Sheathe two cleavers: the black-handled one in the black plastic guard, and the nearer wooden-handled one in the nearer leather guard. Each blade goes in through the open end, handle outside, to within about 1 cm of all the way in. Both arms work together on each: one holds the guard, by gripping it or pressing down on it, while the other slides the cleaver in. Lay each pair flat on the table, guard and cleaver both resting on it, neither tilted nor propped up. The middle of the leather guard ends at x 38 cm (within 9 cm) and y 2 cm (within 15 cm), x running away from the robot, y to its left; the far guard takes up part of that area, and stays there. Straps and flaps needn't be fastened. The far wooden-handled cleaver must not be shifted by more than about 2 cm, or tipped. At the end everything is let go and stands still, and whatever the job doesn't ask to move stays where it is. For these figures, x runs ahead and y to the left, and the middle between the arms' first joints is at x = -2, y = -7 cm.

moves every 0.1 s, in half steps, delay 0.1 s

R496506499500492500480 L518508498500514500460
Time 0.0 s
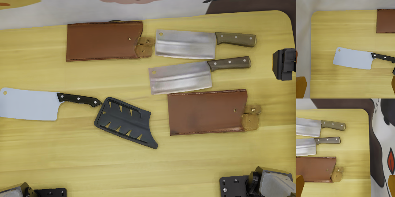C578 R582687312500588547600496507093 L405688306497588547600499508093

R492512497502484500480 L537514495502528500460
R491522495500478500490 L554526489498540500473
R489524494500474500500 L571528483498548500494
R487524490500468500500 L586532475498558500500
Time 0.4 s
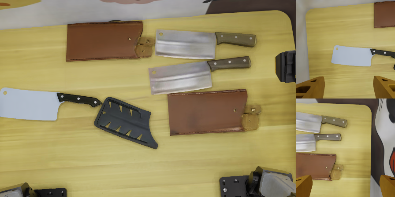C578 R582691311498590544599496512074 L409692305501590544600500498050

R483528488500464498500 L597540471494564499500
R482540483496460497500 L605548466492570501500
R482546481494456497500 L607552466492572501500
R480556481492454499500 L603560467490572503500
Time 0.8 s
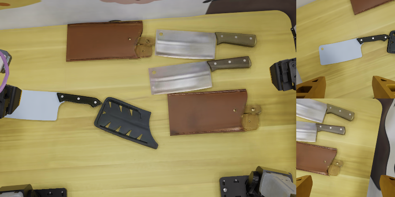C578 R581699309493592538596496527074 L424701300512592536595500468048

R478562481490452499500 L599566469487572506500
R480568483488450496500 L597562471489572509500
R482570483487450494500 L597562471490572511500
R488570486487450490500 L595562472490570511500
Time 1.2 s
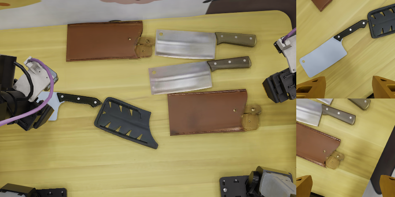C578 R580710306488596527588498547074 L441711294520595523576500435048

R492572487487452488500 L593564472492570513500
R492572487488450486500 L590564474494570513500
R494572487490452485500 L591564472496570514500
R493570489490452485500 L594558476498570514500
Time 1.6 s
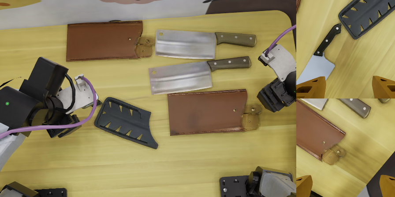C578 R579721304488598517576498565074 L457721288520597511547500412048

R493570489490452485500 L599552481502572512500
R493570489490452485500 L601550483504572513500
R492570487492454483500 L601546483507572511500
R492568485492456485500 L601546483506572513500
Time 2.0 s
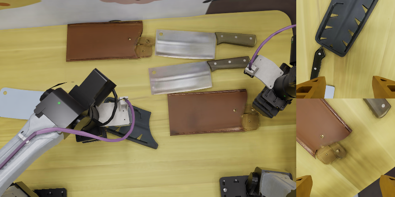C578 R578732303491599511559497581074 L472731282516599503511501401048

R492564483490458485500 L599546481506572513500
R496558483490462487500 L596548478506570513500
R496554483490466487500 L592548476506568515500
R496546481491470489500 L582544477504562513500
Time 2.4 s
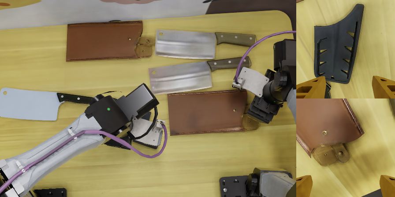C578 R576742302496600505542497591074 L488741278510600501475503403048

R495542479491474489500 L575540480504558513500
R496534481491478491500 L555532483505546511500
R498528484493482493500 L544524486505540509500
R500524484491484493500 L532518486503532508500
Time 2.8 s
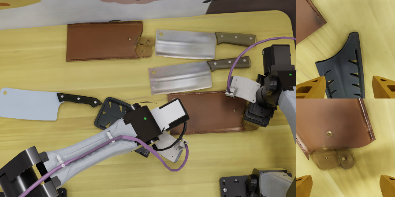C578 R575747301499600503531497595074 L500748274505600501451503413048

R499524480491486495500 L530516488501526508500
R499518480491490495500 L517512490499518508500
R501512480490492497500 L505508493499512506500
R500506484492494497500 L497502494499508506500
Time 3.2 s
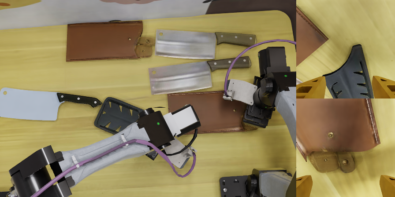C578 R575750300501600503527497596074 L504751273504600503442504419048

R500506484492494499500 L497500494497508506500
R500506482490496499500 L495500493497506506500
R500506482490496499500 L495500493497506506500
R500506482490496499500 L495500493497506506500
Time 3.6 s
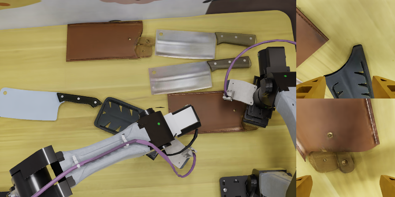C578 R575750301501600503526497597074 L504751273504600503441504419048

R500506482490496499500 L495500493497506506500
R500506482490496499500 L495500493497506506500
R500504482490496499500 L495500493497506506500
R500504482492496499500 L495500493497506506500
R500504482492498499500 L495502491497504506500
R500504484492498499500 L493502491497504506500
R500504484492498499500 L493502491497504506500
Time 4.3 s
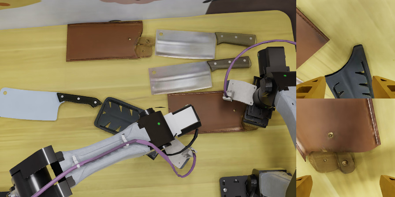C578 R575750300501600503525497597074 L504750273504600503440505420048

R499514494498500502492 L500526484494500503500
R496524503501502504492 L505550476492498499500
R496534499501502504495 L496570469490498503500
R497536494499504504500 L481584461487498508500
R496536487 L480578465487498508500
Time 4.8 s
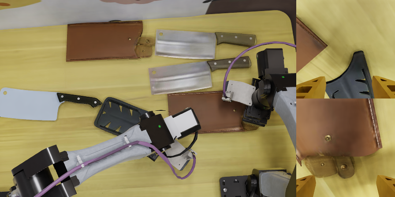C578 R575754301501600504525496597066 L505756272504600503440505420048

R492536485496502503500 L486568472489496507500
R490534487 L489556476489496505500
R489530488 L489550478490496503500
R489524490 L487542478489498505500
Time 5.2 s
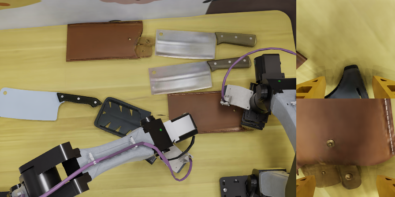C578 R575759299501600503525497597066 L503765271502600502440502420048

R489522492496502503500 L487534478489498505500
R489518490496502503500 L487532478489498505500
R491516489494502503500 L485534476489498507500
R495506489494502501500 L484516484491498507500
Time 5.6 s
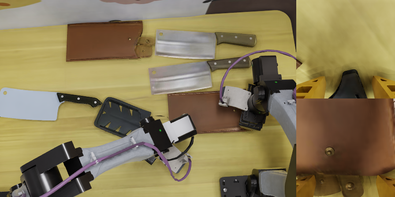C578 R574762299501600503525497597066 L503766270502600501440502420048

R501496490494502499500 L485498494495496505500
R501494490 L487498494495496505500
R501494490 L489500494496498503500
R501494490 L489500492496498503500
R501494490 L489500490496498503500
R501494490 L491500491496498503500
R501494490 L491500491496498503500
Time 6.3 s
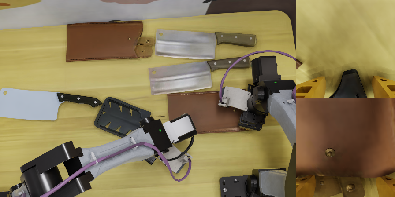C578 R574762299501600502525497597066 L503766270502600501440502420048

R501494494 L489500492496498503500
R500494498 L489500492496498503500
R500496502 L489500492496498503500
R500496502 L489500492496498503500
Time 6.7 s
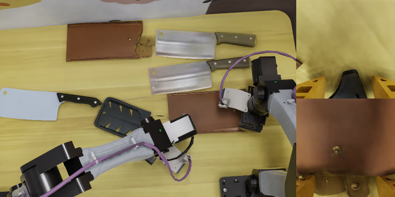C578 R575762297501600500525500597066 L503766270502600501440502420048

R499496504 L491500491496498503500
R499496504 L491500491496498503500
R499496504 L491500491496498503500
R499496504 L489500492496498503500
R499496504 L489500492496498503500
R499496504 L491500493496498503500
L491500491496498503500
L491500491496498503500
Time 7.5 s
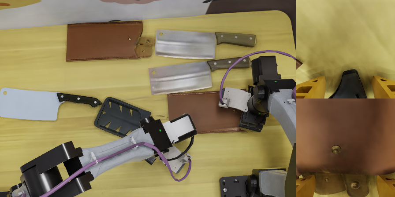C578 R574762298501600500525500597066 L503766270502600501440502420048

L491500491496498503500
L491500493496498503500
L491500493496498503494
L491500493496498503494
L491500491496498503488
L491500491496498503488
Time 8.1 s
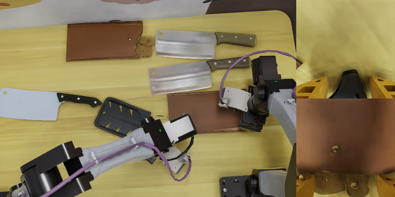C578 R574762298501600500526500597066 L503766270502600501440502420041

L491500493496498503488
L491500493496498503488
L491500493496500503488
L491500493496500503488
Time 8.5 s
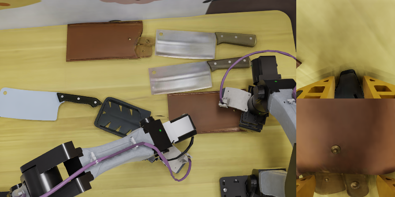C578 R574762298501600500526500597066 L503766270502600501440502420027

L493500493496500503494
L491500493496500503494
L502502484494494503494
L512504473491490505504
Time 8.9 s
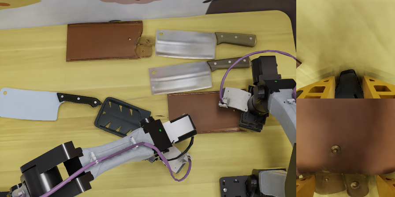C578 R574762298501600500526500597066 L503766270502600501440502420027

L516500474491484505500
L518498474491482505500
L507496475494480501500
L497496477496476497500
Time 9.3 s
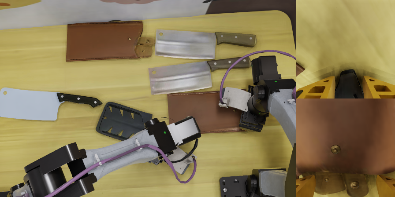C578 R574762298501600500526500597066 L506766268502600500446501416027

L484498484496472497500
L474498486496470497500
L455496488496470497500
R500500502502502502500 L441496488496470497500
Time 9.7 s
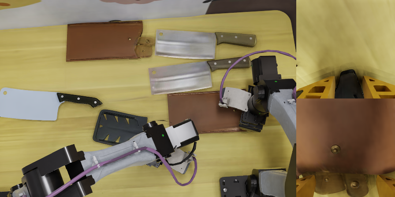C578 R574762298501600500526500597066 L504766267502600499456500410027

R492500515506502503500 L425496490498472498500
R482500526507502505500 L414498495498474500500
R480500528507504505500 L410498496498484498500
R479502523507504505500 L408500496498492498500
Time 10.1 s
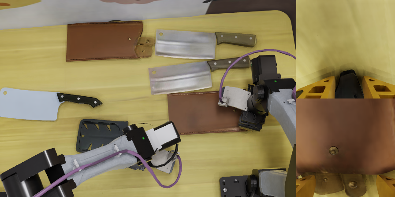C578 R574761299501600501526498597066 L492766265502600499468499405027

R476506515503506504500 L410500496500496498500
R470508510503504504500 L414502497
R463508507503502504500 L426502498500502498500
R459510505501502506500 L434504499500502498500
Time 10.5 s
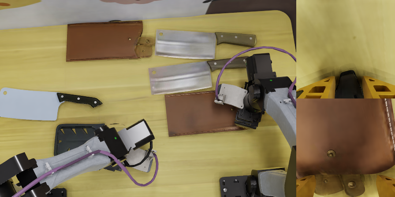C578 R571760300501600503527497596066 L478766264501600498473499404026

R461510505 L448506499
R465510503501500506500 L456508498500502500500
R475510505 L470506498
R481510506 L478506497
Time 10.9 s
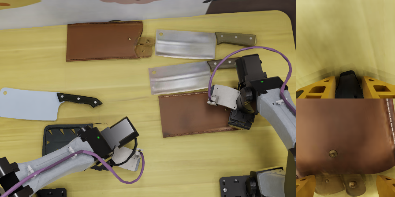C578 R567760299501600503525496597066 L471766264503600498475499403026

R493512495497502504500 L482502500501504504500
R502512484494500499500 L483496504503502506500
R502512484494500499500 L483496504503502506500
R502512484494500501500 L483496504503502506500
R502512484494500501500 L483496504503502506500
R500512484494500501500 L483496504503502504500
R500512484494500501500 L486496502
R500512484494500501500 L486496502
R502512484494500501500 L486496500
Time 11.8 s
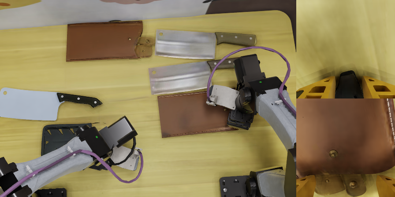C578 R566760299501600503525496597066 L470766265503600499476499403026

R500512484494500501500 L488496500
R500512486494500501500 L488496500
R500512486494500501500 L488496500
R502512486494500501500 L488496500
R500512486494500501500 L488496500
R500512486494500501500 L490496501
R500512486494500501500 L492498499
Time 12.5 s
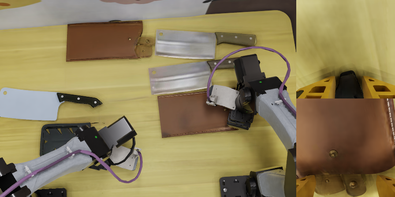C578 R566760299501600503525496597066 L469766265502600500475500403026

R500512484494500501500 L496500499
R500512484494500501500
R502512486494500499500
R502512486494500499500
R502512486494500501500 L498500498500500502514
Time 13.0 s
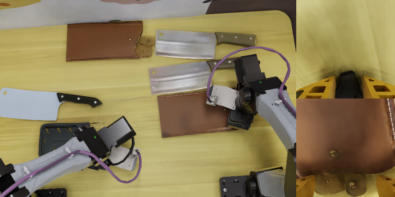C578 R566760299501600503525496597066 L469766265501600500475500403026

R502512486494500501500 L498500500500500500512
R500512486494500501500 L500500500498500500508
R500512486494500501500
R500512486494500501500
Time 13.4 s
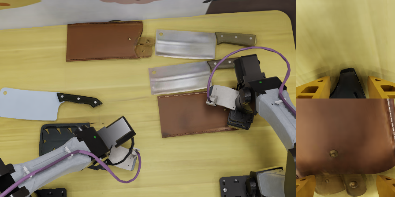C578 R566760299501600503525496597066 L468766265500600500475500403038

R500512486494500501500 L504500499
R484512498497504504500 L499484494498500502500
R468512512501508506500 L493466489495500505500
R457514508499510506500 L505440491492502497500
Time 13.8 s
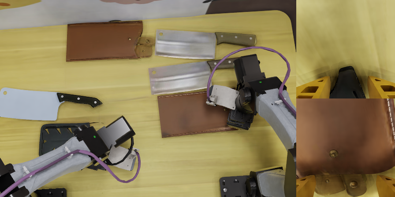C578 R566760299501600503526496596066 L467765264499600499475499403038

R449518505497510506500 L525420497492504487500
R435514503499510506500 L539406538494492469500
R423510502499512506500 L545402571496478457500
R411508498501512508500 L539430598496468455500
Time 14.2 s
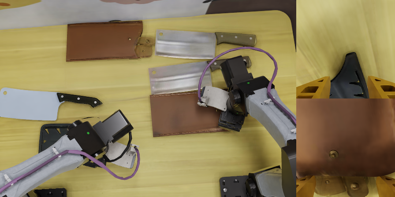C578 R559761298503600501528498596066 L469754268506600499477500403038

R410508496499512508500 L539458604498466455500
R411508488495512505500 L529492583495470461500
R409508484494510503500 L529514568494472467500
R413508484494510503500 L528522546494480473500
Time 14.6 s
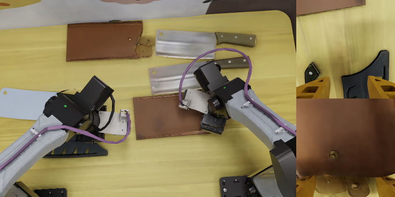C578 R547761296503600501528498596066 L469748283521598501498501400038

R419508485496510503500 L524526531493484479500
R431508489496510503500 L524520519494490483500
R439508492495508505500 L523516511496494487500
R446508493495508505500 L523512507496496487500
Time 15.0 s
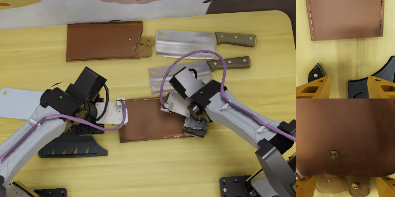C578 R536761294503600501529498596066 L469750287527596500505499400038

R452508496496506503500 L522510505497496490500
R461508493496504501500 L522510505497496490500
R469508488494502501500 L520510505497496492500
R487486492494498501500 L521508507497496490500
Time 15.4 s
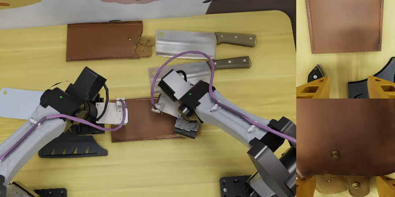C578 R531761293504600500530499596066 L470750287527596500505499400038

R498464498496494503500 L521508507497496490500
R513446506497488504500 L521508507497496492500
R525430511501482506500 L519508507497496492500
R544438536499474506500 L519508507497496492500
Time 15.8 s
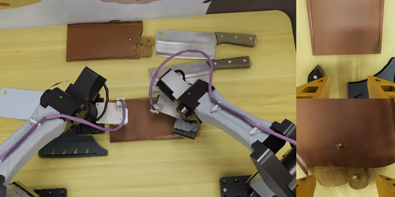C578 R531757292503600499527500596066 L470750287528596500505499400038

R557454558496470503500 L519508507497496492500
R566470581494462501500 L519508507497496492500
R566478594494456501500 L519508507497496492500
R571492600494454501500 L517508506497496492500
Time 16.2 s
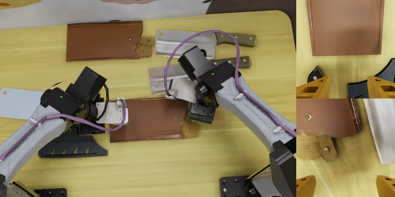C578 R540748304501600501519499598066 L470750287528596500505498400038

R579502603494454501500 L514504504499498494500
R578508597494458501500 L510500503
R572510592494460501500 L506500501
R558512578494464501500
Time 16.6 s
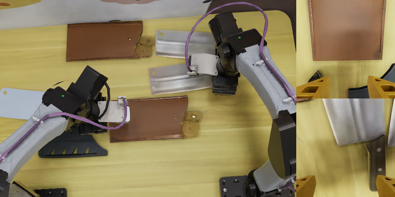C578 R554747322501600501505499600066 L472751288531595499506497400038

R550516565494470501500
R536516545494476501500
R526518532494482501500
R514514514494486501500
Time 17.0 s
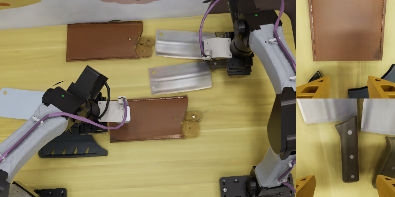C578 R561747334500600501495499600066 L472751288531595499506497400038

R507514505494490501500
R504514501494494501500
R502514500494496501500
R502514500494496501500
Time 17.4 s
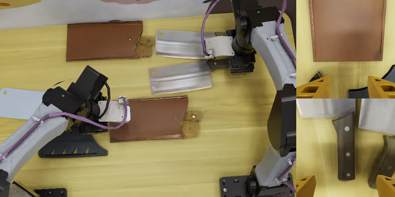C578 R562747335500600501491499600066 L472751288531595499506497400038

R504514503494498501500
R504514501494498501500
R502514502496498501500
R502514502496498501500
R504514501496498501500
R502514500496498501500
R502514502496498501500
R502514500496498501500
R507536505498498500488 L511518508506498501470
R513558508500498498488 L524534513510498501470
R516580504498500498493 L531552508510498501485
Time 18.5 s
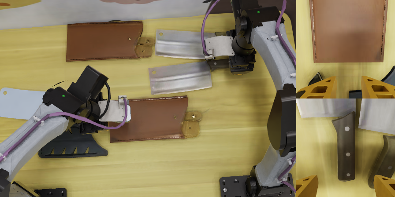C578 R562748335500600501491499600057 L473752288532595500507497400015

R518596500494500497500 L534560505510500503500
R514594502 L523552507510500503500
R512586502 L518544513510500503500
R510570501500498498500 L508532513510498503500
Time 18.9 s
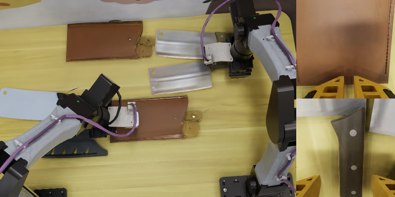C578 R564758333501600498492502600054 L477762286531595498505497400007

R510560503500498498500 L503526510507498505500
R509552505 L496522503505500507500
R510548501 L494526499503500508500
R510542497496498497500 L485530488498502512500
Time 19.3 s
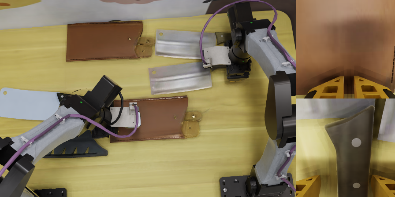C578 R564764333501600499492501600054 L478764286531595499506497400007

R511540495 L479536479494502515500
R502522502500498498500 L488528486496502512500
R494502511504498501500 L499520496499504506500
R495504509 L499520496499504506500
R497504510 L497520496499504506500
R499504510 L497520496499504506500
R499504510 L499520496499504506500
R499504510 L499520496499502506500
R499504510 L497520496499502506500
R499504510 L497520496499504506500
R499504510 L497520496499504506500
R499504508 L499520496499504506500
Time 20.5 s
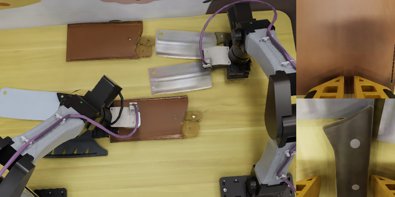C578 R564764334501600500492500600054 L478764286531595499506497400007

R499504504 L497520496499502506500
L499520496499502506500
L497520496499504506500
R502504498 L497520496499504506500
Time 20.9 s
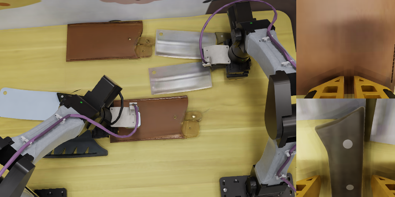C578 R563764335500600501492499600054 L478764286531595499506497400007

R500504498 L497520496499504506500
R500504498 L499520496499502506500
R502504498 L499520496499502506500
R500504498 L497520496499504506500
R500504498 L497520496499504506500
R502504498 L499520496499504506500
R502504498498500500460 L497520496499502506500
R500504498498500500460 L497520496499502506500
R500504498498500500465 L497520496499504506500
R502504498496500499468 L497520496499504506500
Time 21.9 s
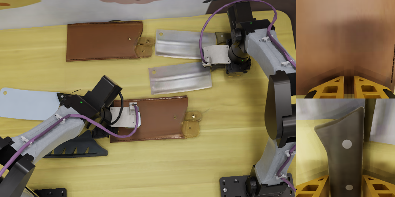C578 R563764335500600502492498600032 L478764286531595499506497400007

R500504498498500500468 L499520496499504506500
R500504498498500500468 L497520496499502506500
R497480496498500502490 L495520489495502505500
R489458494497502506490 L492520483493502505500
R488444498499498508490 L492520483493502505500
R486434500501496510490 L492520483493502505500
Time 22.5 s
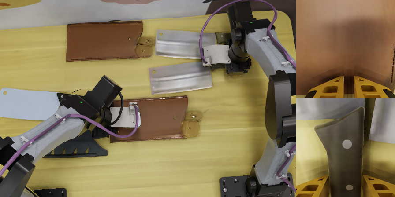C578 R563763335501600501492499600032 L478764286531595499506497400007

R506440473498494514490 L492520483493502505500
R524446443494494517490 L492520483493502505500
R548448426498494514490 L492520483493502505500
R567456420503498508490 L492520483493502505500
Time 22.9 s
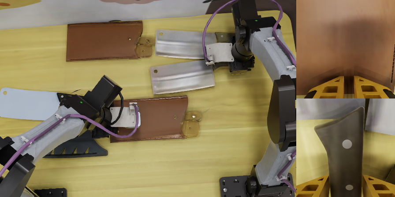C578 R566758334499600502491498600032 L478764286531595499506497400007

R585462410502498498490 L492520483493502505500
R595466408505496491490 L492520483493502505500
R595470412506498489490 L492520483493502505500
R590474415505498491490 L492520483493502505500
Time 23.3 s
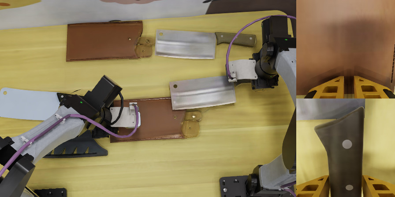C578 R581754320502600502493498600032 L478764286531595499506497400007

R572480429505500493490 L492520483493502505500
R557486437505498495490 L492520483493502505500
R537490450503498496490 L492520483493502505500
R526490459502498500490 L492520483493502505500
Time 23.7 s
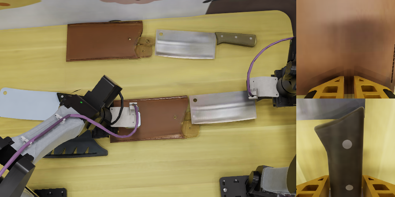C578 R593752309508600503496497600032 L478764286531595499506497400007

R511490475 L492520483493502505500
R504492482 L492520483493502505500
R498492488 L492520483493502505500
R496494487 L492520483493502505500
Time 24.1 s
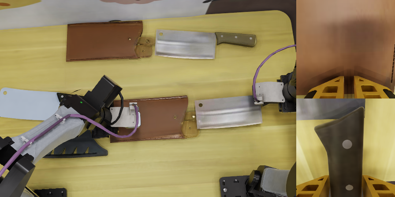C578 R596752306508600504496497600032 L478764286531595499506497400007

R496494487 L492520483493502505500
R496494487 L492520483493502505500
R496492487 L492520483493502505500
R494492487 L492520483493502505500
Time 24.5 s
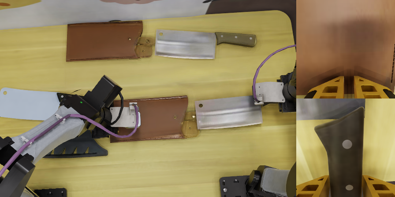C578 R597752306509600504495496600032 L478764286531595499506497400007

R493494489 L492520483493502505500
R493496489 L492520483493502505500
R494496487 L492520483493502505500
R493496489 L492520483493502505500
R493496489 L492520483493502505500
R487514490501502510490 L492520483493502505500
R481534491500504516490 L492520483493502505500
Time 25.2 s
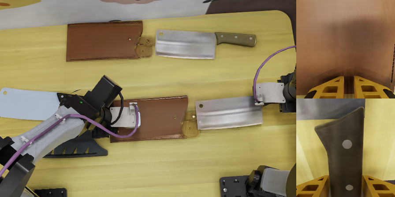C578 R597752306509600504495496600032 L478764286531595499506497400007

R471542488498506518490 L492520483493502505500
R463544487495508520490 L492520483493502505500
R467528492498508512490 L492520483493502505500
R473510494501508506490 L492522483493502505500
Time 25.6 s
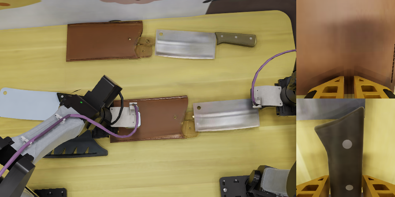C578 R595757304506600503497497600032 L478764286531595499506497400007

R468502498501506504490 L492520483493502505500
R466500497501506504490 L492520483493502505500
R458502494503506510490 L492520483493502505500
R452502494502508514490 L492520483493502505500
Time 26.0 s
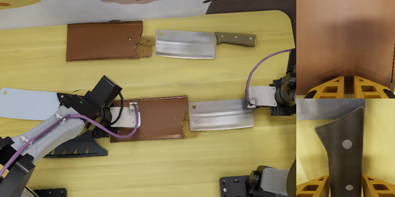C578 R592758304505600503498497600032 L478764286531595499506497400007

R446500495502508516490 L492520483493502505500
R438500498504508517490 L492520483493502505500
R432500495504508517490 L492522483493502505500
R426502492502510516490 L492520483493502505500
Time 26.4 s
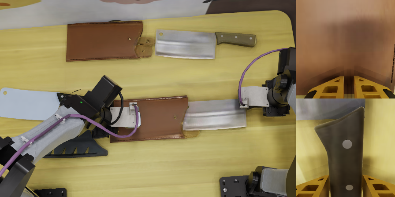C578 R586759304503600503499497600032 L478764286531595499506497400007

R420500493502510518490 L492522483493502505500
R416500495502510518490 L492520483493502505500
R411506490500512518490 L492520483493502505500
R405512487496512518490 L492522483493502505500
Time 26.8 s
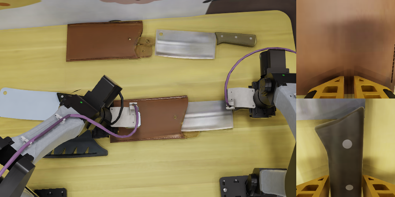C578 R577760303501600503499497600032 L478764286531595499506497400007

R397504500499512520490 L492520483493502505500
R391494514503512521490 L492520483493502505500
R389496513503512521490 L492520483493502505500
R385494513503512521490 L492522483493502505500
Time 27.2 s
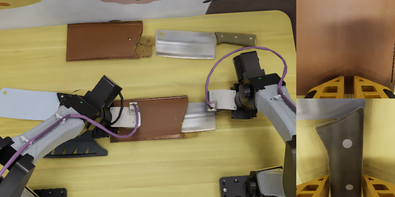C578 R564761302500600503498497600032 L478764286531595499506497400007

R389494513503510521490 L492522483493502505500
R393492514501510520490 L492520483493502505500
R401492515502510518490 L492522483493502505500
R407492518504510517490 L492520485493502505500
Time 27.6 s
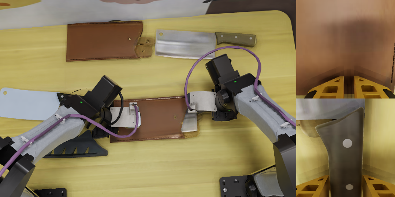C578 R551762302498600504498496600032 L478764286531595499506497400007

R413490517504508515490 L492520485493502505500
R419490517504508513490 L492522483493502505500
R427490515504508513490 L492520483493502505500
R434490511503506510490 L492520485493502505500
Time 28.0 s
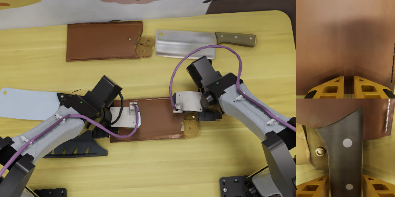C578 R542762301498600504498496600032 L478764286531595499506497400007

R443490506501506510490 L492522483493502505500
R447490505499506508490 L492520485493502505500
R447492503499504510490 L492520485493502505500
R441494504500504512490 L492520483493502505500
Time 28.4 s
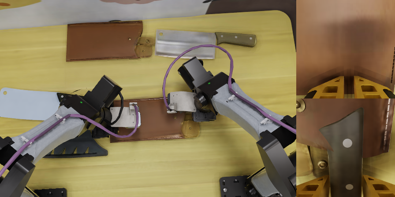C578 R539762301500600503499497600032 L478764286531595499506497400007

R441496506500502514490 L492522483493502505500
R441496506502502516490 L492520485493502505500
R440496508502502518490 L492520485493502505500
R440494508501502520490 L492520483493502505500
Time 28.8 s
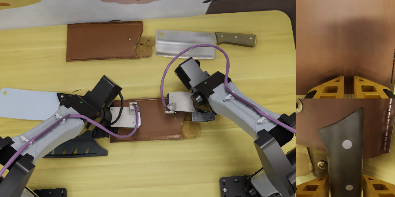C578 R539762301504600503499497600032 L478764286531595499506497400007

R441494506501502520490 L492520483493502505500
R440494508501500520490 L492522483493502505500
R471502508500500514490 L492520485493502505500
R501508508501498508490 L492520485493502505500
R499508508501498508490 L492520485493502505500
R495508505501496510490 L492520483493502505500
R493504505501498508490 L492522483493502505500
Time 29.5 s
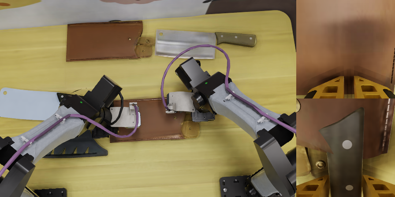C578 R539762301503600503498497600032 L478764286531595499506497400007

R494502503501498508490 L492522485493502505500
R492502503501498506490 L492520485493502505500
R492502503501498506490 L492522485493502505500
R492500501499500506490 L492520483493502505500
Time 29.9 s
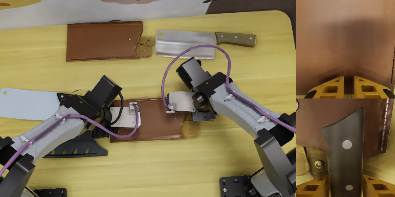C578 R539763302502600504498496600032 L478764286531595499506497400007

R492500501499500506490 L492522483493502505500
R492500501499500506490 L492520485493502505500
R492500501499498506490 L492522483493502505500
R492500501499500506490 L492520485493502505500
R492500501499500506490 L492520485493502505500
R492500503499500506490 L492522483493502505500
R501498494500500502490 L494490487494500503500
R510494487498500498490 L495460491494498501500
R506490501 L493440491496504499500
R500484516 L489420488498508500500
R499480526500498500490 L465410475500510500500
R497478534 L437412461498512502500
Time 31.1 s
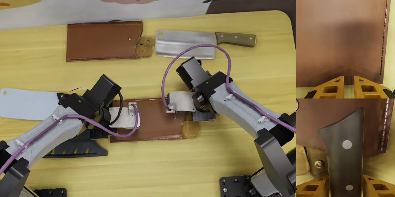C578 R540762302502600503498497600032 L477759285531595496506494400007

R498484542 L408418451497514504500
R496488544 L393428441496516503500
R495490550 L380442431496520503500
R495490554496498503490 L376452429498524502500
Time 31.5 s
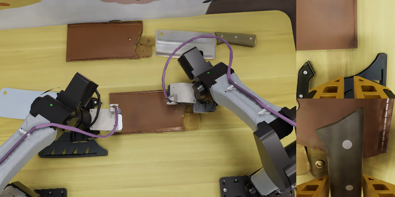C578 R540761308503600504498496600032 L465746281532595498504497400007

R494490560 L368470428500524500500
R494490562497498506490 L366484430502524500500
R494490562 L374500433500520500500
R492490561497498504490 L387508437500520500500
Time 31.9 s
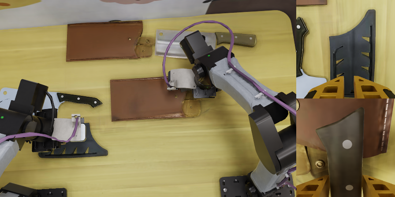C578 R540760318503600505499495600032 L444742275532595501504500400007

R492494557 L407518441498518502500
R493496554497500504490 L419522443494516503500
R489498539495502507490 L443520456496516503500
R484498530495502509490 L458518468496512503500
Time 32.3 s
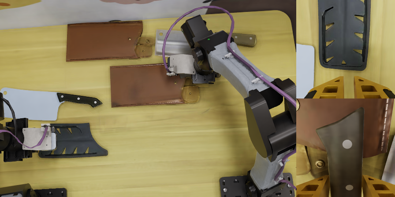C578 R540760328502600505499495600032 L427746270532595502506500400007

R470498516495504509490 L477512473496514503500
R459498505495506509490 L487506476494512503500
R458498498495506509490 L492502481495510505500
R458496496495506509490 L494500483495508505500
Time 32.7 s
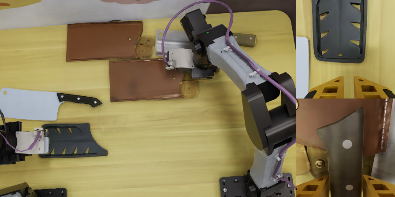C578 R539761331502600505500495600032 L424748269532595501504500400007

R464496497495504509490 L494500483495508505500
R472496498495504509490 L492500483495508505500
R488504498496502503490 L492500483495506505500
R498512500496500499490 L494500483495506505500
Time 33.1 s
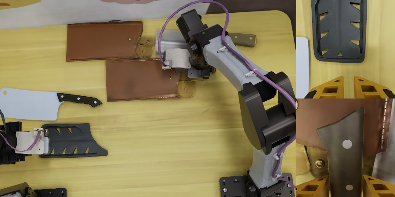C578 R537761331501600505501495600032 L424748269532595501503500400007

R498512500 L494500483493506505500
R498510500 L494500483493506505500
R496508499 L494500483495506505500
R494508499 L494500483495506505500
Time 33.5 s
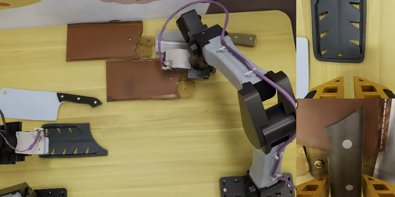C578 R537762331502600505501495600032 L424748269532595501503500400007

R494508499 L494500483495506505500
R494508499 L494498483495506505500
R496508499 L492498483495506505500
R496508499 L494500483495506505500
R496508499 L494498483495506505500
R496506499 L494498483495506505500
R496506501 L494498483495506505500
R498506502 L494498483495506505500
R498506502 L494498483495506505500
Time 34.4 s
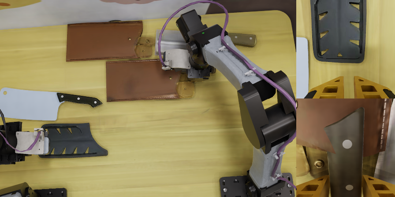C578 R537762331501600504501496600032 L424748269532595501503500400007

R498506502 L494498483496504503500
R496506501 L498498484
R496506501 L500498488
R498504502 L499498490
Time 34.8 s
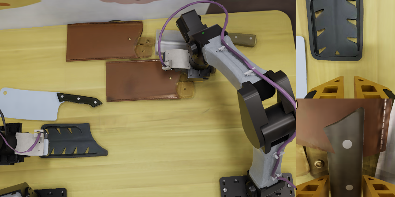C578 R537762330501600504501496600032 L423748268530595499501499400007

L499498490
L501498490
L501498490
L501498490
L501498490
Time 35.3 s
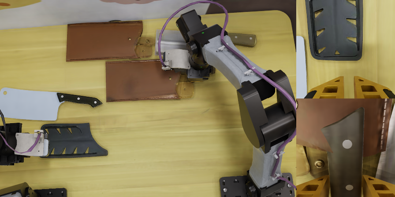C578 R537763330501600503501497600032 L423748268530595499500499400007

L501498490
L501498492
L501498494
hold
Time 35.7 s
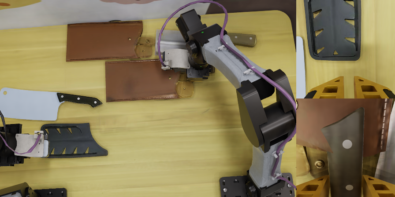C578 R536763331501600503500497600032 L423748267530595499501498400007

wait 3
R495494495504504503490
R489486490505508505490
R488488484505508505490
R491488479506510503490
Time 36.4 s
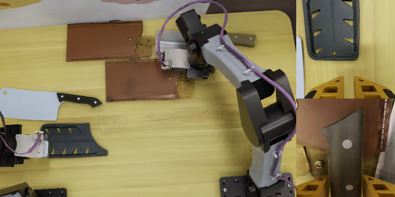C578 R536763331501600503501497600032 L423748266530595498501498400007

R493488475506508503490
R493488477506506503490
R492488481506502503490
R492488487506500503490
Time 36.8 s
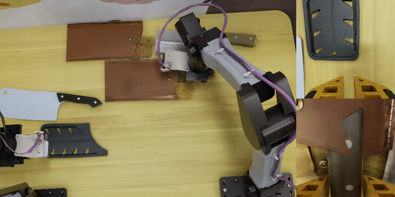C578 R536763328501600503504497600032 L423748266530595498501498400007

R498494488504498503490
R502500488500496500490
R502500488
R502500488
R502500488
R502500488
R502500488
R502500488
R502500488
R502498488
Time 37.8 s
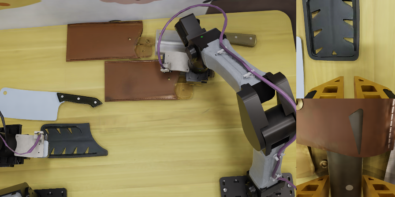C578 R536763328501600503505497600032 L423748266530595498501498400007

R502498488
R502498488
R502498488
R502498488
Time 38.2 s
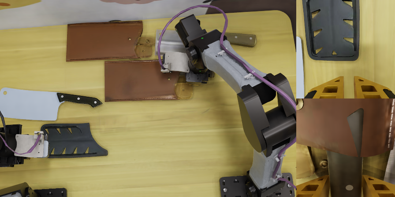C578 R536763328500600505505495600032 L423748266530595498501498400007

R502498488
R502500488
R501500490
R501498492
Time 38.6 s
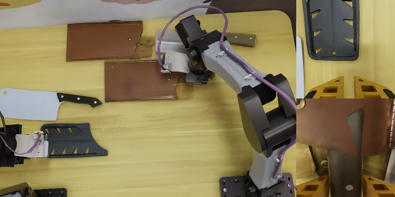C578 R536763328500600505505495600032 L423748266530595498501498400007

R501500492
R501500492
R501500492496498499516
R501498492496498499516
R501500492496498499515
R503500494
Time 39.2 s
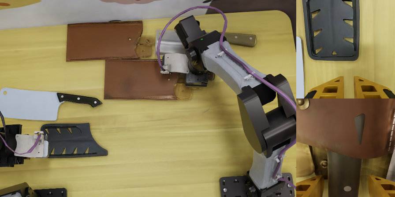C578 R536763327501600504503496600046 L423748266530595498501498400007

R503500496
R503500496
R513476492495504495500
R524454487493506489500
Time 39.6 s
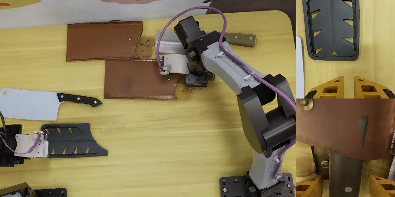C578 R536763327501600504502496600047 L423748266530595498501498400007

R505424491495512495500
R477398507503516506500
R438408510506518513500
R415434499502518512500
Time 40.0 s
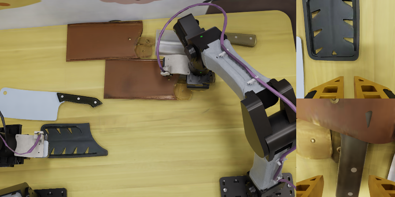C578 R535755324503600500503500600047 L423748266530595498501498400007

R395458488498518514500
R381466484498518518500
R371476485495520520500
R365484486495522522500
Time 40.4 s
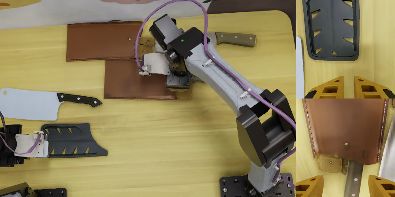C578 R519746321497600504504496600047 L423748266530595498501498400007

R355492485493522521500
R349496484493522523500
R336498488496520528500
R328502491498520530500
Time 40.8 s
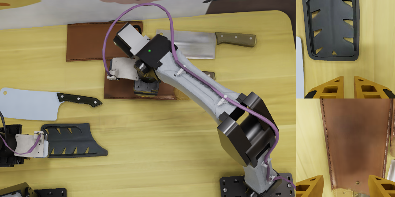C578 R497743316488599504506497600047 L423748266530595498501498400007

R326510489498518528500
R326514489498518528500
R347524486495518522500
R365528482492516517500
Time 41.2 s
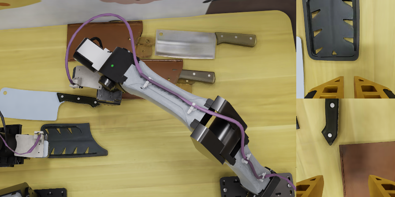C578 R472744310479598504507497600047 L423748266530595498501498400007

R388528491494516515500
R406530493494514513500
R429528501494514511500
R440524508496512512500
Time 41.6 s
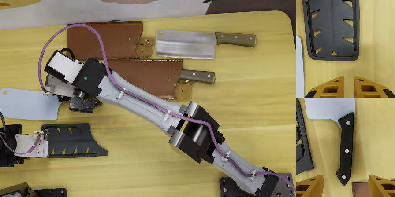C578 R455747306473596505509498600047 L423748266530595498501498400007

R460520513495512509500
R472516514495510507500
R480514513495510507500
R482514514495508505500
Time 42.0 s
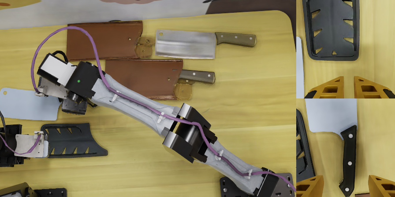C578 R451748306471596505511498599047 L423748266530595498501498400007

R482516514495508505500
R482516514497508506500
R482516514497508508500
R482518514497508508500
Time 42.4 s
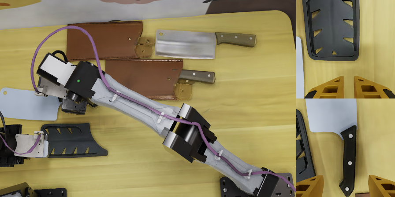C578 R451748306472596505511498599047 L423748266530595498501498400007

R484518512495508505500
R484518512495508505500
R482516512497508506500
R482516514497508508500
R482516514497508508500
R482516514497508506500
R470526514497510508500 L506514515508496499500
R458534515497512510500 L514526528516492498500
R438552524498512516500 L525552522514494498500
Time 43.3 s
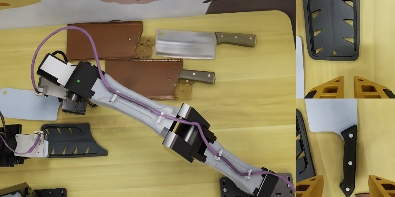C578 R450749306471596505511498599047 L423748267530595499502499400007

R427566531500512518500 L537572509507496495500
R444582529498512514500 L538572503503498492500
R461588523499510510500 L531564506503498492500
R474562517499510510500 L525552509505498493500
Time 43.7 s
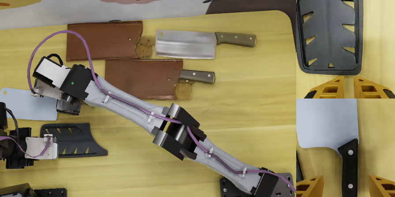C578 R446758307471596505513499599047 L427757266530596500502499400007

R476542517500508512500 L523544507503498492500
R471528518502508514500 L522536501501498492500
R469518520502508516500 L521530495499500494500
R476520517500508512500 L519524482495500493500
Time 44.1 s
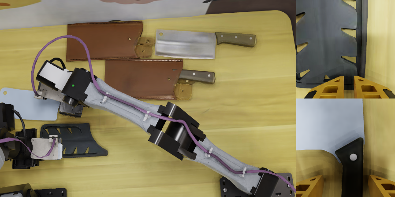C578 R446764306472596504514499599047 L428762266530595500502499400007

R482526516499508510500 L518520472489502492500
R488518513499504506500 L513516482493502495500
R490508511501502504500 L507510493498502498500
R493508509 L507508495
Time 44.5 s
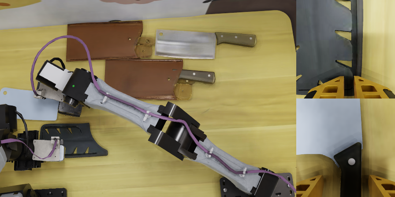C578 R445764307470595505514499599047 L429763264530595498502497400007

R492508511 L507508495
R492508511 L507508495
R492508511 L507508495
R492508511 L507508495
R492508511 L507508495
R492508511 L506508497
R493508509 L504508497
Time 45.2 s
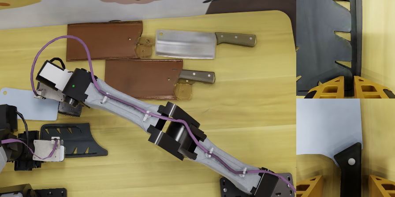C578 R445764307470595505514499599047 L429763264530595498502497400007

R492508511 L504508497
R492508511 L504508497
R492508511 L504508497
R492508511 L504508497
R490508511 L504508497
R492508511 L504508497
R493508509 L504508497
R493508509 L504508497
R493508509501502504460 L504508497
R493508509501502504460 L504508497
R493508509499502504472 L504508497
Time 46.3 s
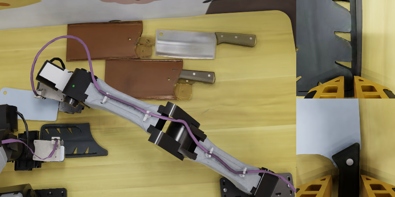C578 R445764307470595506513498599025 L429763264530595498501497400007

R493508507500502502478 L504508497
R493508507500502502478 L504508497
R493506509499502504478 L504508497
R497488504498502500490 L503508490496500497500
R503468496497500494490 L504510482494500499500
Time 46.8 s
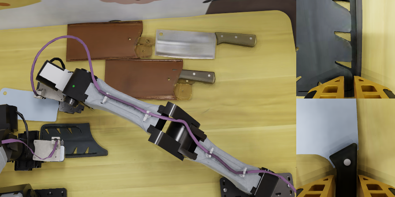C578 R445764307470595506513498599022 L429763264530595498501497400007

R472442510505500509490 L504510482494500499500
R440428528513502526490 L504510484494500499500
R468444526509500525490 L504510484494500499500
R507462521503498521490 L504510484494500499500
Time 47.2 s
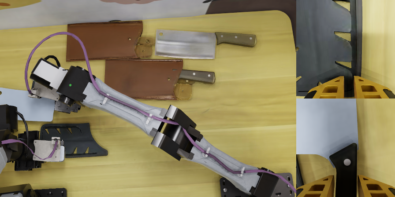C578 R443757307469595506512497599022 L429763264530595498501498400007

R549482509498498514490 L504510484494500499500
R545450510503498525490 L502510484494500499500
R542430518508498531490 L504510484494502499500
R542436518508498531490 L504510484494502499500
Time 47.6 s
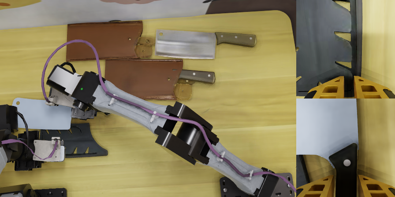C578 R457762301477597501510502599022 L429763264530595498502498400007

R543446514508496531490 L502510484494502499500
R545450512508494531490 L502510484494500499500
R555452509506494529490 L502510484494500499500
R564456506507492525490 L502510484494500499500
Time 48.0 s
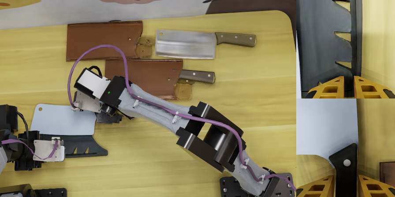C578 R474762297478598499508503600022 L429763264530595498501498400007

R572458504507492523490 L502510484494502499500
R579462500505492523490 L504510484494502499500
R585462497505490523490 L504510484494500499500
R589464498505490523490 L502510484494500499500
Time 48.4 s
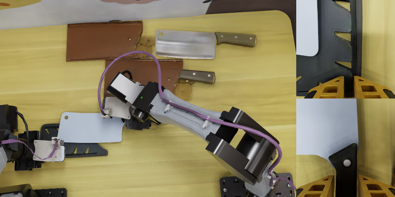C578 R494761293479598496505505600022 L429763264530595498501498400007

R589468498507490525490 L502510484494500499500
R589472500507492525490 L502510484494500499500
R576480502506492527490 L504510484494502499500
R564488505506494527490 L502510484494502499500
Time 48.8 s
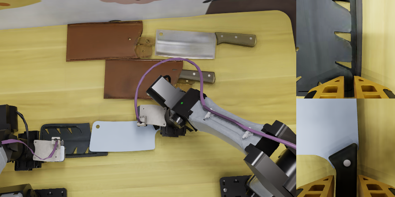C578 R517761288479598494502507600022 L429763264530595498501498400007

R545492508507496525490 L502510484494500499500
R533494510505496525490 L502510484494500499500
R514490516507498523490 L502510482492500499500
R502488518507500523490 L504510482494502499500
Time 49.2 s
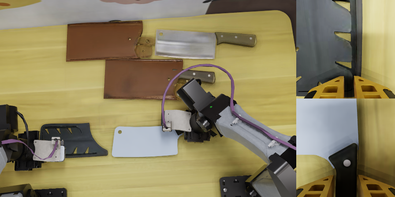C578 R531763285478597493502508600022 L429763264530595498501498400007

R485482520507500523490 L502510484494502499500
R475480523507500521490 L502510484494500499500
R471478524507500521490 L502510484494500499500
R469480524505502521490 L502510484494500499500
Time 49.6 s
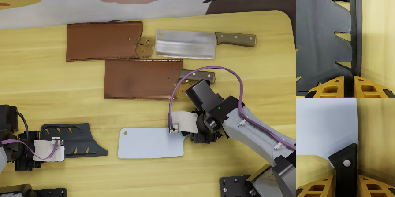C578 R534764284477597493501507600022 L429763264530595498501498400007

R471480524505502521490 L502510482494502499500
R471480522506502519490 L502510484494502499500
R471480522506502519490 L502510484494500499500
R471480522506502519490 L502510484492500499500
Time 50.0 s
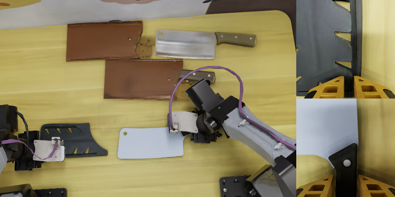C578 R534764284476597493500507600022 L429763264530595498501498400007

R471480522506502519490 L502510484494500499500
R471480522506502519490 L502510484494502499500
R471480522506504519490 L502510482492502499500
R471480522506504519490 L502510484494500499500
R473482521504504517490 L502510484494500499500
R477482519504504515490 L502510484494500499500
R479484519504504515490 L502510484494502499500
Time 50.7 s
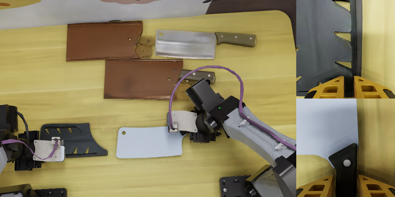C578 R533763285474596494500507600022 L429763264530595498501498400007

R479484519504504515490 L502510484494502499500
R480484517504504515490 L502510482494500499500
R480484517504502513490 L502510484492500499500
R480484515502502512490 L502510484492500499500
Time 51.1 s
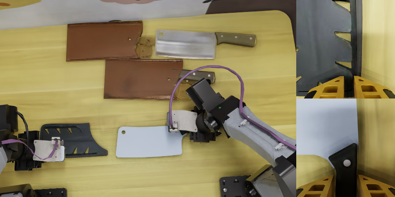C578 R533763285473596494500506600022 L429763264530595498501498400007

R480486515502502512490 L504510484494502499500
R480486515502502512490 L502510484494502499500
R480486515502502512490 L502510484494500499500
R480486515502502512490 L502510484494500499500
R480484515502502512490 L502510484492500499500
R482486516505502511490 L502510484494502499500
R484486516505502509490 L502510484492500499500
R486488514505502507490 L502510484494500499500
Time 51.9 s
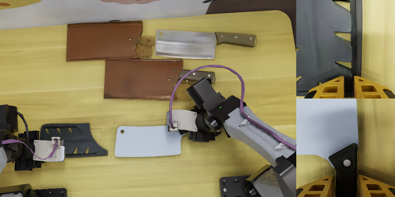C578 R532763285471596494500507600022 L429763264530595498501498400007

R488488515503502506490 L502510484494500499500
R488488515503502506490 L502510484492500499500
R488488515503502506490 L502510482492502499500
R488488513503502506490 L502510484494502499500
R488488513503502506490 L502510484494500499500
R488488513503502506490 L504510484492500499500
R488488515503502506490 L504510482492500499500
R488488515503502506490 L502510484494500499500
R488490513505502505490 L502510484494500499500
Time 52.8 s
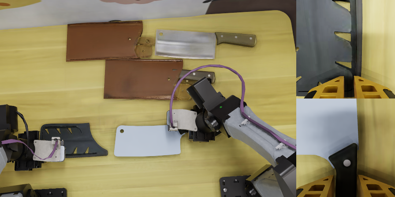C578 R532763285470595493501507600022 L429763264530595498501498400007

R488490513505500505490 L502510484492502499500
R490490513505500505490 L502510484492502499500
R490490511 L502510484494500499500
R490490511 L502510484494500499500
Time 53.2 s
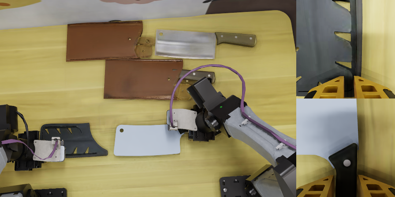C578 R532763286470595494501507600022 L429763264530595498501498400007

R490486517506502499490 L504510484494500499500
R489484523507502495490 L504512482494502499500
R487484524507502493490 L504512482492500499500
R487488524505504491490 L504512482492500499500
R490498515502504488490 L504510482494500499500
R495504509498506484490 L502512482494500499500
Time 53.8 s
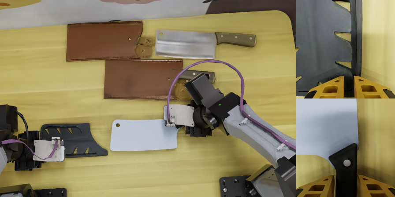C578 R529760290468595498500502600022 L429763264530595498502498400007

R497508506498506482490 L504512482492502499500
R496506503498506482490 L504512482492502499500
R496506503498504484490 L502510482492500499500
R493506505498504486490 L504510482494502499500
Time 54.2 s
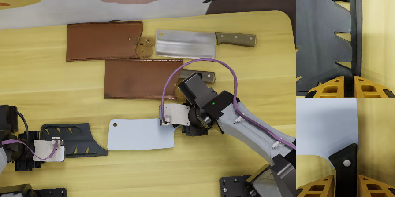C578 R527759290472596498500502600022 L429763264530595498502498400007

R490504511503506490490 L504510482494502499500
R485502518507506493490 L502512482492502499500
R494504511509506495490 L502512482492500499500
R501504504507506495490 L504512482492502499500
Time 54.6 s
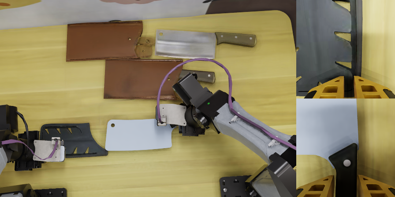C578 R525759290474596498500502600022 L429763264530595498502498400007

R501506506509506495490 L504510482494502499500
R501504506511504495490 L502510482492502499500
R499504506511504495490 L502512482492502499500
R499502508512506498490 L504512482492502499500
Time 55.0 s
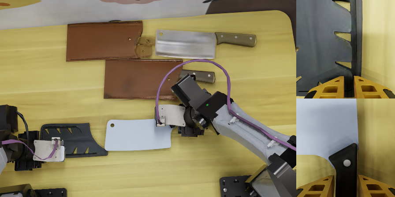C578 R525760290474597500500500600022 L429763264530595498502498400007

R495500509512506500490 L504510482494500499500
R492498511512506500490 L502510482494500499500
R487496508511504506490 L502512482492502499500
R483496504509504509490 L504512482492502499500
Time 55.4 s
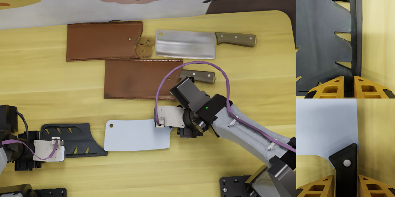C578 R524760290474596502500498600022 L429763264530595498502498400007

R485498504509504511490 L504512482492502499500
R485498504507504511490 L502510482494500499500
R482498512507504507490 L502510482494502499500
R477498519510506501490 L504512482492502499500
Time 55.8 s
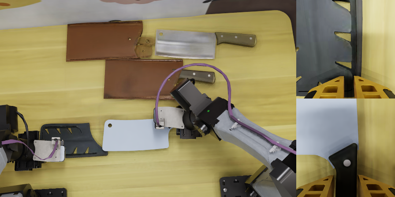C578 R523760290471596505500495600022 L429763264530595498502498400007

R475496519510506501490 L504512482492502499500
R473494521510504501490 L502510482492500499500
R491508505502502498490 L502510482494500499500
R508522489495500495490 L502510482492502499500
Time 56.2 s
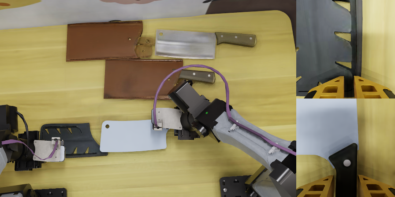C578 R522760289470595505499494600022 L429763264530595498502498400007

R510522489495500495490 L504512482492502499500
R510522489495500495490 L504510482492502499500
R505518493495500495490 L502510482492502499500
R503516494 L502510482494500499500
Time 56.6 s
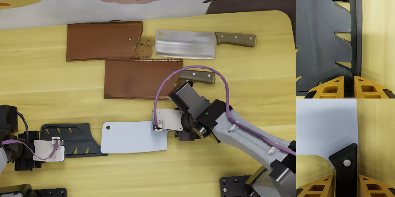C578 R522760289470595504499495600022 L429763264530595498502498400007

R503516494 L504510482492500499500
R503516494 L504512482492502499500
R503514494 L504512482492502499500
R503514494 L502510482492502499500
R503514494 L502510482494500499500
R503514494 L504510482494500499500
R503514494 L502512482492502499500
R503512496 L502510482492502499500
R502508498 L504510482492502499500
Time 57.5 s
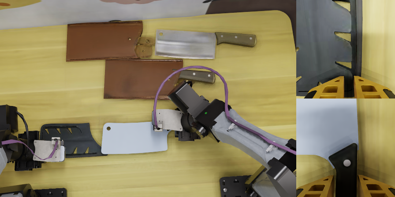C578 R522762288471596503499497600022 L429763264530595499502498400007

R500504500 L504510482492500499500
L502510482492500499500
L502510482492502499500
L502512482492502499500
L504512482492502499500
R510496497 L504510482494500499500
R521488493498498500490 L502510484
R532490490494500499490 L502510482494502499500
R540490487492500497490 L504510482494502499500
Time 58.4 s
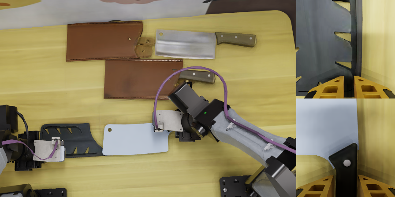C578 R523763288472596502499498600022 L429763264530595499502498400007

R535492493490500497490 L504510482492502499500
R527494496488498496490 L502510482494500499500
R519494494488498496490 L502510482492500499500
R515494496488498496490 L502510482492502499500
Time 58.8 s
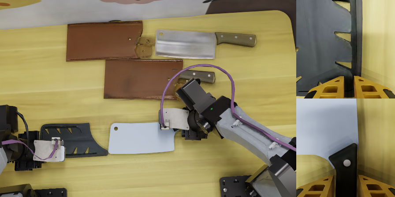C578 R528763288473596499500501600022 L429763264530595499502498400007

R508494497490498497490 L502510482492500499500
R504490503492498499490 L502510482494500499500
R499488504 L502510482494500499500
R499488504 L502510482492502499500
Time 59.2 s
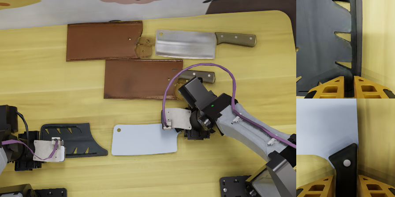C578 R529763287475597495500505600022 L429763264530595499502498400007

R500488502 L502510482492502499500
R500488500 L502510482492500499500
R500488500 L502510482492500499500
R500488502 L502510482492500499500
R500488502 L502510482492502499500
R500488502 L502510482492502499500
R500488502 L502510482492500499500
R500488502 L502510482492500499500
R500488502 L502510482492500499500
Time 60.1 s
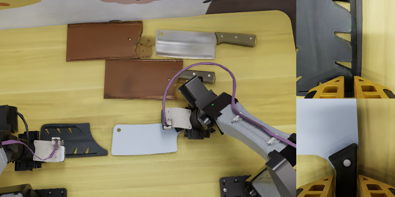C578 R529763287475597494499506600022 L429763264530595499502498400007

R500490502 L502510482492502499500
R500494500 L502510482492502499500
L502510482492500499500
L502510482492500499500
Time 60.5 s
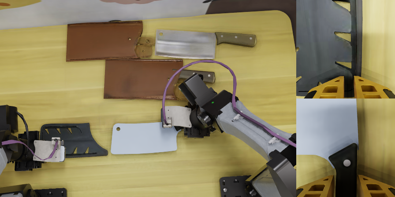C578 R529762288474596494499506600022 L429763264530595499502498400007

L502510482492500499500
L502510482492502499500
L502510482492502499500
R502504500504502497490 L504510482494500499500
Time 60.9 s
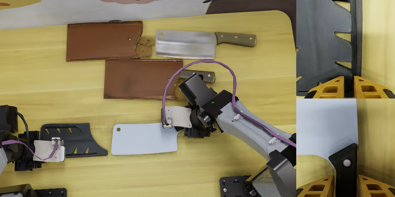C578 R529762288475596493499507600022 L429763264530595499502498400007

R506510501507504495490 L504510482494500499500
R506510503507506493490 L504510482494500499500
R507510505509508493490 L504510482492500499500
R508516501509506491490 L504510482492500499500
R508520499508506489490 L504510482492500499500
R506514501506506487490 L504510482492500499500
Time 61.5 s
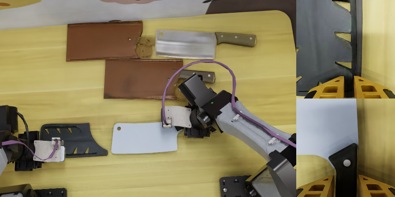C578 R529762288476597494500506600022 L429764264530595499502498400007

R506508503504506484490 L504510482492500499500
R501506506506506485490 L502510482492500499500
R497502510508506485490 L502510482492502499500
R495504507506506485490 L504510482492502499500
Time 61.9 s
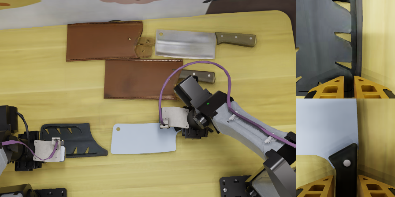C578 R528762288479598495501505600022 L429764264530595499502498400007

R497506504506504485490 L504510482492502499500
R497506510508504489490 L502510484494500499500
R496506514511506493490 L502510482494500499500
R505508509511506493490 L502510482492502499500
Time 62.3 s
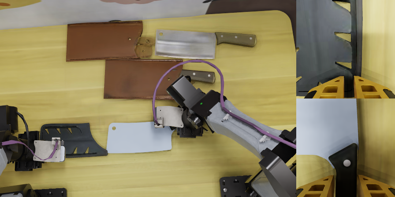C578 R526762289480598496500504600022 L429764264530595499502498400007

R510508501513506492490 L504510482492502499500
R510508501513506492490 L502510482492502499500
R510508503515506494490 L502510484494500499500
R512508504515506494490 L502510482494500499500
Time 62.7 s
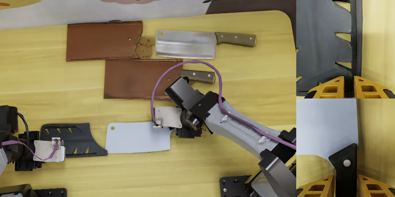C578 R525762289481598498500502600022 L429764264530595499502498400007

R513508506515506494490 L502510482492500499500
R509506505517506494490 L502510482492502499500
R507506507517504494490 L502510482492502499500
R501504504516504500490 L502510482492500499500
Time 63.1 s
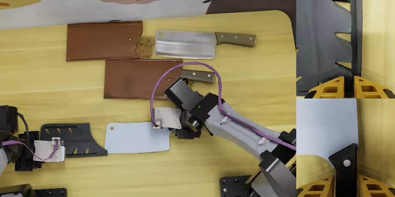C578 R524762288480598499501501600022 L429764264530595499502499400007

R500502502513504506490 L502510484494500499500
R500502500513504508490 L504510482492500499500
R500502502513506508490 L502510482492502499500
R490498513515506506490 L502510482492502499500
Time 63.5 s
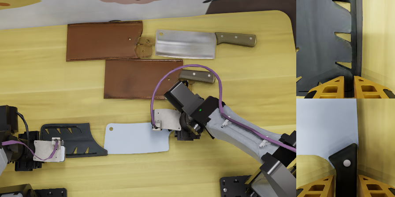C578 R524763288478598501500499600022 L429764264530595499502499400007

R483496524518506502490 L502510482492500499500
R479494523518506502490 L502510484492500499500
R479494521516504502490 L502510482492500499500
R490498511510504501490 L502510482492502499500
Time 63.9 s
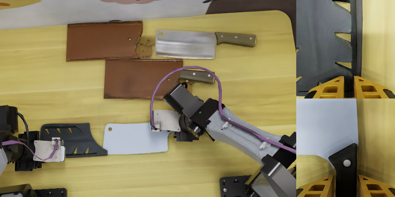C578 R523763288478597503500497600022 L429764264530595499502499400007

R500502500502502500490 L502510484494502499500
L502510482492502499500
L502510482492500499500
L502510482492500499500
L502510482492500499500
L502510482492502499500
L504510482492502499500
L502510484492500499500
L502510484494500499500
L502510484494502499500
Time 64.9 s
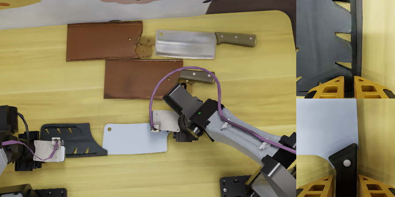C578 R523763287478597503501497600022 L429764264530595499502499400007

L502510482492502499500
L502510482492502499500
L502510482492500499500
L502510484494500499500
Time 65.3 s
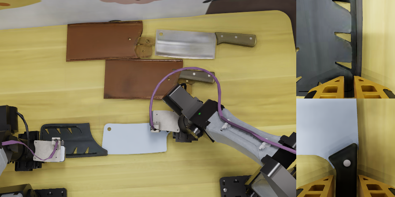C578 R522763287477597503501497600022 L429764264530595499502499400007

L502510482492500499500
R488504498501502504504 L502510482492502499500
R474508497502504512500 L502510482492502499500
R459498507504504515500 L502510482492500499500
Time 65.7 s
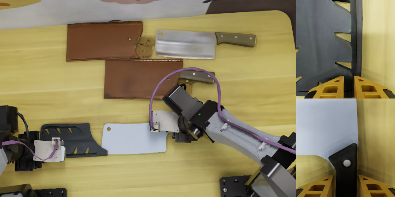C578 R522763287476597504501497600022 L429764264530595499502499400007

R447486519508504515500 L502510482492500499500
R444482525509504511500 L502510482492500499500
R442484527509504509500 L502510482492502499500
R438484528509504509500 L502510482492502499500
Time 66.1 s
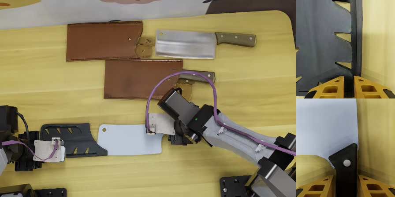C578 R518764286474596505502495600022 L429764264530595499502499400007

R436484526507504509500 L502510482492500499500
R432486523507504507500 L502510484494500499500
R431484521507502507500 L502510482492500499500
R427484516505502507500 L502510482492502499500
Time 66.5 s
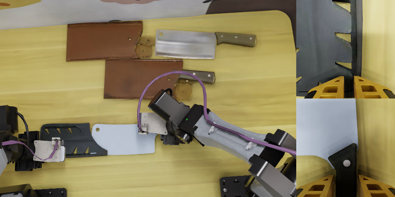C578 R513764286475597506503495600022 L430763264530595499502499400007

R425484514503502506500 L502510482492502499500
R411482514503502506500 L502510484492502499500
R399482515503502508500 L502510484494500501500
R389480515503502510500 L500510484494500501500
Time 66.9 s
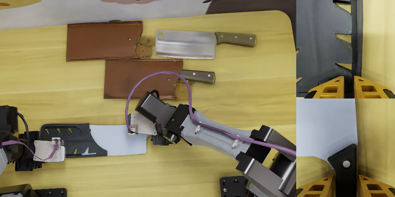C578 R506764286478597506503495600022 L430763264531595499502499400007

R387480515502502512500 L500510484494502501500
R389480513502504512500 L500512484492500501500
R397480515503504510500 L500512482492500501500
R407480514503502508500 L500512482492500501500
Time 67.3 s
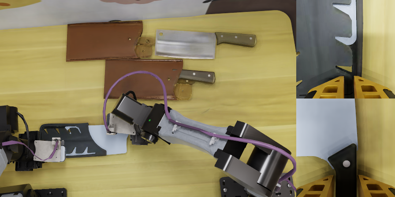C578 R493764286476597506502495600022 L430763265531595500502499400007

R409480514505502509500 L498512482492500501500
R418480513505502509500 L498512482492500501500
R426480512505502509500 L498512482492500501500
R436480514505502509500 L498512482492500501500
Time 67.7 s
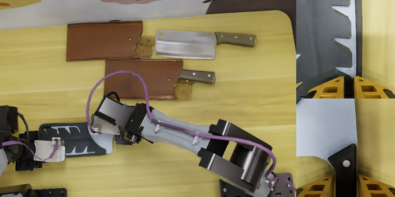C578 R483763286476597506502495600022 L430763265531595500502499400007

R440480514505500509500 L498512482492500503500
R451480516505500509500 L498512482492500503500
R460482515505500509500 L498512482492500503500
R466482514505500509500 L498512482492502503500
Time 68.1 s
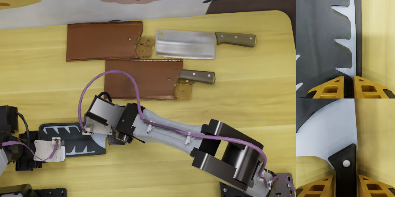C578 R479763286476597506502494600022 L430763265531595500502499400007

R466484514505502509500 L498512482492502503500
R483496508499498508500 L498512482492502503500
R500510502493496505500 L498512482492502503500
R500510502493496505500 L498512482492500503500
R498508500495496505500 L498512482492500503500
R496504499496496503500 L496512481492500503500
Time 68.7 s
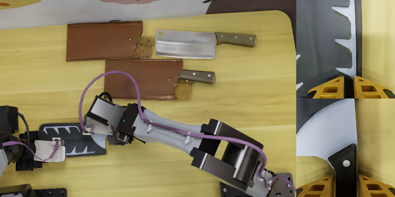C578 R479764286475597505503495600022 L430763265531595500501500400007

R496502499496496501500 L496512481492500501500
R496502499496496501500 L496512481492500503500
R496502499496496501500 L496512481492500503500
R496502499496496501500 L496512481492500503500
R496502499496496501500 L496512481492500503500
R496502499496496501500 L496512481492500503500
R496502499498496502500 L496512481490500503500
L496512481490500503500
L496510481492500501500
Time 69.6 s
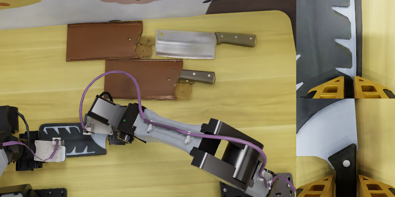C578 R479764286475597505503496600022 L430763265531595500501500400007

L496510483494500501500
L496510483492500503500
L496512481492500503500
L496510481492500503500
L496510481492500503500
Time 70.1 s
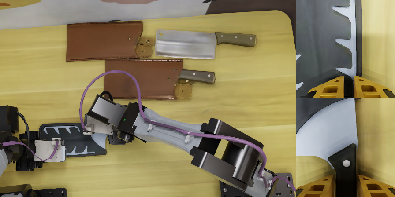C578 R479764286474597504502496600022 L430763265531595500501500400007

L496512481492500503500
L496512481490500503500
L496512481490500503500
R498500500500498500517 L496510481492500503500
R498500502500498500517 L496510483494500503500
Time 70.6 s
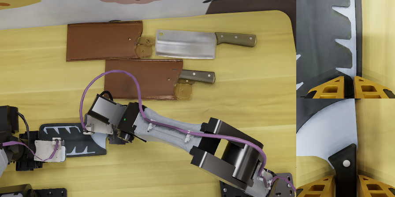C578 R479764286474597503501497600025 L430763265531595500501500400007

R499500504500500500512 L496510483492500503500
R505502507 L496512481490500503500
R507504507503506496500 L496510481492500503500
R509506507505506495500 L496510483492500503500
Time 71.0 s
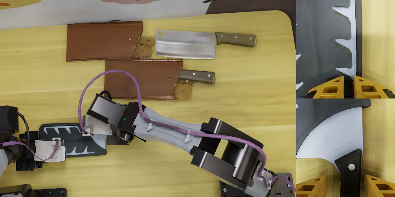C578 R477764285472596500498499600038 L430763265531595500501500400007

R526484505504510486500 L498488488494500501500
R544464504505512480500 L497466490496500501500
R539428507504510482500 L496446487496504501500
R533400508506508487500 L494430487498510502500
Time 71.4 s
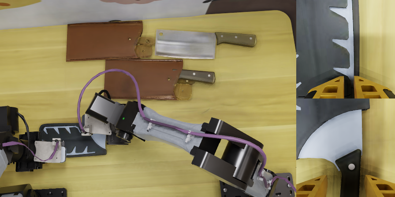C578 R477762285473596500497500600038 L430762264532595499501498400007

R556390505508508489500 L478414501499508504500
R587398501508508489500 L463406505499506504500
R613424497506510487500 L451414508497500504500
R623450498504510484500 L449428503494500503500
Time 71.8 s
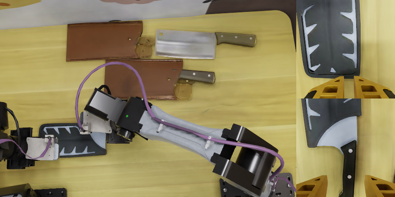C578 R480747285471596501497498600038 L427751267531595502501502400007

R609476496502510482500 L458450494490502503500
R591488498502510484500 L467462492492502501500
R552488501503508490500 L483476490494504501500
R526486505504508497500 L495486489496504499500
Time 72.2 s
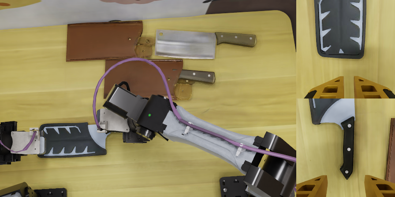C578 R490741285472596502499498600038 L422744269531595503505501400007

R517488506504508497500 L499488490
R517490506504508497500 L497488492
R520490505504508497500 L497488492
R520490505504508497500 L499488492
R520490505504508497500 L499488492
R520490505505508495500 L499488492
R522490505505508495500 L497488492
R520490505505508495500 L497488492
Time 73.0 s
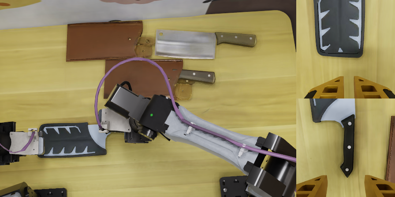C578 R491741285472596501499498600038 L421744268531595502504501400007

R519490507504508497500 L497490496
R519490507504508497500 L496490497
R520490505504508497500 L496490497
R520492505505508495500 L496490499
R520492505503508494500 L496490499
R520492505503508494500 L496490499
R520492505503508494500 L496490499
R519492507504508497500 L496490497
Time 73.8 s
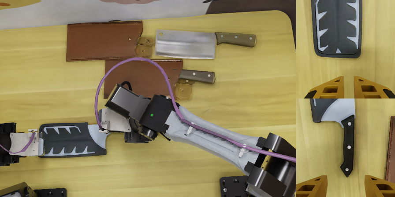C578 R491741285472596502499498600038 L422744268532595501503500400007

R517492506504508497500 L496490499
R517492506504508497500 L496494499
R517496506503508494500 L496496499
R517498506503508494500 L496496499
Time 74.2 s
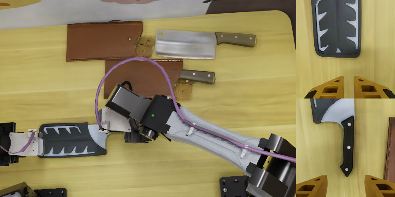C578 R491740285471596502499498600038 L422743267532595501503500400007

R517498506503508494500 L496496499
R517498506503508494500 L496496499
R517498506503508494500 L496496499
R517498506503508494500 L496496499
R515498506503508494500 L496498499
R512498504503506496500
R508500503
R506502503
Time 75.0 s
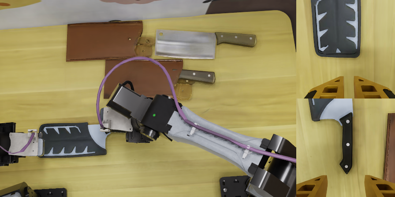C578 R492739285472596503501497600038 L422743267532595501502500400007

R506502501
R506502501
R506502501
R506502501
R506502501
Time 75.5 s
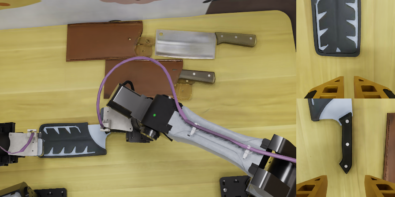C578 R492739285473596503501497600038 L421743267532595501503500400007

R504502501
R504504499
R502504498
R502504498
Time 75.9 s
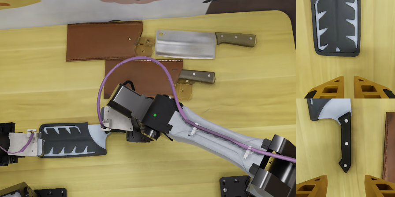C578 R492739285473596504502497600038 L421743267531595500503500400007

R502504498
R502504498
R502504498
R502504498
R502504498
R502504498
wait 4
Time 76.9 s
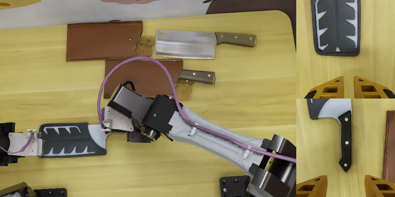C578 R493739285473596504502497600038 L421743267531595500503500400007

done
